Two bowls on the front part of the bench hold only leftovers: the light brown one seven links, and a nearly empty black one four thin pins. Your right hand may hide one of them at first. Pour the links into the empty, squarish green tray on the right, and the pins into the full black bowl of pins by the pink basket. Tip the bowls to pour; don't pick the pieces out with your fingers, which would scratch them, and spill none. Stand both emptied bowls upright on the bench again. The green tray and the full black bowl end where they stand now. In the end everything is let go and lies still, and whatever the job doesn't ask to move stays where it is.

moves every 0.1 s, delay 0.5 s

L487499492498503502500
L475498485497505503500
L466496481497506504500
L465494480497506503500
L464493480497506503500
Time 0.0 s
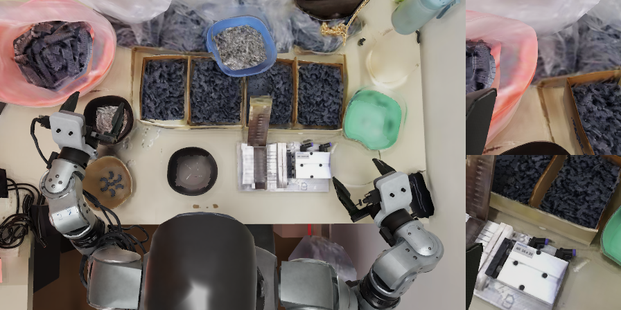C583 R569661263466557575592503539082e570658199 L449666298526528592596496474082e446676225

L466492482498505503500
L477493488500503502500
L481494490500503502500
L482495490500503502500
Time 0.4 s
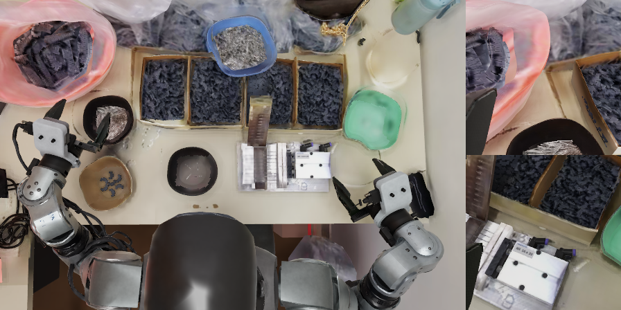C583 R569661263466557575592503539082e570658199 L441666293531534589595499468082e440673221

L480495490499503502500
L483495492
L486495493500501502500
L488496494
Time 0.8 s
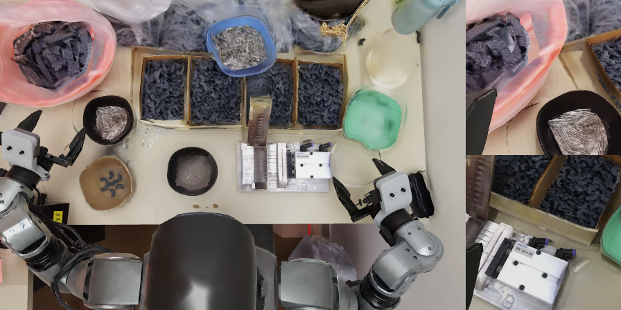C583 R569661263466557575592503539082e570658199 L432665287535538585592500462082e434668215

L488496495500501503500
L488496495
L488496495500500502500
L489496495500500502500
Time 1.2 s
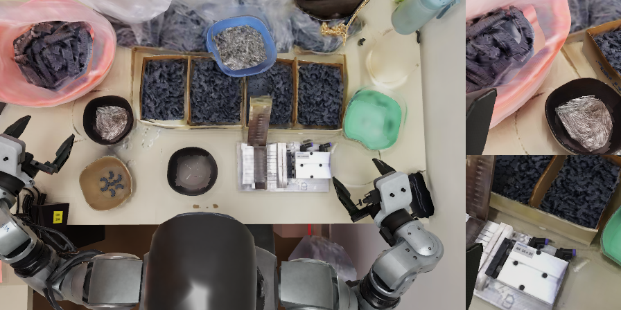C583 R569661263466557575592504539082e570658199 L427664284538540583591501458082e431665213

L492496497
L494497498
L495497499
L495497499
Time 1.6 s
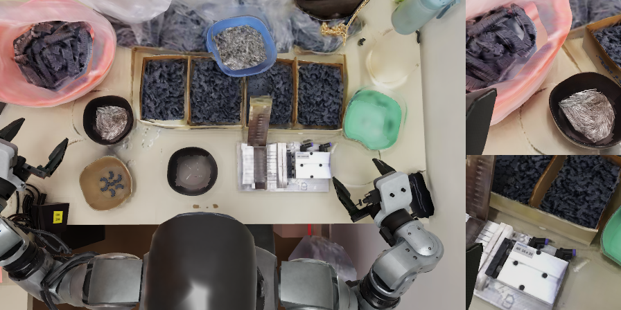C583 R569661263466557575592504539082e570658199 L425664283540541582590501456082e430663212

L496497499
L496497499
L497498499
L498499500
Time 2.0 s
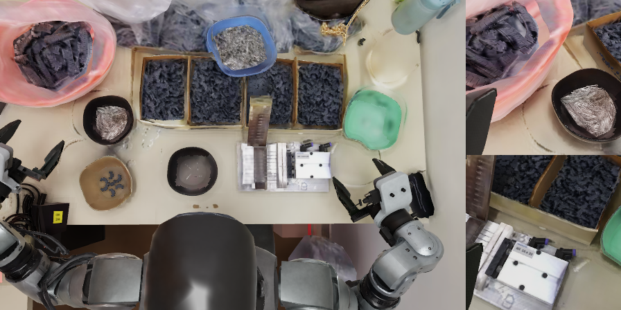C583 R569661263466557575592504539082e570658199 L424664282540541582589502455082e430663212

hold
hold
hold
hold
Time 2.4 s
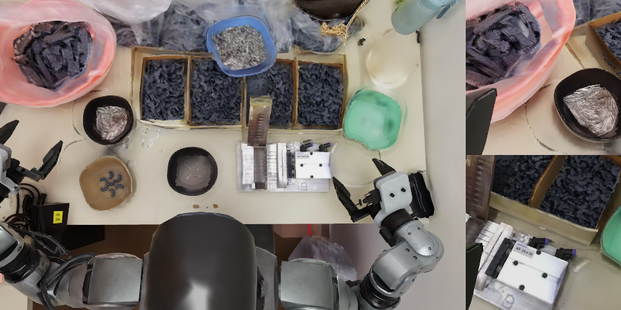C583 R569661263466557575592504539082e570658199 L423663282539541582590503456082e429662212

R499500501e500500501
R497501503500499501500e500502502
R494503506501498503500e499504504
R490505510502496504500e498506507
R487507514502495506500e497508510
R481508518503493507500e497509513
R477509520503491508500e497510515
R471509522503489509500e496511518
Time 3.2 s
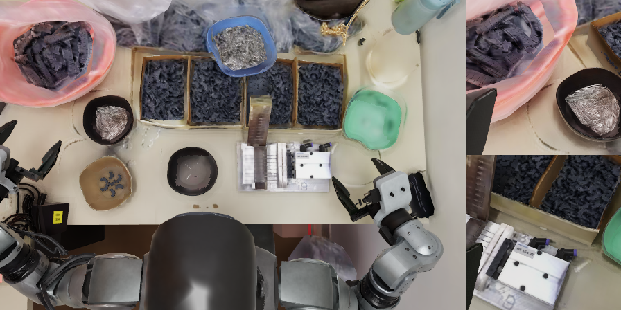C583 R569661263466557574592504539082e570659200 L422663282539542582590503456082e429662212

R466508525503488510500e495511521
R459507527503487511500e494512523
R453506527504485511500e492512525
R446505526504483511500e490511527
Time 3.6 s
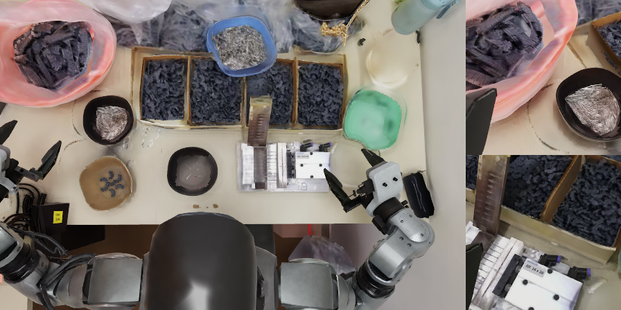C583 R564664268458552574589510544082e569662203 L422663282539542582590503456082e429662212

R440502525505481510500e489510529
R434499523505480509500e488508531
R428496519505479509500e486507533
R423494513505478508500e485505533
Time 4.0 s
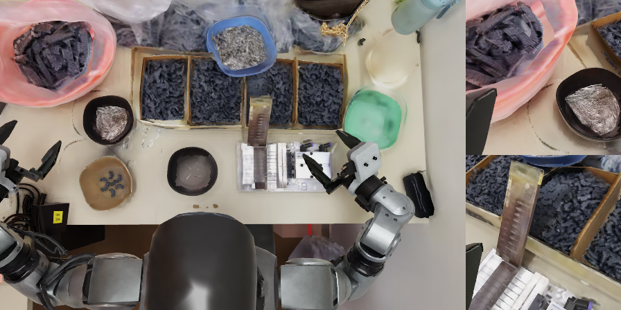C583 R553666277443543570581518555082e567666211 L422663282539542582590503456082e429662212

R419491507505476507500e483502534
R416490500506475505500e482500535
R415489493506475503500e481497535
R415489484507475502500e480495533
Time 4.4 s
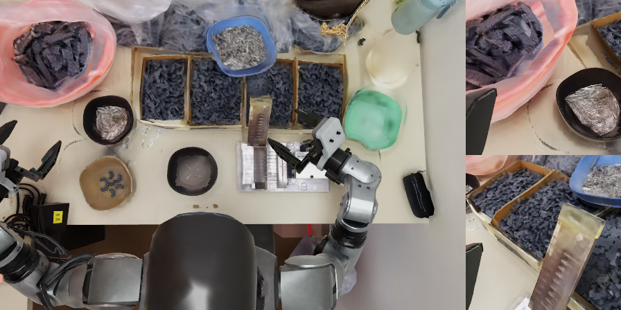C583 R533667286425532558566524571082e562669221 L422663282539542582590503456082e429662212

R417490476507475500500e478493532
R420493469507475498500e477491531
R425496463508475496500e477488530
R432500457509476495500e477487527
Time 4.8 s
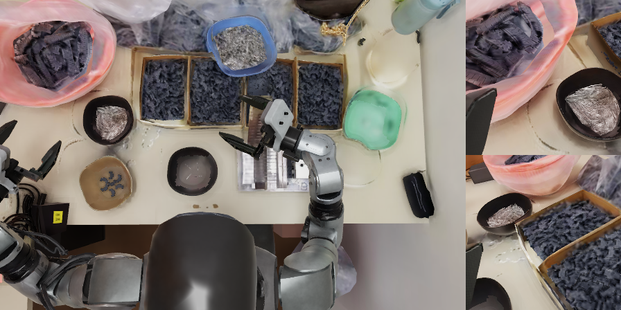C583 R507665289411523539544523587082e556670233 L422663282539542582590503456082e429662212

R439505453509477494500e477486524
R446509452510479492500e477484522
R454514452511480491500e477483521
R462518453512481490500e478483518
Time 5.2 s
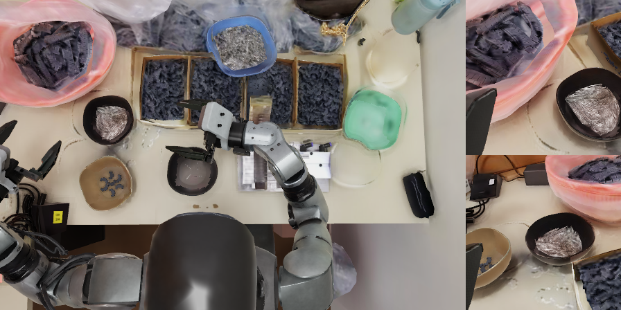C583 R479662283404523514518516597082e549667243 L422663282539542582590503456082e429662212

R470521456512483490500e479483515
R477523461512485490500e480483513
R483525466512486490500e482484511
R488525471512488491500e483484509
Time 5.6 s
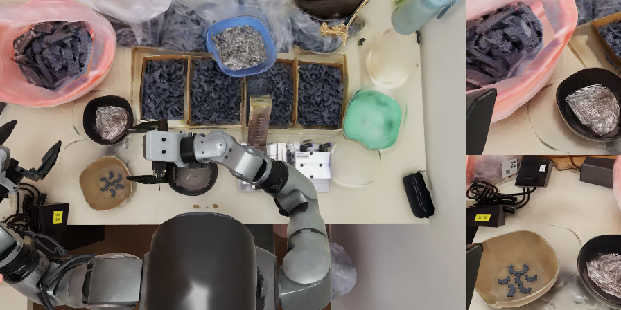C583 R459665268405531493494504600082e541663252 L422663282539542582590503456082e429662212

R492524476512489492500e484485508
R496522481512491493500e486486506
R497518485511492494500e487488505
R499515489509493495500e489489504
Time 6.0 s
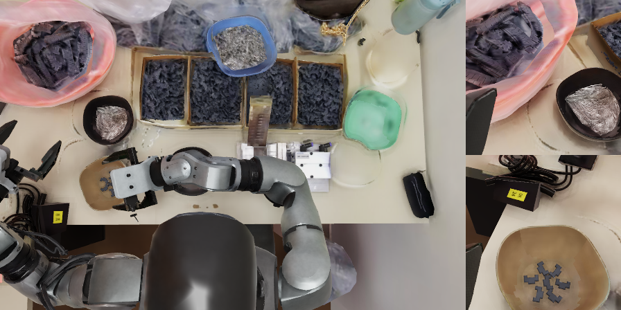C583 R450674255413546482476492597082e534657257 L422663282539542582590503456082e429662212

R499511492508494496500e491491503
R499507495506496497500e493492502
R497502496504497499500e494494502
R497498498e496496501
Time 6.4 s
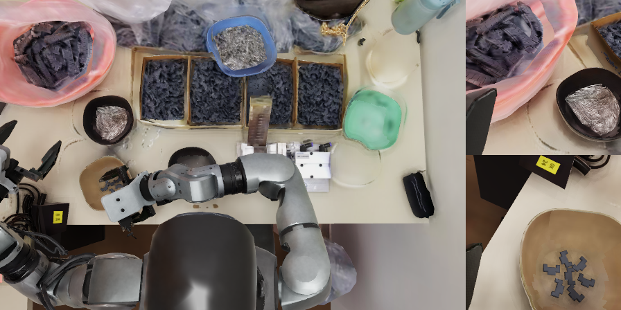C583 R448684247421558480463482591082e529652259 L422663282539542582590503456082e429662212

R496495498
R496493498
R496493498
R496493499
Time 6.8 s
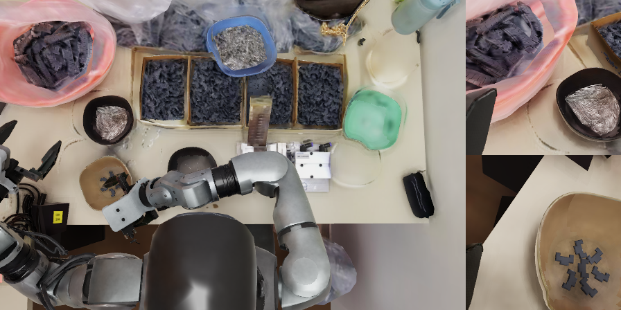C583 R449689245426565481457477588082e527650260 L422663282539542582590503456082e429662212

R496493499
R497495499
R498497499
hold
hold
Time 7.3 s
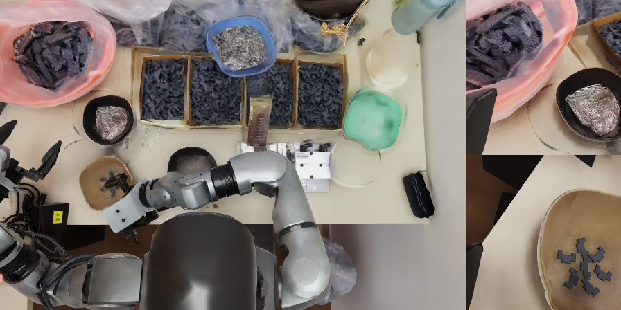C583 R449690245427565481456477587082e526650260 L422663282539542582590503456082e429662212

hold
hold
R497504499499500501460
R493509499499500502460
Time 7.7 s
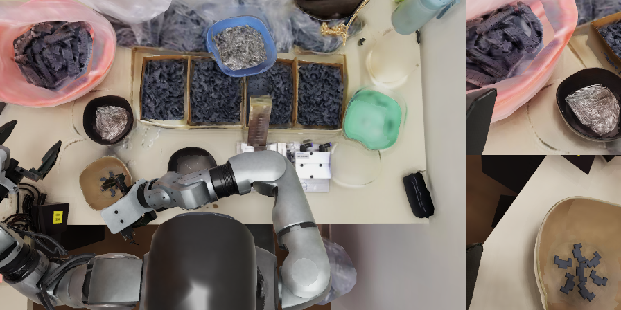C583 R448688245426564481456476587082e526649260 L422663282539542582590503456082e429662212

R491514499499500502472
R493515501500500501491
R495516500
R496517500501500501500
R496517500
R496516500501500501486
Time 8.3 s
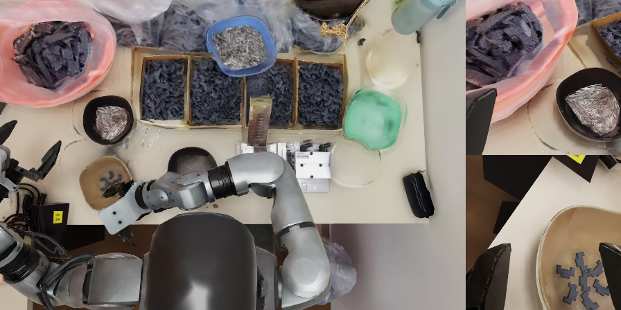C583 R446689244425562479456477587046e525650260 L422663282539542582590503456082e429662212

R496515500501500500486
R498514500501499500492
R500509500501499499472
R501506500501500499473
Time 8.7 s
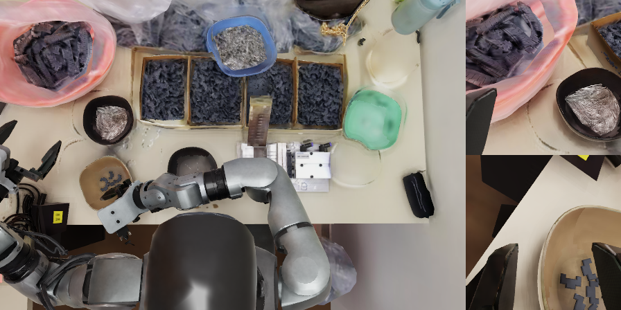C583 R444694244424561479457477587041e523653257 L422663282539542582590503456082e429662212

R501504499500500499486
R502504499500500499495
R502504499500500499495
R502504499500500499495
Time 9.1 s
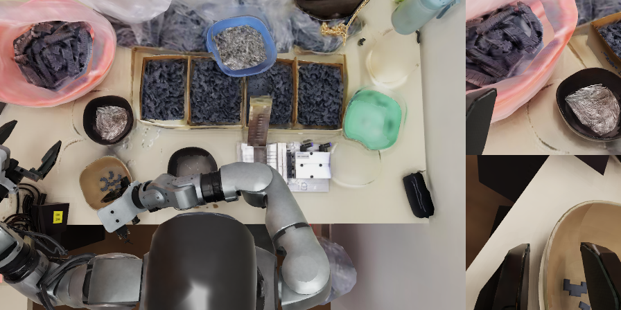C583 R442698244423560479457476587021e522655255 L422663282539542582590503456082e429662212

R503497500
R503490500
R506479503
R506470506
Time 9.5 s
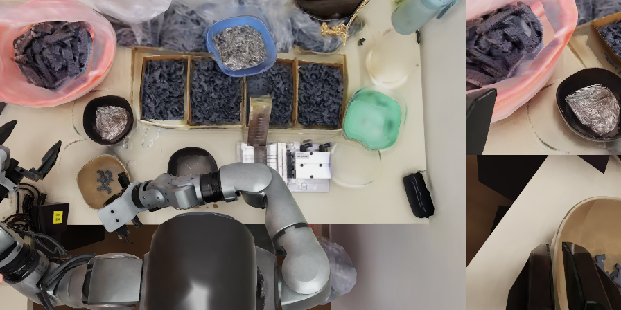C583 R442698244423560479457476587006e522655255 L422663282539542582590503456082e429662212

R504477504
R500487500
R498494498
R498495500
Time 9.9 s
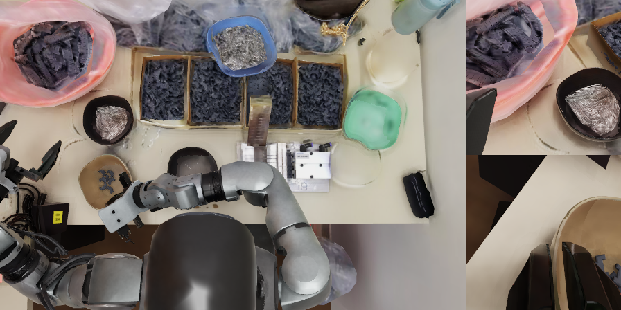C583 R443697244424562479457476587006e523654256 L422663282539542582590503456082e429662212

R498495500
R498496500
R499497500
R499498500
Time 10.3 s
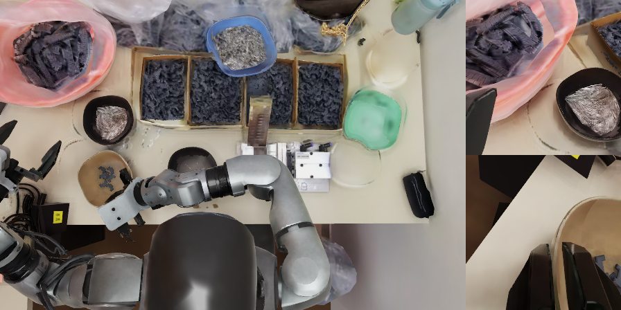C583 R445691245424562479457476587006e524652259 L422663282539542582590503456082e429662212

hold
hold
hold
hold
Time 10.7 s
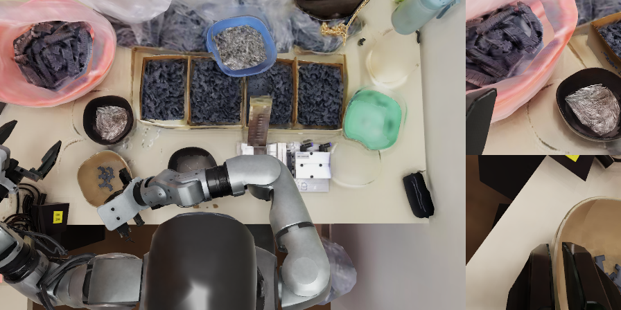C583 R445691245424561479457476587006e524651259 L422663282539542582590503456082e429662212

R512480508499505500495
R524461516497508500495
R538452519494512501495
R542453515492513502495
R534468509493511502495
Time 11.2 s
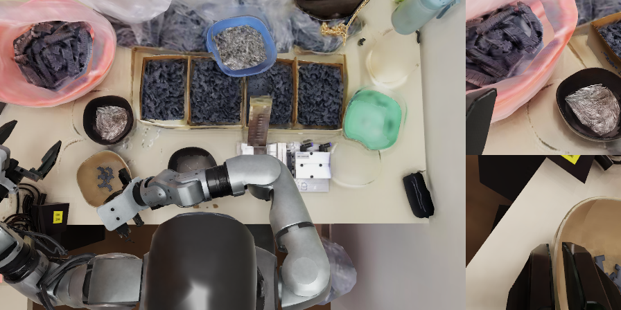C583 R445690245423561479457476587006e525651259 L422663282539542582590503456082e429662212

R522480503495506501495
R515489501496504501495
R515492506497505500495
R515493506497505500495
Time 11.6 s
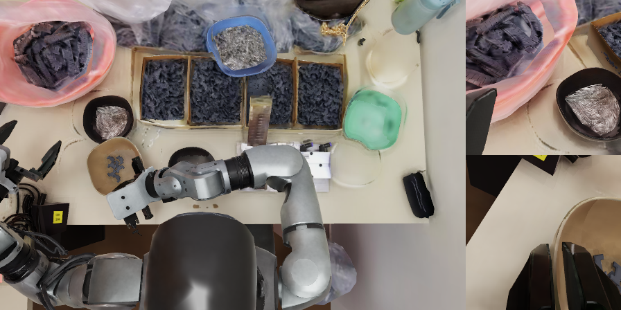C583 R454679252421560486468479592006e533647263 L422663282539542582590503456082e429662212

R515493506497505500495
R515493505497505501495
R513495504497505501495
R513495504497504501495
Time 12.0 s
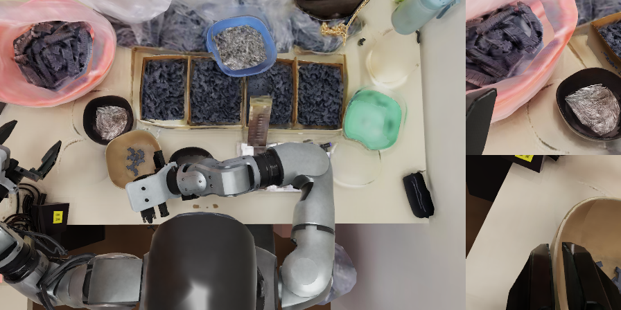C583 R462671255419557490477484596006e543645263 L422663282539542582590503456082e429662212

R514496505497505500495
R516496506497505500495
R516496505497505500495
R516496506497505501495
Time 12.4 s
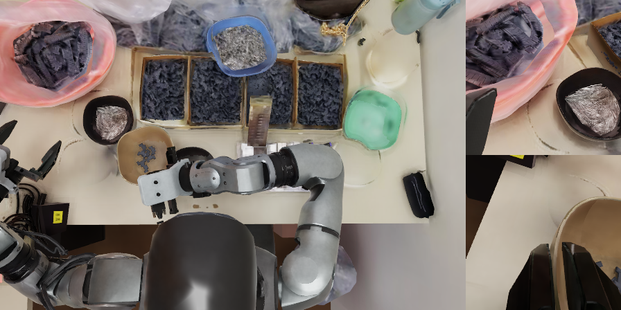C583 R467668257418556493483488598006e548645262 L422663282539542582590503456082e429662212

R516496505497505501495
R516496505497505501495
R512496503497504501495
R512497503497503501495
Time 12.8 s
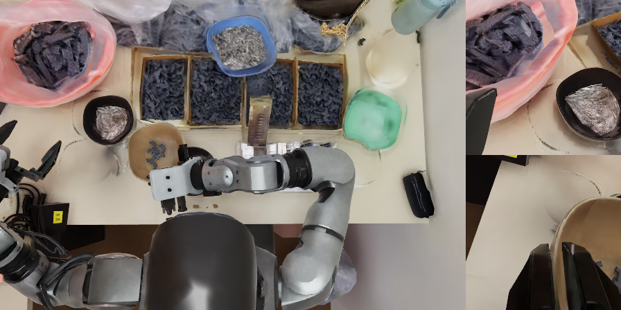C583 R472666258417555495488491599006e553644261 L422663282539542582590503456082e429662212

R514497504497504501495
R516498506497505501495
R516497504497504502495
R516497504497504502495
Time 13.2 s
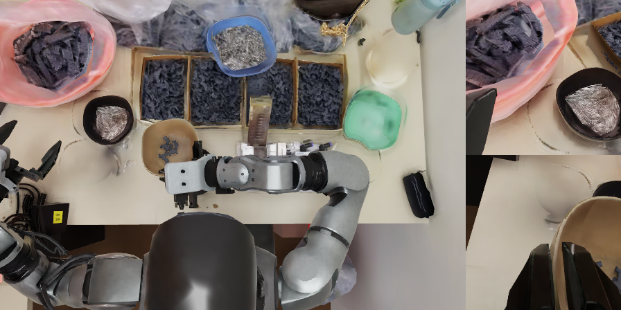C583 R477665260416554499495493600006e559644258 L422663282539542582590503456082e429662212

R516497505497504502495
R515497505497504501495
R514497504497504501495
R515498504497504501495
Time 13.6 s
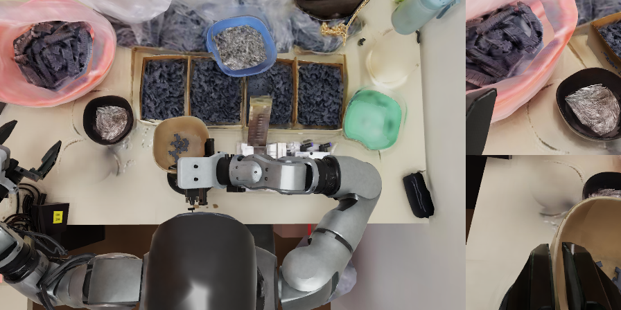C583 R482664262415553502500496600006e564643255 L422663282539542582590503456082e429662212

R516499504497504502495
R517499505497504502495
R516499505498504502495
R516499506498504501495
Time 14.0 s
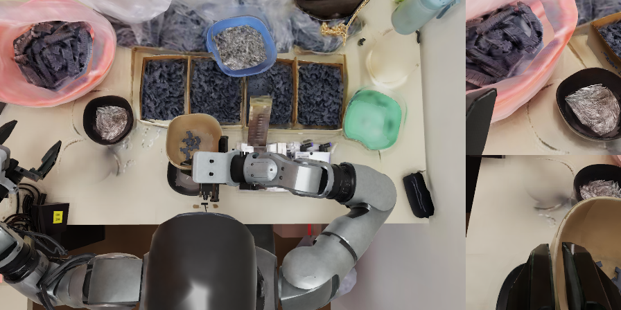C583 R488663264415552505505499600006e569641250 L422663282539542582590503456082e429662212

R517499506499504501495
R517499506498504501495
R517499507498505501495
R517499507498504502495
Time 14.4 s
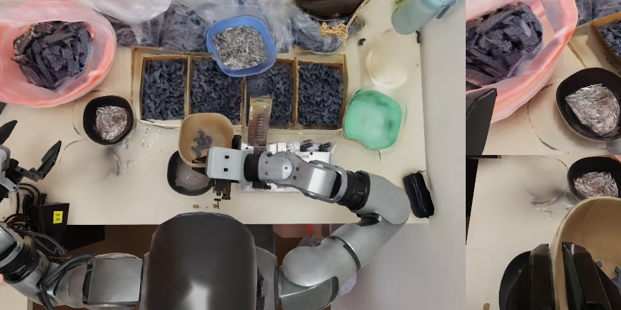C583 R493662265414550507510504599006e574640245 L422663282539542582590503456082e429662212

R518500507498504502495
R518501507499504502495
R518500507499505501495
R518500507499505501495e505486486
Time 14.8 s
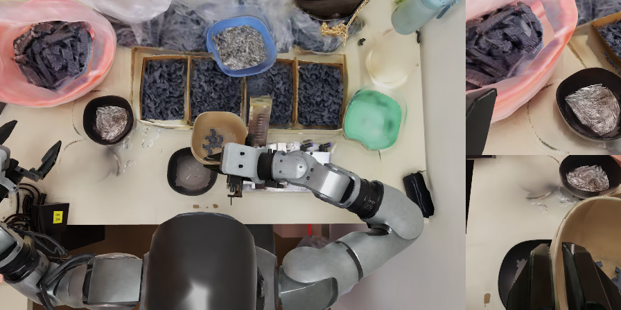C583 R498662266413549509514506599006e577638239 L422663282539542582590503456082e429662212

R518500507499505501495
R518501506498504502495
R518502505496504502495
R518500506498504502495
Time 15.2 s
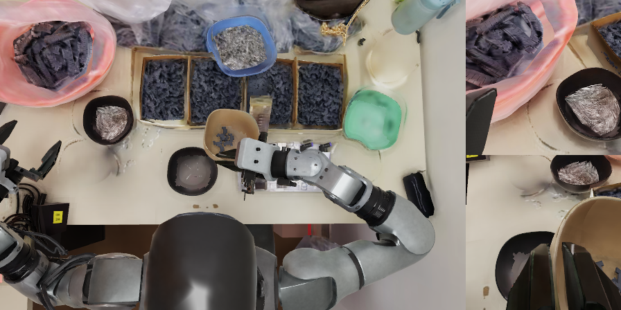C583 R504661268412547512518509598006e580635234 L422663282539542582590503456082e429662212

R519501506498505501495
R518501505498505502495
R518501506498504502495
R518501506498504502495
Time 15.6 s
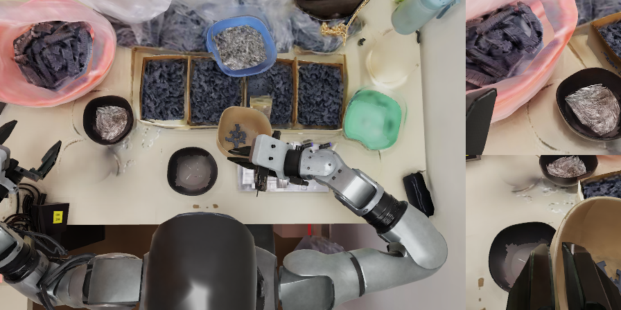C583 R510662270413546516523510597006e582631229 L422663282539542582590503456082e429662212

R519501506498504501495
R520501505497505501495
R520501506498505502495
R514501504498504501495
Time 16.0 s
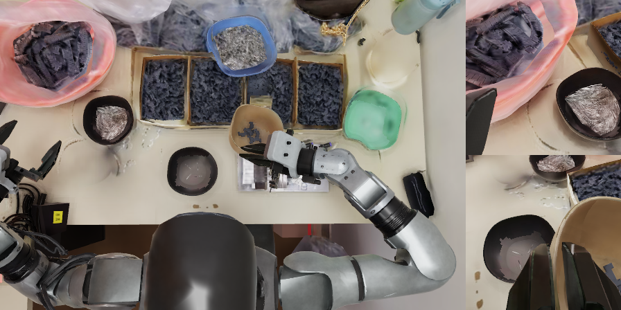C583 R515662271412544519527513595006e582628226 L422663282539542582590503456082e429662212

R513501504499503501495
R515502504498503501495
R520503505497505501495
R521503505497505501495
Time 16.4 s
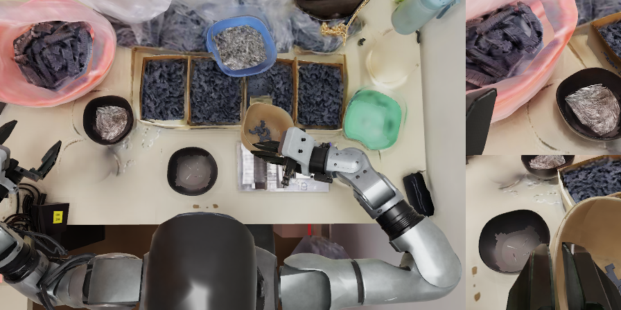C583 R521662273412543521531516594006e582625224 L422663282539542582590503456082e429662212

R520503505498505501495
R520503506498505502495
R520503505498505501495
R521503505498505501495
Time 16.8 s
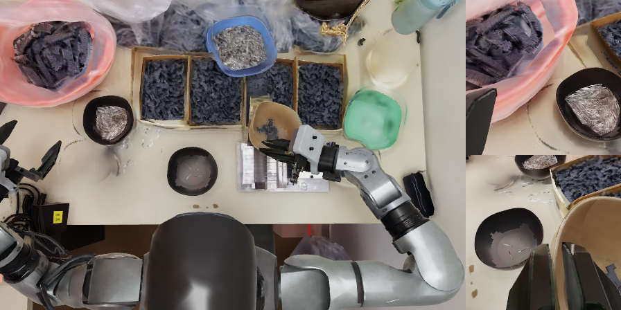C583 R525662274412541524533518593006e582624223 L422663282539542582590503456082e429662212

R515503503498503501495
R515503504498504501495
R516504503497504501495
R520505503497505501495
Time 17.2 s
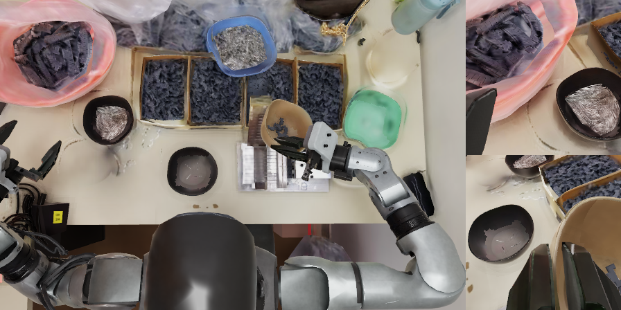C583 R531663276412540527537520591006e582623222 L422663282539542582590503456082e429662212

R521505504497505501495
R521505504497505502495
R521505504497505502495
R521505503497505501495
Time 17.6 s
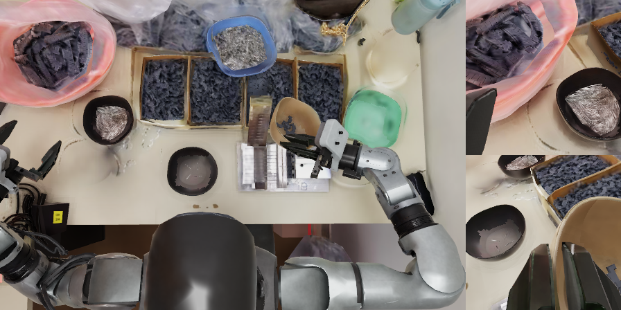C583 R535663277412538530540522589006e582624222 L422663282539542582590503456082e429662212

R521505503497505501495
R521505503497506501495
R521505504496506502495
R521505504496506502495
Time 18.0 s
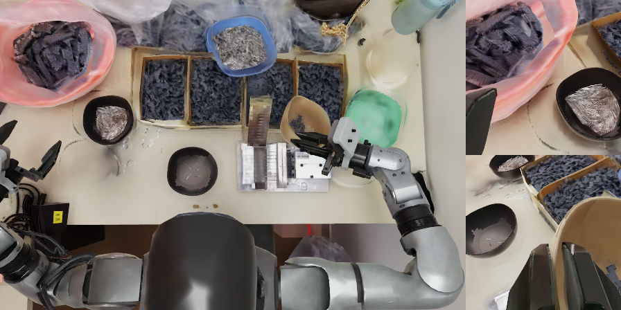C583 R541664278413536533543525587006e583625221 L422663282539542582590503456082e429662212

R522506503496506502495
R522506503496506502495
R522505503497506502495
R522505503496506502495
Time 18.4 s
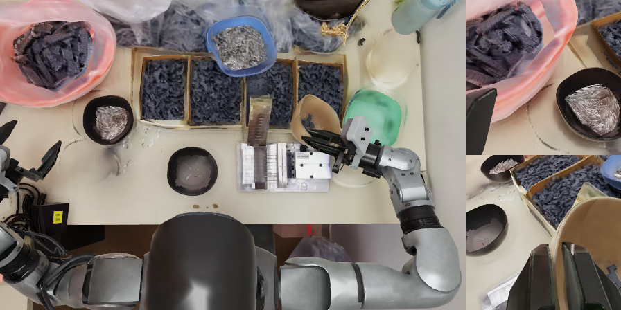C583 R546665280413534537546527584006e583627221 L422663282539542582590503456082e429662212

R520505502496506501495
R520505503496506502495
R520505503497507502495
R521505504497507503495
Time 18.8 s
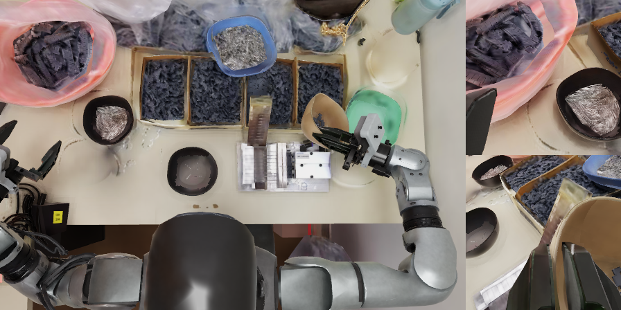C583 R552665282414532541550531581006e583629221 L422663282539542582590503456082e429662212

R522505503496507503495
R522505503496507503495
R523506503496508502495
R519505502496507502495
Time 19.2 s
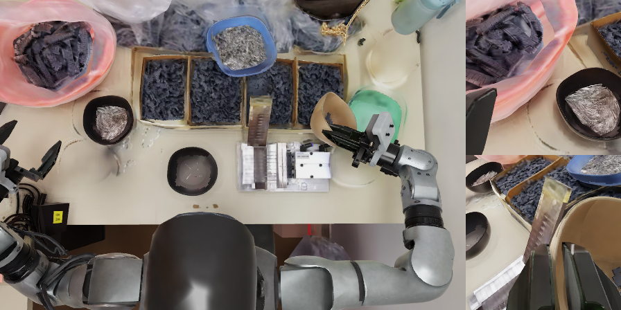C583 R557666283416530545553534578006e583632222 L422663282539542582590503456082e429662212

R518504503496509504495
R518503505496511506495
R519503508496513507495
R516502507497510505495
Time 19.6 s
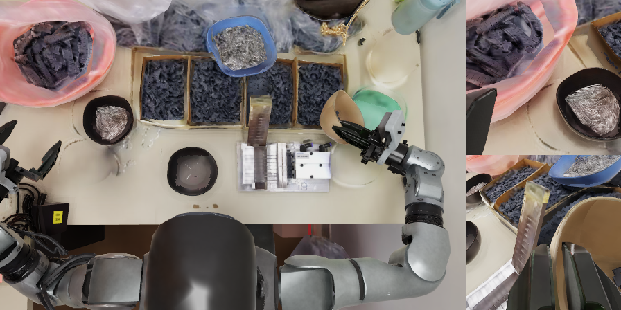C583 R563667285418526550557538573006e583635223 L422663282539542582590503456082e429662212

R516499507496511509495
R516497508496513514495
R519497508496515518495
R520496508497515518495
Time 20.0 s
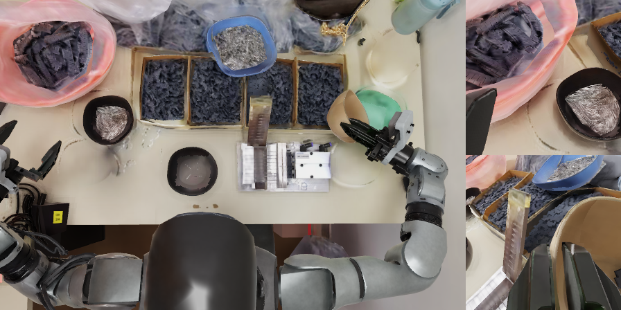C583 R568668287421523557561543566006e582637224 L422663282539542582590503456082e429662212

R517497505497510512495
R517497503498510512495
R518499503499511514495
R516500502499510512495
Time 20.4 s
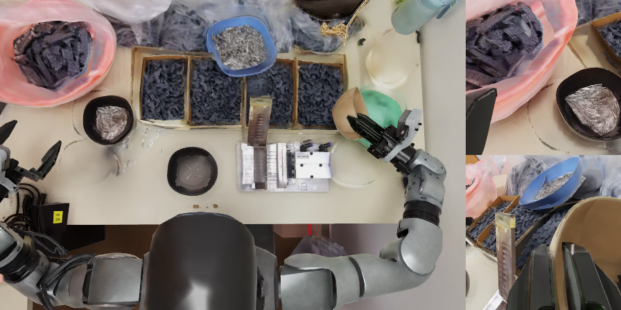C583 R571668291427515566562554557006e582640225 L422663282539542582590503456082e429662212

R518500501500510512495
R520499501500511513495
R518501500500510512495
R519499499501510512495e495512500
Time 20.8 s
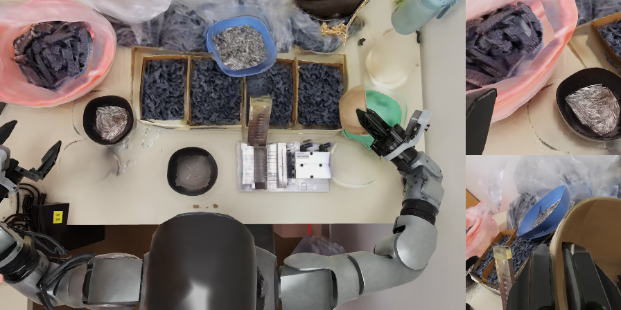C583 R576667294434504575558565548006e581643226 L422663282539542582590503456082e429662212

R520499498502511514495e495513500
R518501497501509511495
R518500495501509510495
R516501495501508510495
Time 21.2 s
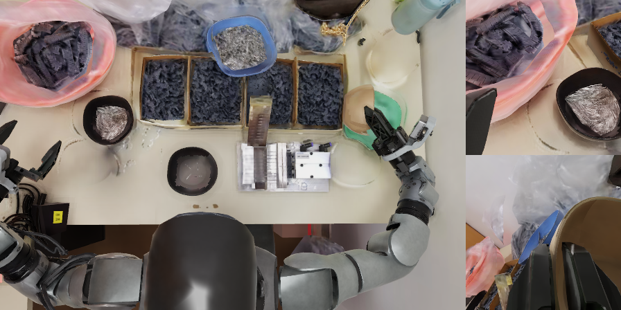C583 R580668295444493583552574542006e579647227 L422663282539542582590503456082e429662212

R516500495502509511495
R516499495502509511495
R514498494503508510495
R513499494503507510495
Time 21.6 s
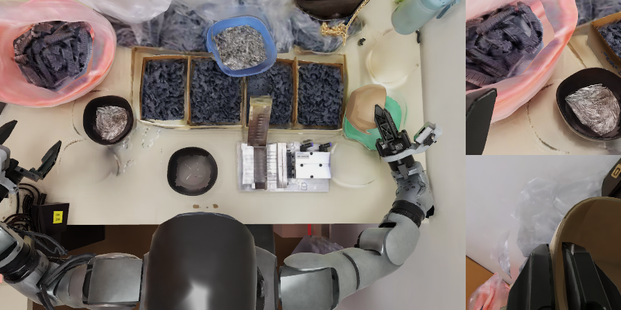C583 R586668296456482588545581538006e577651227 L422663282539542582590503456082e429662212

R512499495502506508495
R511500494502506508495e496509496
R510499494502506507495e495509495
R508501494501504505495
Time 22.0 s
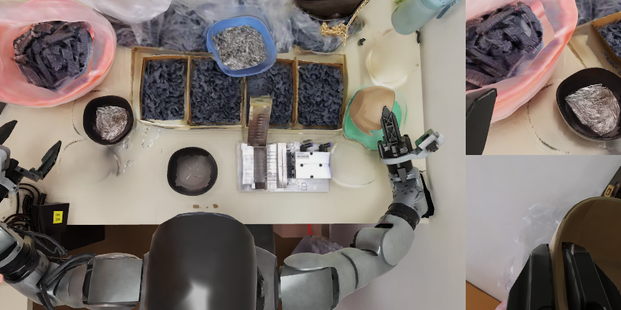C583 R590668295468474591537585537006e576653227 L422663282539542582590503456082e429662212

R508498495501504503495
R506501496501503503495
R504501496501503504495
R505499497501502503495
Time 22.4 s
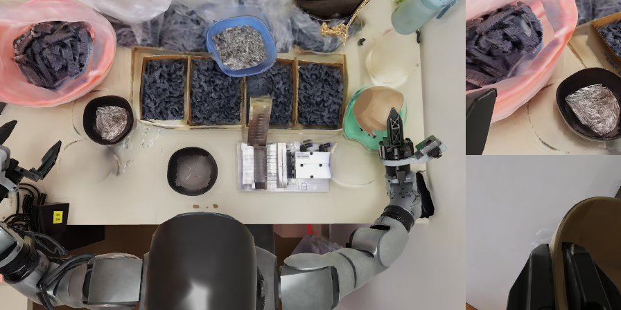C583 R593667294480467592530587538006e575655226 L422663282539542582590503456082e429662212

R504499496501502503495
R504500496501502503495
R504500495502503503495
R504500495502502503495
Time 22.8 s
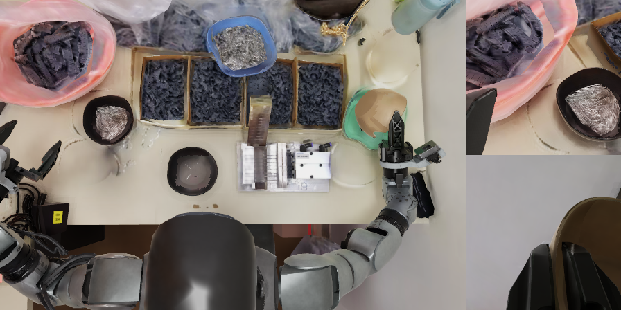C583 R595668293487464592527588538006e574658224 L422663282539542582590503456082e429662212

R504500495502503503495
R505500495502503504495e495506498
R504500495502503504495
R503501496501501502495
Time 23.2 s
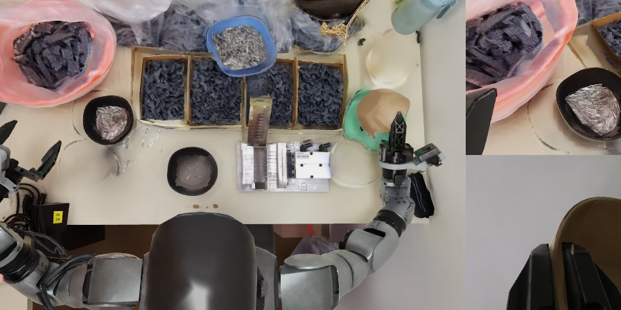C583 R597668292492461592524589539006e573659224 L422663282539542582590503456082e429662212

R502499497500500501495
R500501498
R499500498
hold
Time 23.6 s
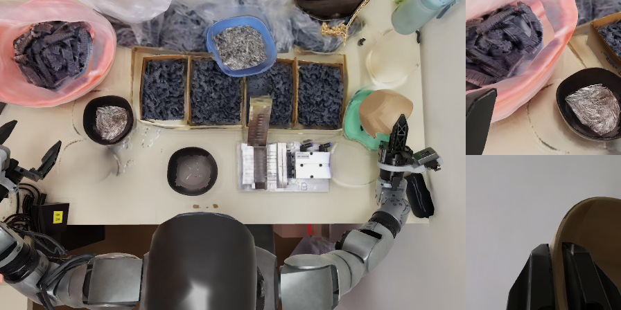C583 R598668291499457590521588542006e572661223 L422663282539542582590503456082e429662212

hold
hold
hold
hold
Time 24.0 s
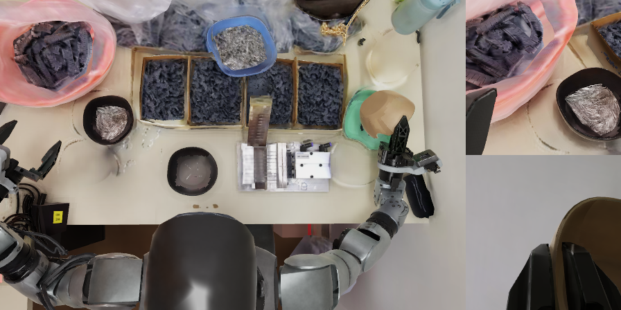C583 R599668290502457590520588542006e571662223 L422663282539542582590503456082e429662212

hold
hold
hold
R499497495498501491495
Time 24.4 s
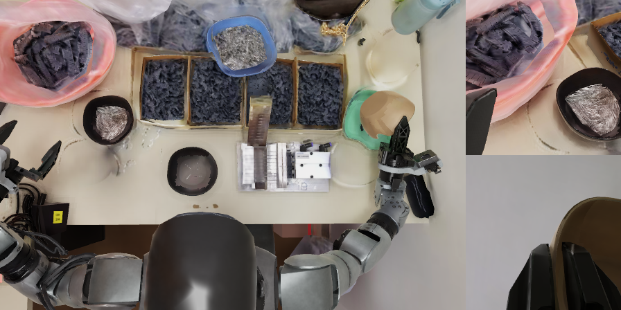C583 R599668290501457590520589542006e571662223 L422663282539542582590503456082e429662212

R496495490496501483495
R497494493497501485495
R496492494497501484495
R497493492495502482495
R496494489493503478495
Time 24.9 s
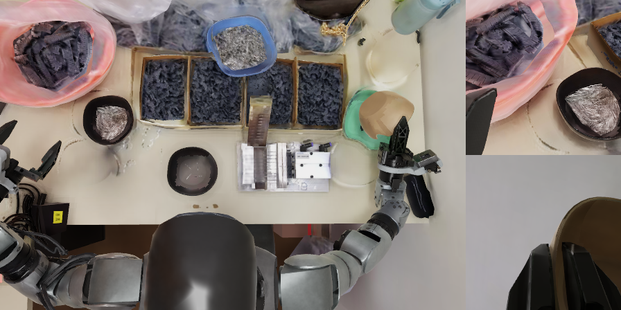C583 R599668290500458591520589541006e571661222 L422663282539542582590503456082e429662212

R495493490493503476495
R496494490492503476495
R497495489492503476495
R497497490492504477495
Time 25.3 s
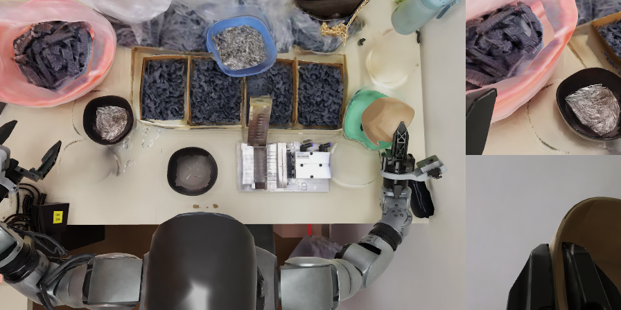C583 R598667286493463593536586537006e571661215 L422663282539542582590503456082e429662212

R498499489491504477495
R498501489491504477495
R499502489490505477495
R499504489490505477495
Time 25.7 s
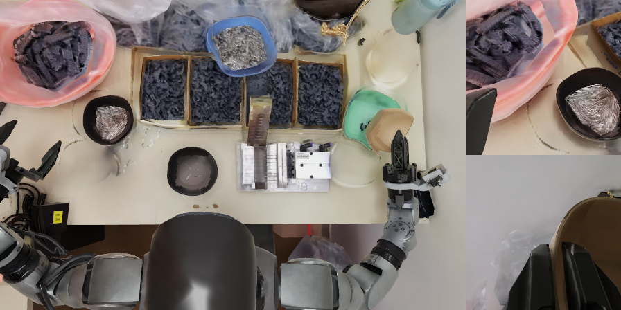C583 R595666282487475596558577528006e572659206 L422663282539542582590503456082e429662212

R498506488489505477495
R499508489489505478495e492496484
R499509490490504479495e492497486
R502507492493504484495
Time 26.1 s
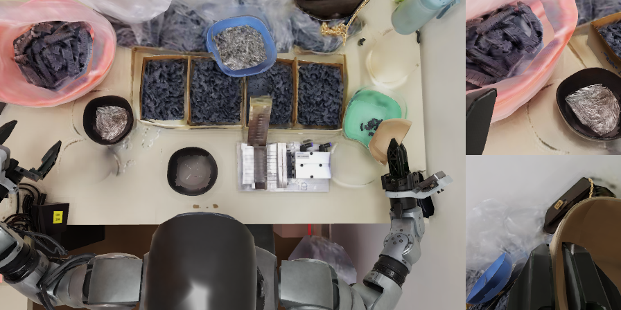C583 R593668278485491598576562518006e571656199 L422663282539542582590503456082e429662212

R502509491492503485495
R502510491491504485495
R501511490491504485495
R500512491491503486495
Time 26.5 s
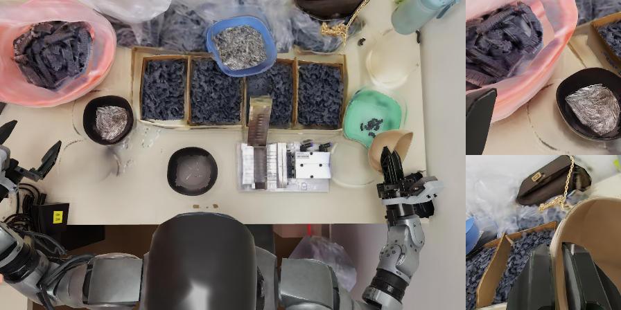C583 R591671274487508599590544508006e570653192 L422663282539542582590503456082e429662212

R500512491491503486495
R500514491490503486495
R502509493494502489495
R502510493494502490495
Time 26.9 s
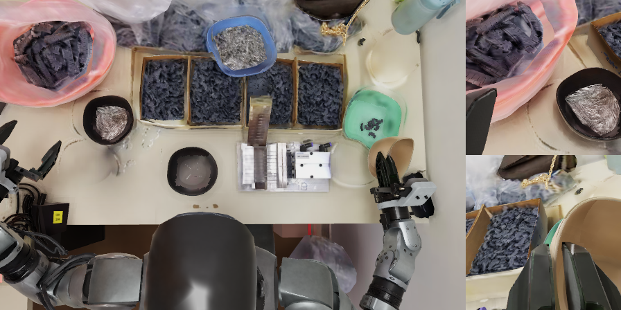C583 R590675271492520598596529502006e568652189 L422663282539542582590503456082e429662212

R502512492493503489495
R501514491491503488495
R501512492492503490495
R502513492492502490495
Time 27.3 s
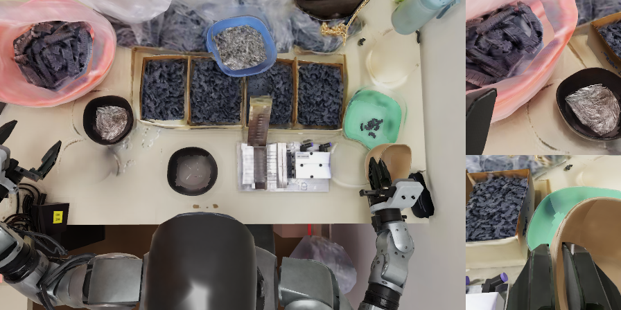C583 R588679269496531595599515499006e567650187 L422663282539542582590503456082e429662212

R502513493492502490495
R502513492492502490495
R502512493492502491495
R503510493494501492495
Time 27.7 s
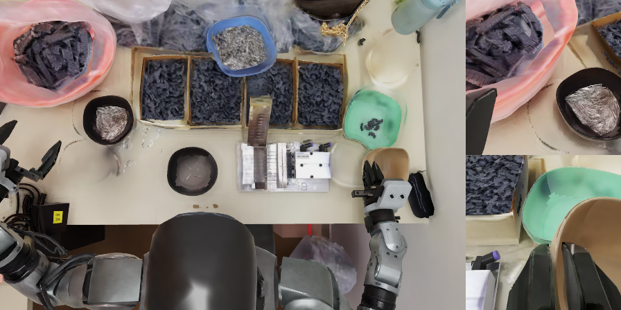C583 R587683267500539592600505497006e567649185 L422663282539542582590503456082e429662212

R503509494494501492495
R504509494495502492495
R504509494494502493495
R504508494495501493495
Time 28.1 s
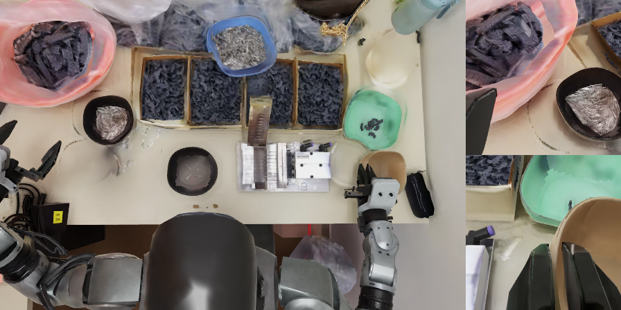C583 R586688266505546589600496497006e567648185 L422663282539542582590503456082e429662212

R504507495496501494495
R504506495496501494495
R504505496496501494495
R504504497497501495495
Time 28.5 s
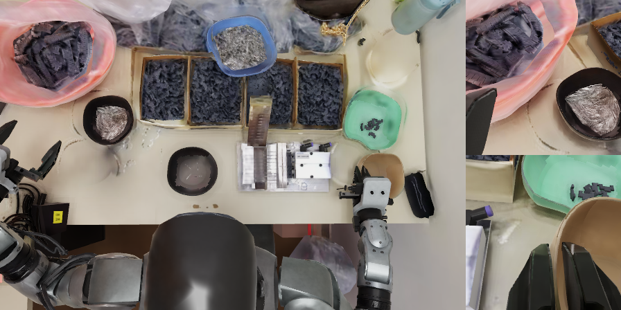C583 R585691265508551585599489498006e567648185 L422663282539542582590503456082e429662212

R505503497498502495495
R505503497498502495495
R505503497497501495495
R505504497497501495495
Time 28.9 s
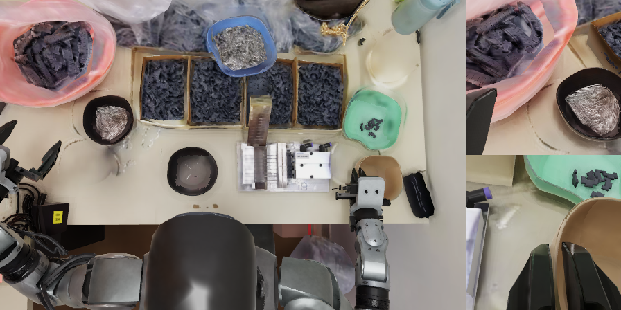C583 R585694264510555583599485499006e567648185 L422663282539542582590503456082e429662212

R505504497498501495495
R505504497498501495495
R505503497498501495495
R505504496497501495495
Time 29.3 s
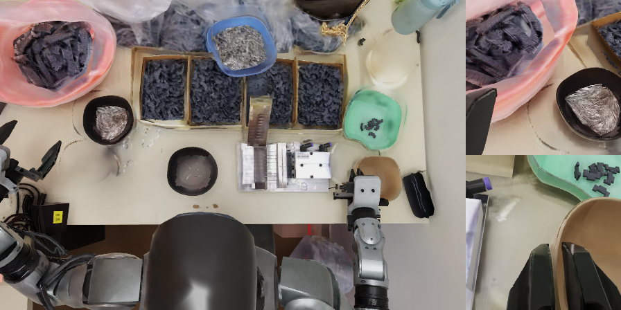C583 R584695264512557581598482499006e568648186 L422663282539542582590503456082e429662212

R505503497497501495495
R505503498498501496495
R505502497498501497495
R505501497499501497495
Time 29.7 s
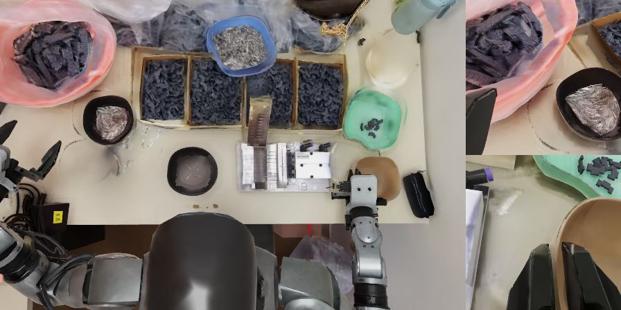C583 R584697263513559580598479500006e568648186 L422663282539542582590503456082e429662212

R506501496499502498495
R506501496499502498495
R506501496
R505501496
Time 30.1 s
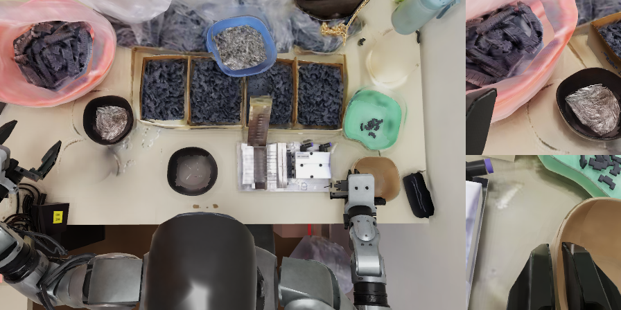C583 R584698263514561578597476501006e569648187 L422663282539542582590503456082e429662212

R504501497
R503500498
hold
hold
hold
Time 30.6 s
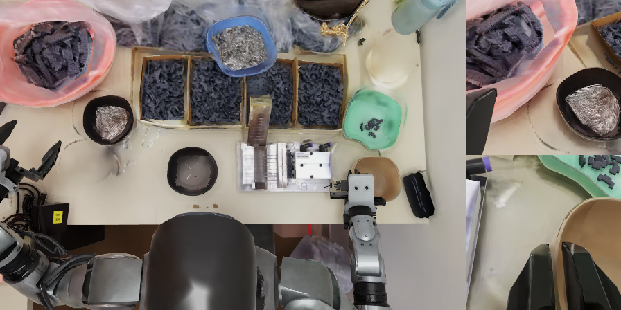C583 R584698263515561578597475501006e569648187 L422663282539542582590503456082e429662212

hold
R499499501501500500529
R499499501501500500529
R499497500501500500521
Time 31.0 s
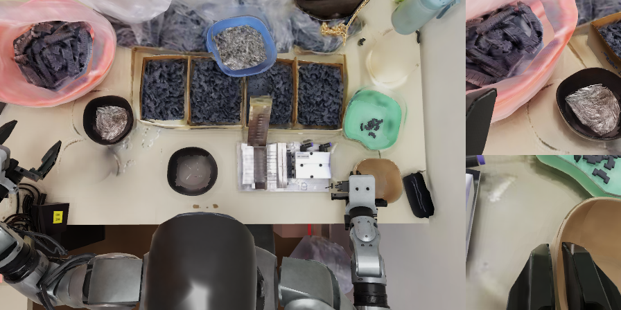C583 R585698262516561577597474500006e568648187 L422663282539542582590503456082e429662212

R499495500500499499505
R498488498
R498483496
R497476494501500501540
R496471494502500501540
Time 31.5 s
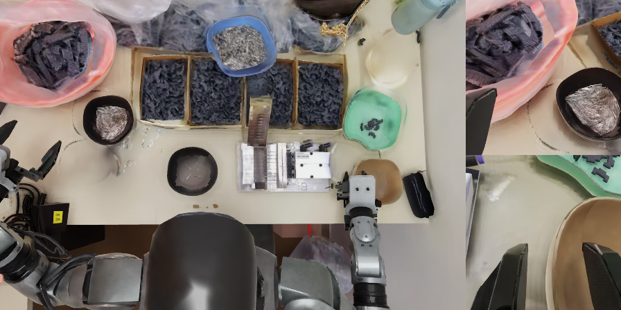C583 R585698262516561577597475500031e568648186 L422663282539542582590503456082e429662212

R495465493502500501534
R494461492502499501515
R495472496502499501506
R497485501
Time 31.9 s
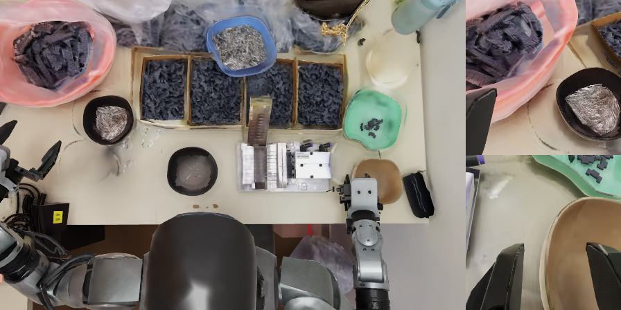C583 R585694260517562577596473500041e568644184 L422663282539542582590503456082e429662212

R498496503
hold
hold
hold
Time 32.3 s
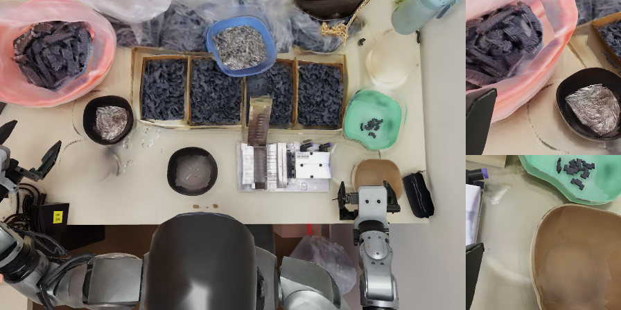C583 R584684256517562577596473500081e566637180 L422663282539542582590503456082e429662212

hold
hold
hold
L515503501501507502460
L530507502502514504460
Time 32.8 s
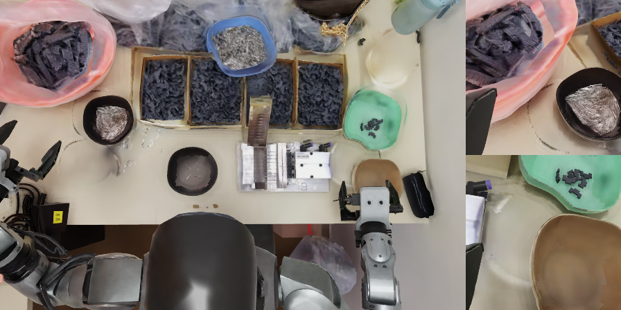C583 R584682257516561578596474500081e566635179 L422663282539542582590503456082e429662212

L541509504502520506472
L544510505502521506492
L532507504502515505500
L532507503502515505500e499499500
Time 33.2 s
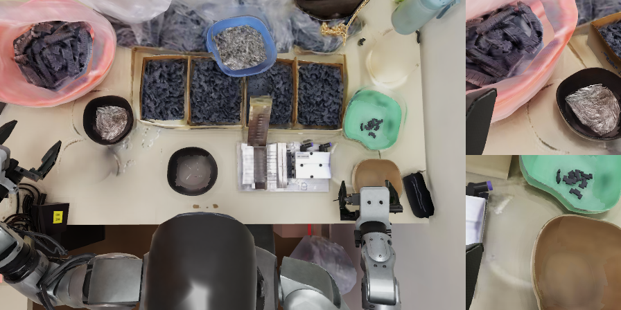C583 R584682257516561578597474500081e566636179 L423663282539542582589503455075e429663212

L536508502503516505500e499498500
L531506502502514503500
L534506499503515503500
L537508497503516504500
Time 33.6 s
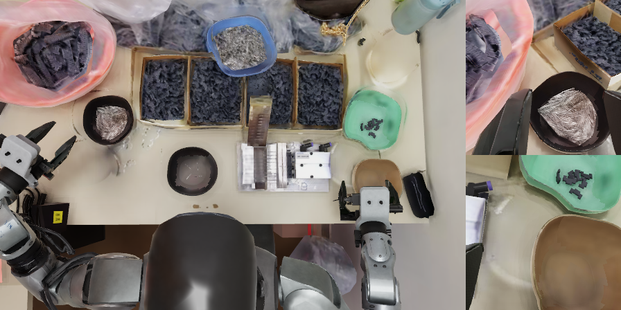C583 R584682257516561578597474500081e566636179 L435666283552543573578509439040e430664212

L531506497503514504500
L530508494502514504500
L533509491503516505500
L528507492503514504500
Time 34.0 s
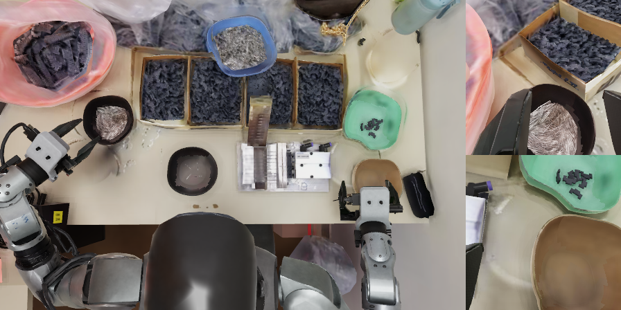C583 R584682257516561578597474500081e566636179 L445669284561545565566515427040e430664212

L528508488503515504500
L530510483503516504500
L525509485502513503500
L524510481502514504500
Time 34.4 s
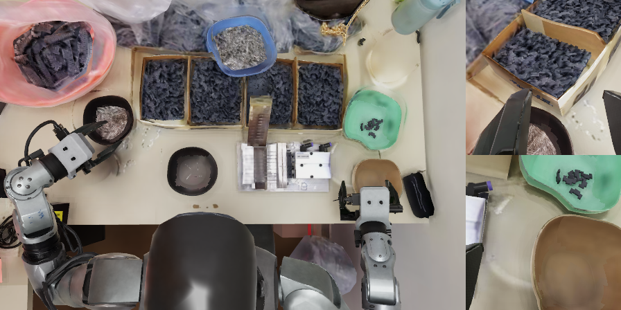C583 R584682257516561578597474500081e566636179 L456672282570547554552519417040e431664213

L525512477502516505500e498496493
L522510480502514504500e497495494
L521510478503515503500
L522512474503516503500
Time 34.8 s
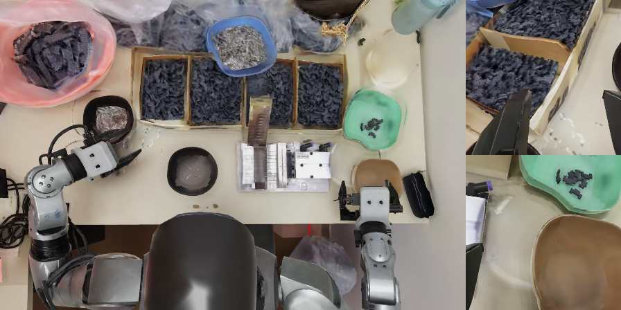C583 R584682257516561578597474500081e566636179 L466675278576549543536524410040e431665213

L517510477503514503500
L516510476503515504500
L515511475502515504500
L514511476502514503500
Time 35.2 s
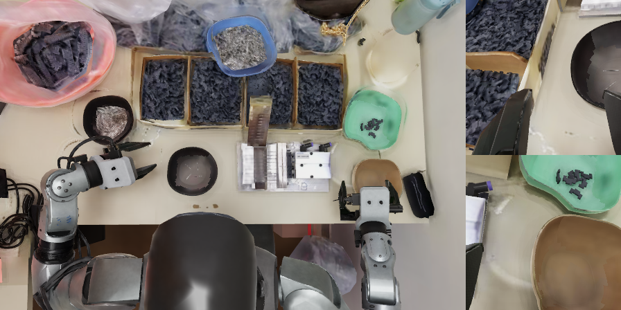C583 R584682257516561578597474500081e566636179 L473678271579553531519527406040e431664210

L512509479502513503500e495493498
L510508482502512503500e494492500
L509508484501511502500
L508506487501509501500
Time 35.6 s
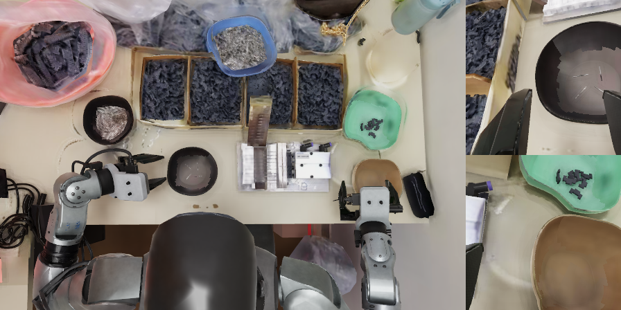C583 R584682257516561578597474500081e566636179 L479682264581556519502531405040e431663208

L505505490501507501500
L504505492501507501500
L504506492501508502500
L504507492500510502500e495496509
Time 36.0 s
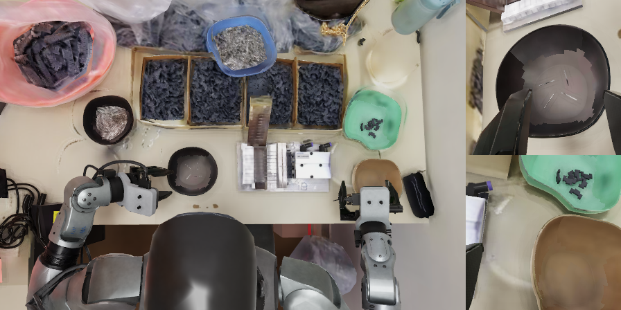C583 R584682257516561578597474500081e566636179 L482686257580560508485532406040e430661207

L504507492501510502500e494496511
L504505494500508501500
L505502496500505500500
L503501498
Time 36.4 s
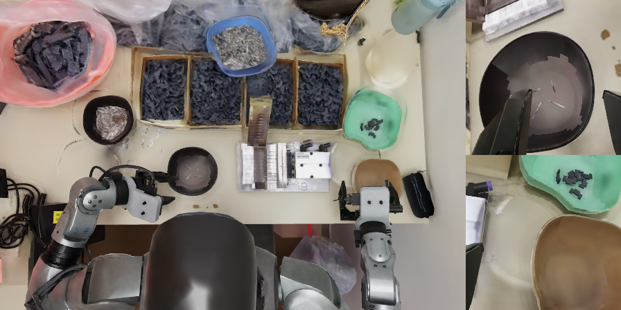C583 R584682257516561578597474500081e566636179 L484688254579562503477533409040e429661208

L502501498
hold
hold
hold
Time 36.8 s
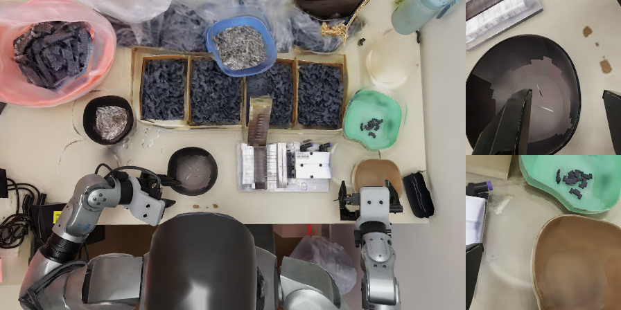C583 R584682257516561578597474500081e566636179 L484690252577564495467533412040e428660211

L505512500
L508524501
L510529501501500500500
L509529499
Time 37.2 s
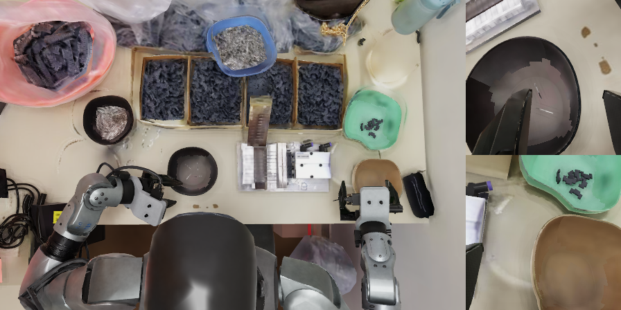C583 R584682257516561578597474500081e566636179 L485690252576565494465533412040e428660211

L508524498501500501485
L508521499500500501485
L505512499500500500466
L503505499500500500473
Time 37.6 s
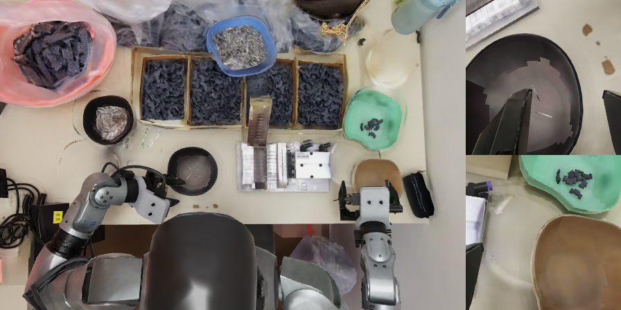C583 R584682257516561578597474500081e566636179 L486695252576564494465533412040e429662212

L501501498500500500488
L501501498499500500494
L501501499499500500494
L501501499499500500494
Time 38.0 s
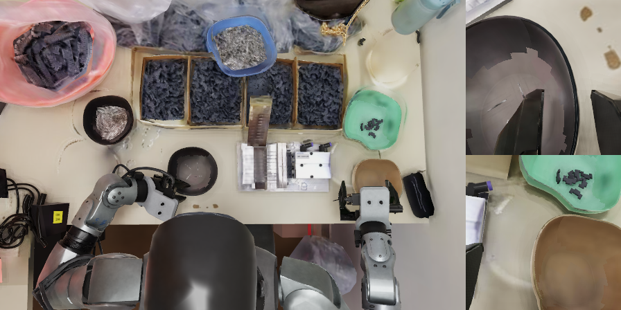C583 R584682257516561578597474500081e566636179 L489703252575565495465533412019e432665212

L500495499
L500488500
L497479503499499499494
L496470508500497497494
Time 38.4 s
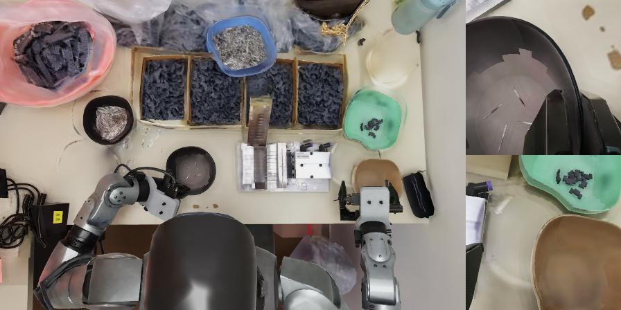C583 R584682257516561578597474500081e566636179 L489703252576565495465534413006e432666212

L498475509502497497494
L501485505502499497494
L502493502
L502494502
L502495503
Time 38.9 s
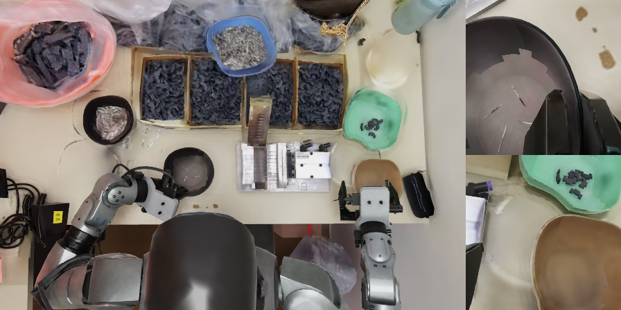C583 R584682257516561578597474500081e566636179 L488701252574567493465530411006e431665212

L502495503
L502496502
L501497502
L501498502
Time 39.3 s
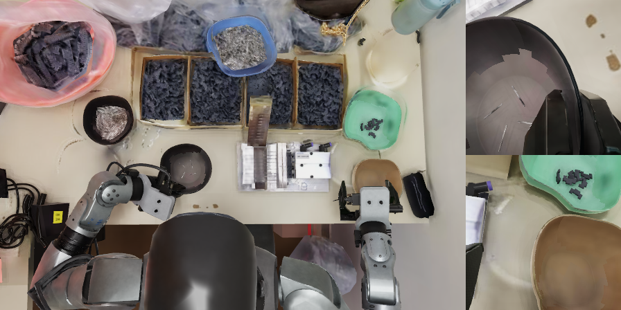C583 R584682257516561578597474500081e566636179 L487697253575566494466530411006e430664213

L501498501
hold
hold
hold
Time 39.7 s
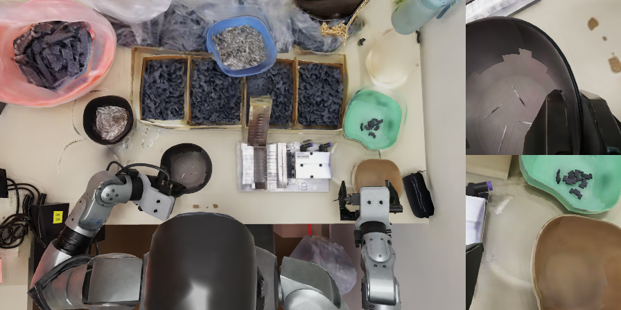C583 R584682257516561578597474500081e566636179 L487696253576565495467532411006e430664213

hold
L492490507495493500494
L483480514490486500494
L478478517485482499494
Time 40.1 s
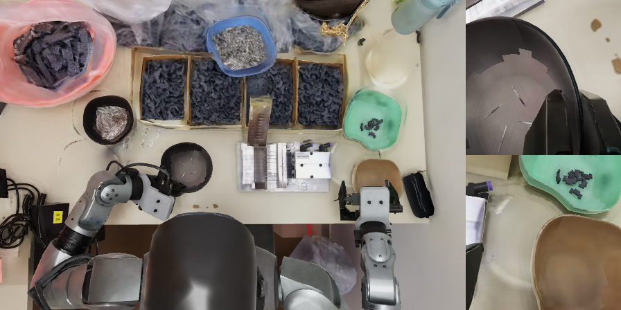C583 R584682257516561578597474500081e566636179 L488696254576565495467533412006e430663213

L479480516484482498494
L478484515483482496494
L476485516484482496494
L472487518484482495494e491486504
L470488518484482495494e490484505
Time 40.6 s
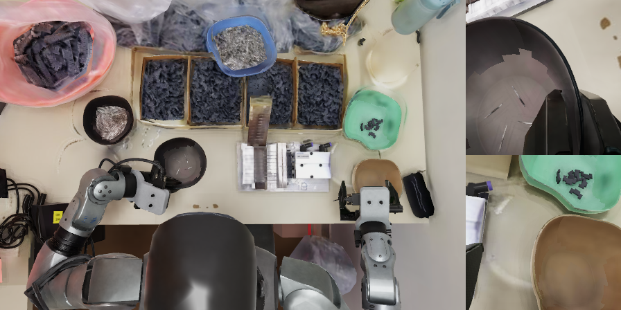C583 R584682257516561578597474500081e566636179 L484692256576565498475527407006e429662213

L470488519484482493494
L471488519485481491494
L471488519485481491494
L473488518486482491494
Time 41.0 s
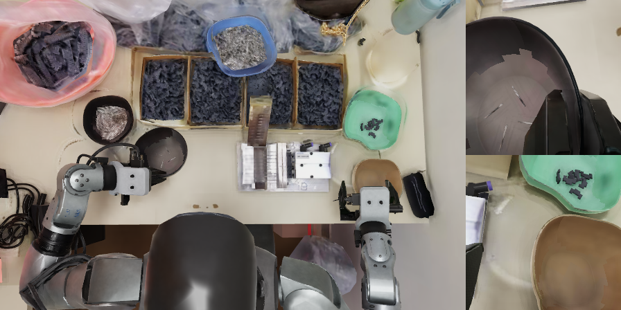C583 R584682257516561578597474500081e566636179 L477686261579561503497509400006e427659214

L478488518487482490494e495489506
L482489517487482489494e495489505
L489490516487484488494
L494491515486485486494
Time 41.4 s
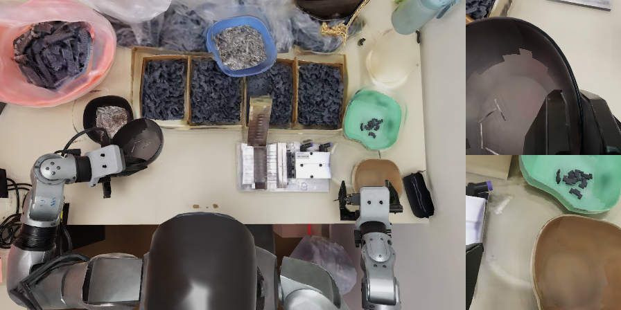C583 R584682257516561578597474500081e566636179 L467682267583555510518490402006e424655216

L495491515486487485494
L495493513485488483494
L494494513486489482494
L494494512486489482494
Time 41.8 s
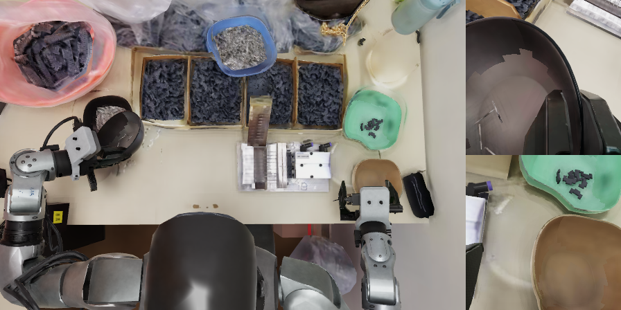C583 R584682257516561578597474500081e566636179 L461679273586547519536472411006e423653218

L492495512487489481494
L492495512488489481494
L490495512489489480494
L489494511490490480494
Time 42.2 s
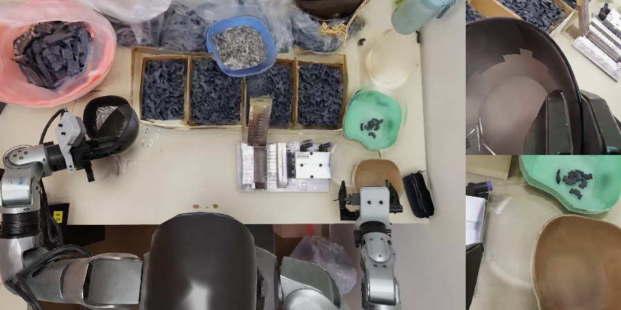C583 R584682257516561578597474500081e566636179 L459677278590535527542452423006e424654221

L488493511490489479494
L487493510491489479494
L485491509492489478494
L483490509494488479494
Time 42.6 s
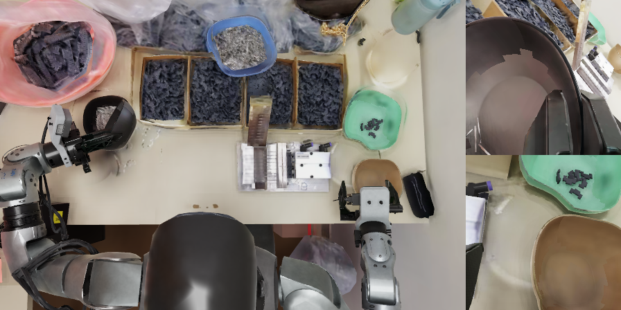C583 R584682257516561578597474500081e566636179 L457676283591521536540433437006e425656224

L488490506497492485494
L489491505499493486494
L489491505499493486494
L488491504499493485494e500500500
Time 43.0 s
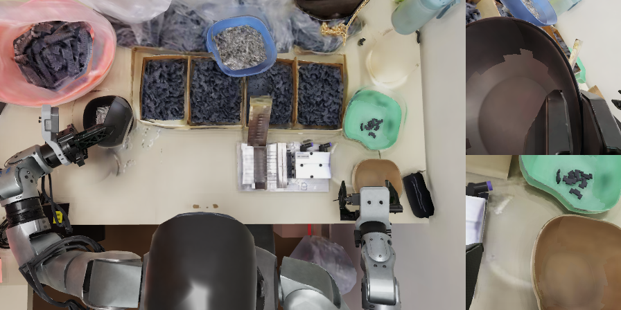C583 R584682257516561578597474500081e566636179 L454675286588506547531418451006e427659225

L491490502500496489494e498498500
L492492502500496491494
L492495501500495490494
L490495501500494488494
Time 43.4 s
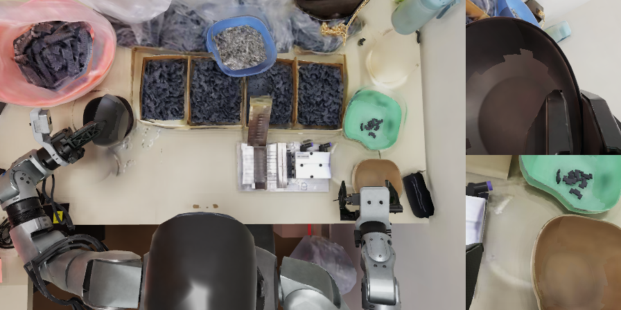C583 R584682257516561578597474500081e566636179 L450675288583494556522411459006e428661226

L489495501500493488494
L491493500501496491494
L495493500501498494494
L497494500501500497494
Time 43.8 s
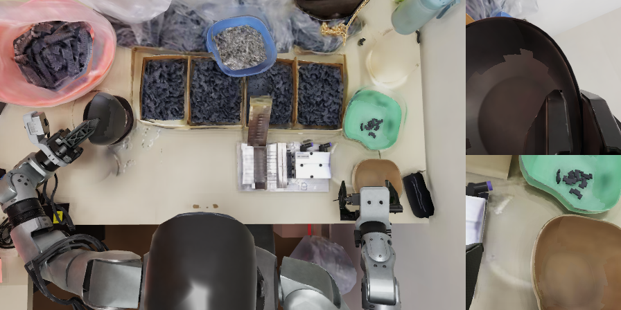C583 R584682257516561578597474500081e566636179 L447673289578486562514409462006e428661226

L498493500502500497494
L498493500502500498494
L498493500502500498494
L498493500502500498494
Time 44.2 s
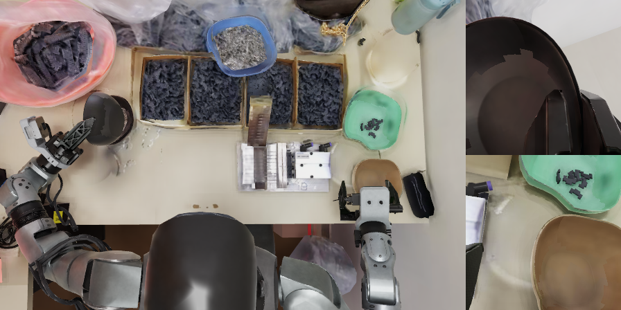C583 R584682257516561578597474500081e566636179 L445674290572480567508407464006e429662225

L499496500
L499498500
hold
hold
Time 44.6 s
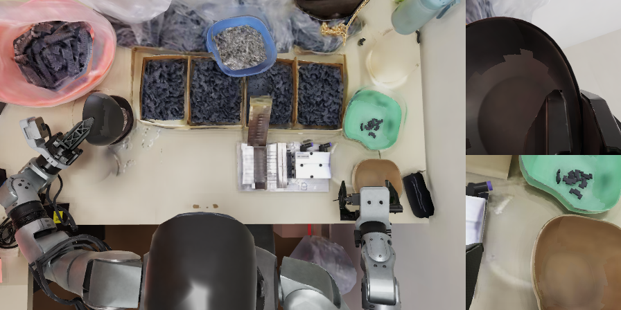C583 R584682257516561578597474500081e566636179 L445673290571480567507407465006e429662225

hold
L498496493503500508494
L495493486506500516494
L495492482508501522494
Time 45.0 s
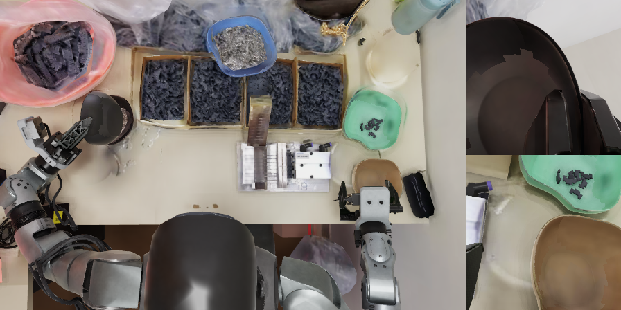C583 R584682257516561578597474500081e566636179 L444672290571478567505407463006e429662225

L496492483509501523494
L498496482509500524494
L498500482508500525494
L499502482508500525494
L499505483508500525494
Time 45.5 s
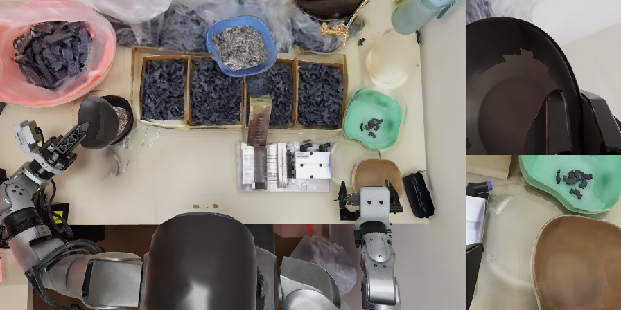C583 R584682257516561578597474500081e566636179 L443671286573484566515409461006e427661221

L500508483508499525494
L500510483508499525494
L501512483507499526494
L501514483507499526494
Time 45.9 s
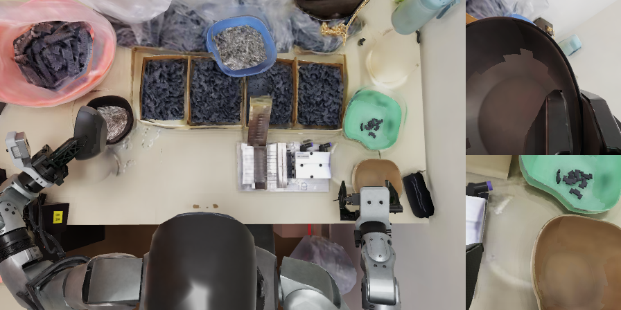C583 R584682257516561578597474500081e566636179 L442670279577499564538420453006e426657212

L502517483507499526494
L502519483507499527494
L502521484506500527494
L502522484505500527494
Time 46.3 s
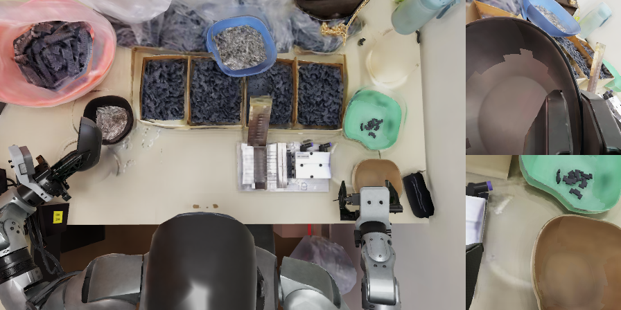C583 R584682257516561578597474500081e566636179 L443673273576514564557437447006e427655203

L502524484505500527494
L504526483505500527494
L504527485505501527494
L504527485505501527494
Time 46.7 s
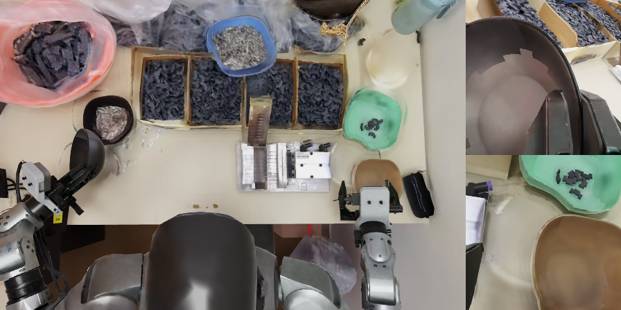C583 R584682257516561578597474500081e566636179 L445679267570530565571459443006e431654195

L504528486505501527494
L504526486504501525494
L504518491503501518494
L503516492503501516494e515502492
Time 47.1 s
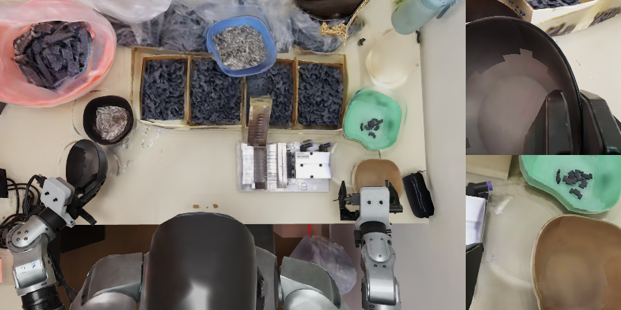C583 R584682257516561578597474500081e566636179 L446686261559546567579484441006e437654188

L502515494503501515494e515503493
L502515493502501514494
L502511494502501512494
L502510495502500510494
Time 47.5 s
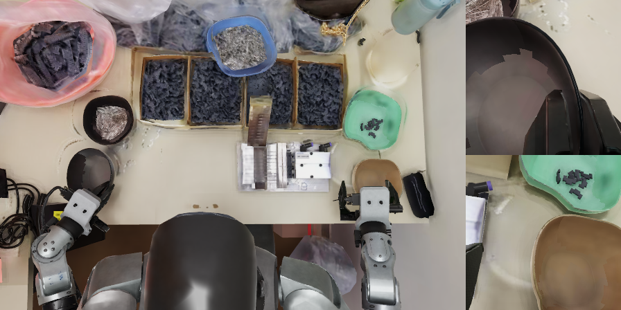C583 R584682257516561578597474500081e566636179 L448695257546557568579509439006e444654183

L501510495502500509494
L501510496502500509494
L500510495501499508494
L501508496501499507494
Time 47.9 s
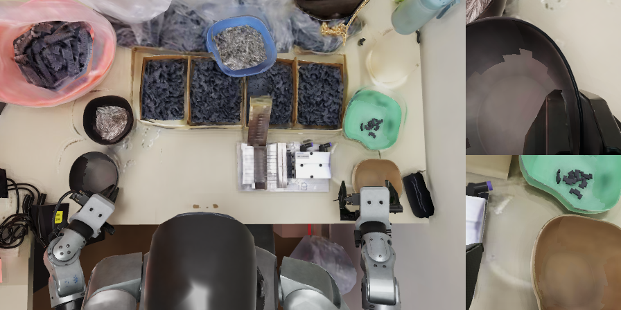C583 R584682257516561578597474500081e566636179 L448699256538562568575522438006e447655181

L501505496501499505494
L500504496
L500503496
L500503496
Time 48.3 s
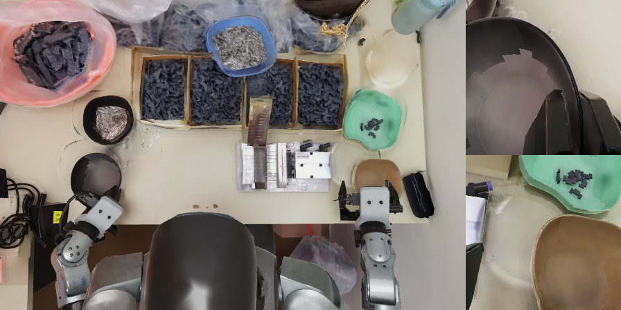C583 R584682257516561578597474500081e566636179 L449702255533564569572530437006e449656181

L500503496
L500503495
L500503495
L500502496
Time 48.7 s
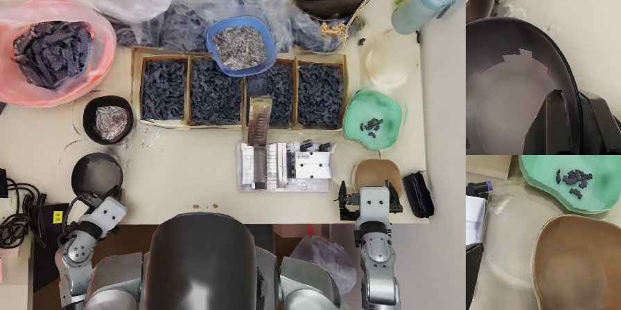C583 R584682257516561578597474500081e566636179 L449703255531565570570534438006e450656181

L500502497
L500502498
L500502498
L500502498
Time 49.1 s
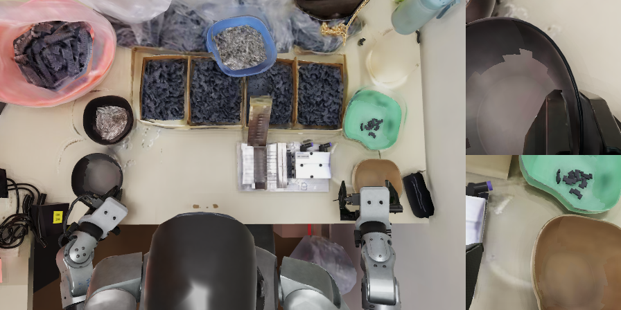C583 R584682257516561578597474500081e566636179 L449703255530564571571535439006e450656180

L500502499
hold
hold
L500501499499500500528
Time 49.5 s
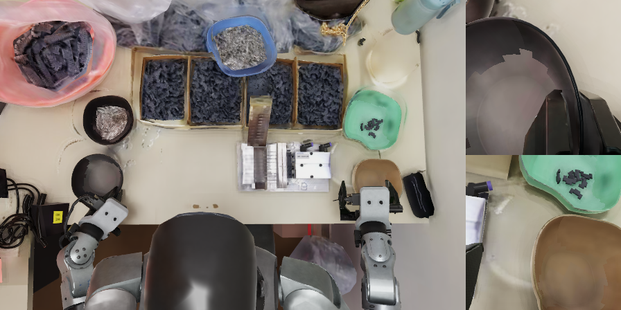C583 R584682257516561578597474500081e566636179 L449703255529564571571535439006e451656180

L500500499499500500528
L499497499500500500520
L500492501
L499486500
L498480499
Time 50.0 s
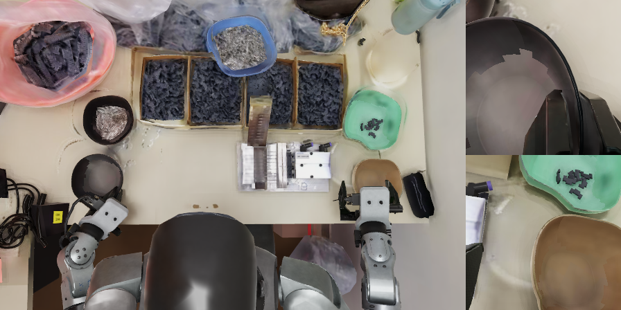C583 R584682257516561578597474500081e566636179 L449703255529565570571535439009e451655180

L497473497502500500540
L496468496502500500540
L496462495503501499534
L495458495503501499515
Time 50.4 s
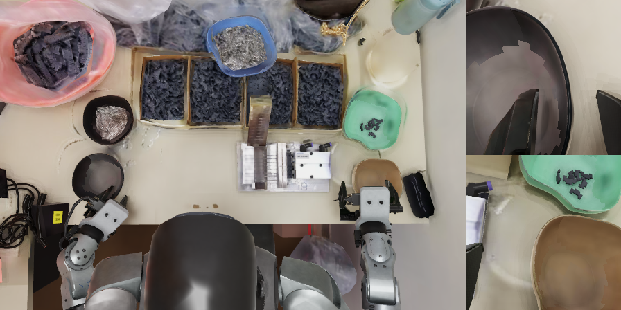C583 R584682257516561578597474500081e566636179 L449704253529567568571533438033e451654179

L497469498504501500505
L500482503504501500500
L501493504503501500500
L501495503
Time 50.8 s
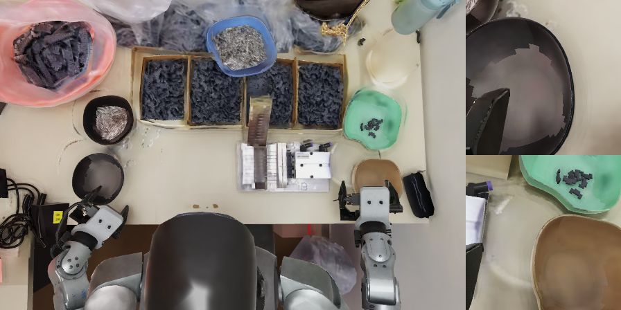C583 R584682257516561578597474500081e566636179 L447696250529567568571532438071e451649177

L501496503
L501496503
L500497502
L500498502
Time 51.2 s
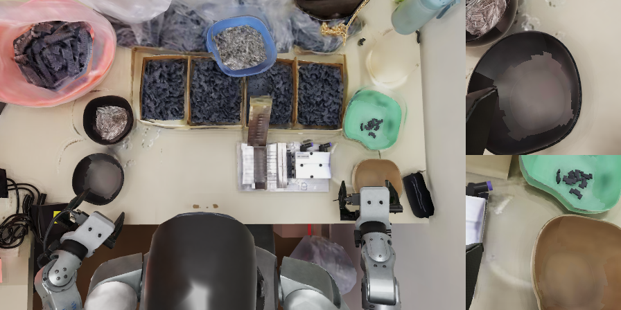C583 R584682257516561578597474500081e566636179 L446688248529566569571533438081e452644174

hold
hold
hold
hold
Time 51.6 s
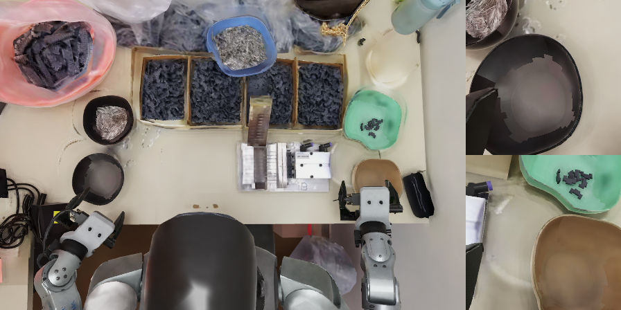C583 R584682257516561578597474500081e566636179 L446688249529566569571533438081e452644174

hold
hold
hold
hold
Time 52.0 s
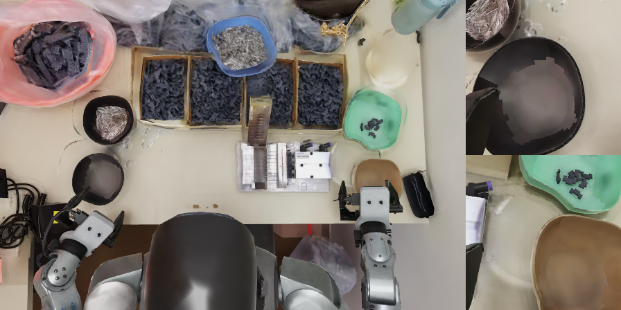C583 R584682257516561578597474500081e566636179 L446687249530565570571534438081e452644175

hold
hold
hold
hold
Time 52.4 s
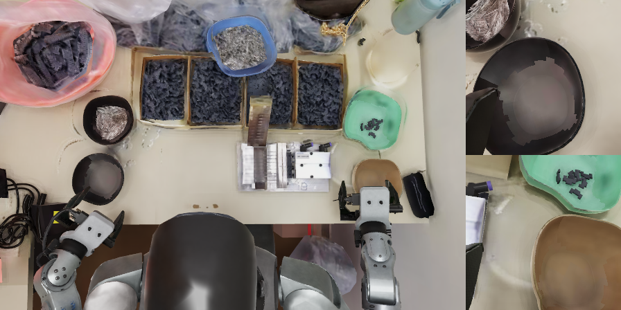C583 R584682257516561578597474500081e566636179 L446687249530565570571534438081e452644175

hold
hold
hold
hold
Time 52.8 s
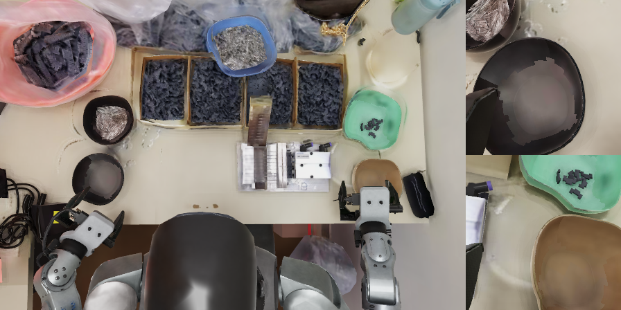C583 R584682257516561578597474500081e566636179 L446687249530565570571534438081e452644175

done
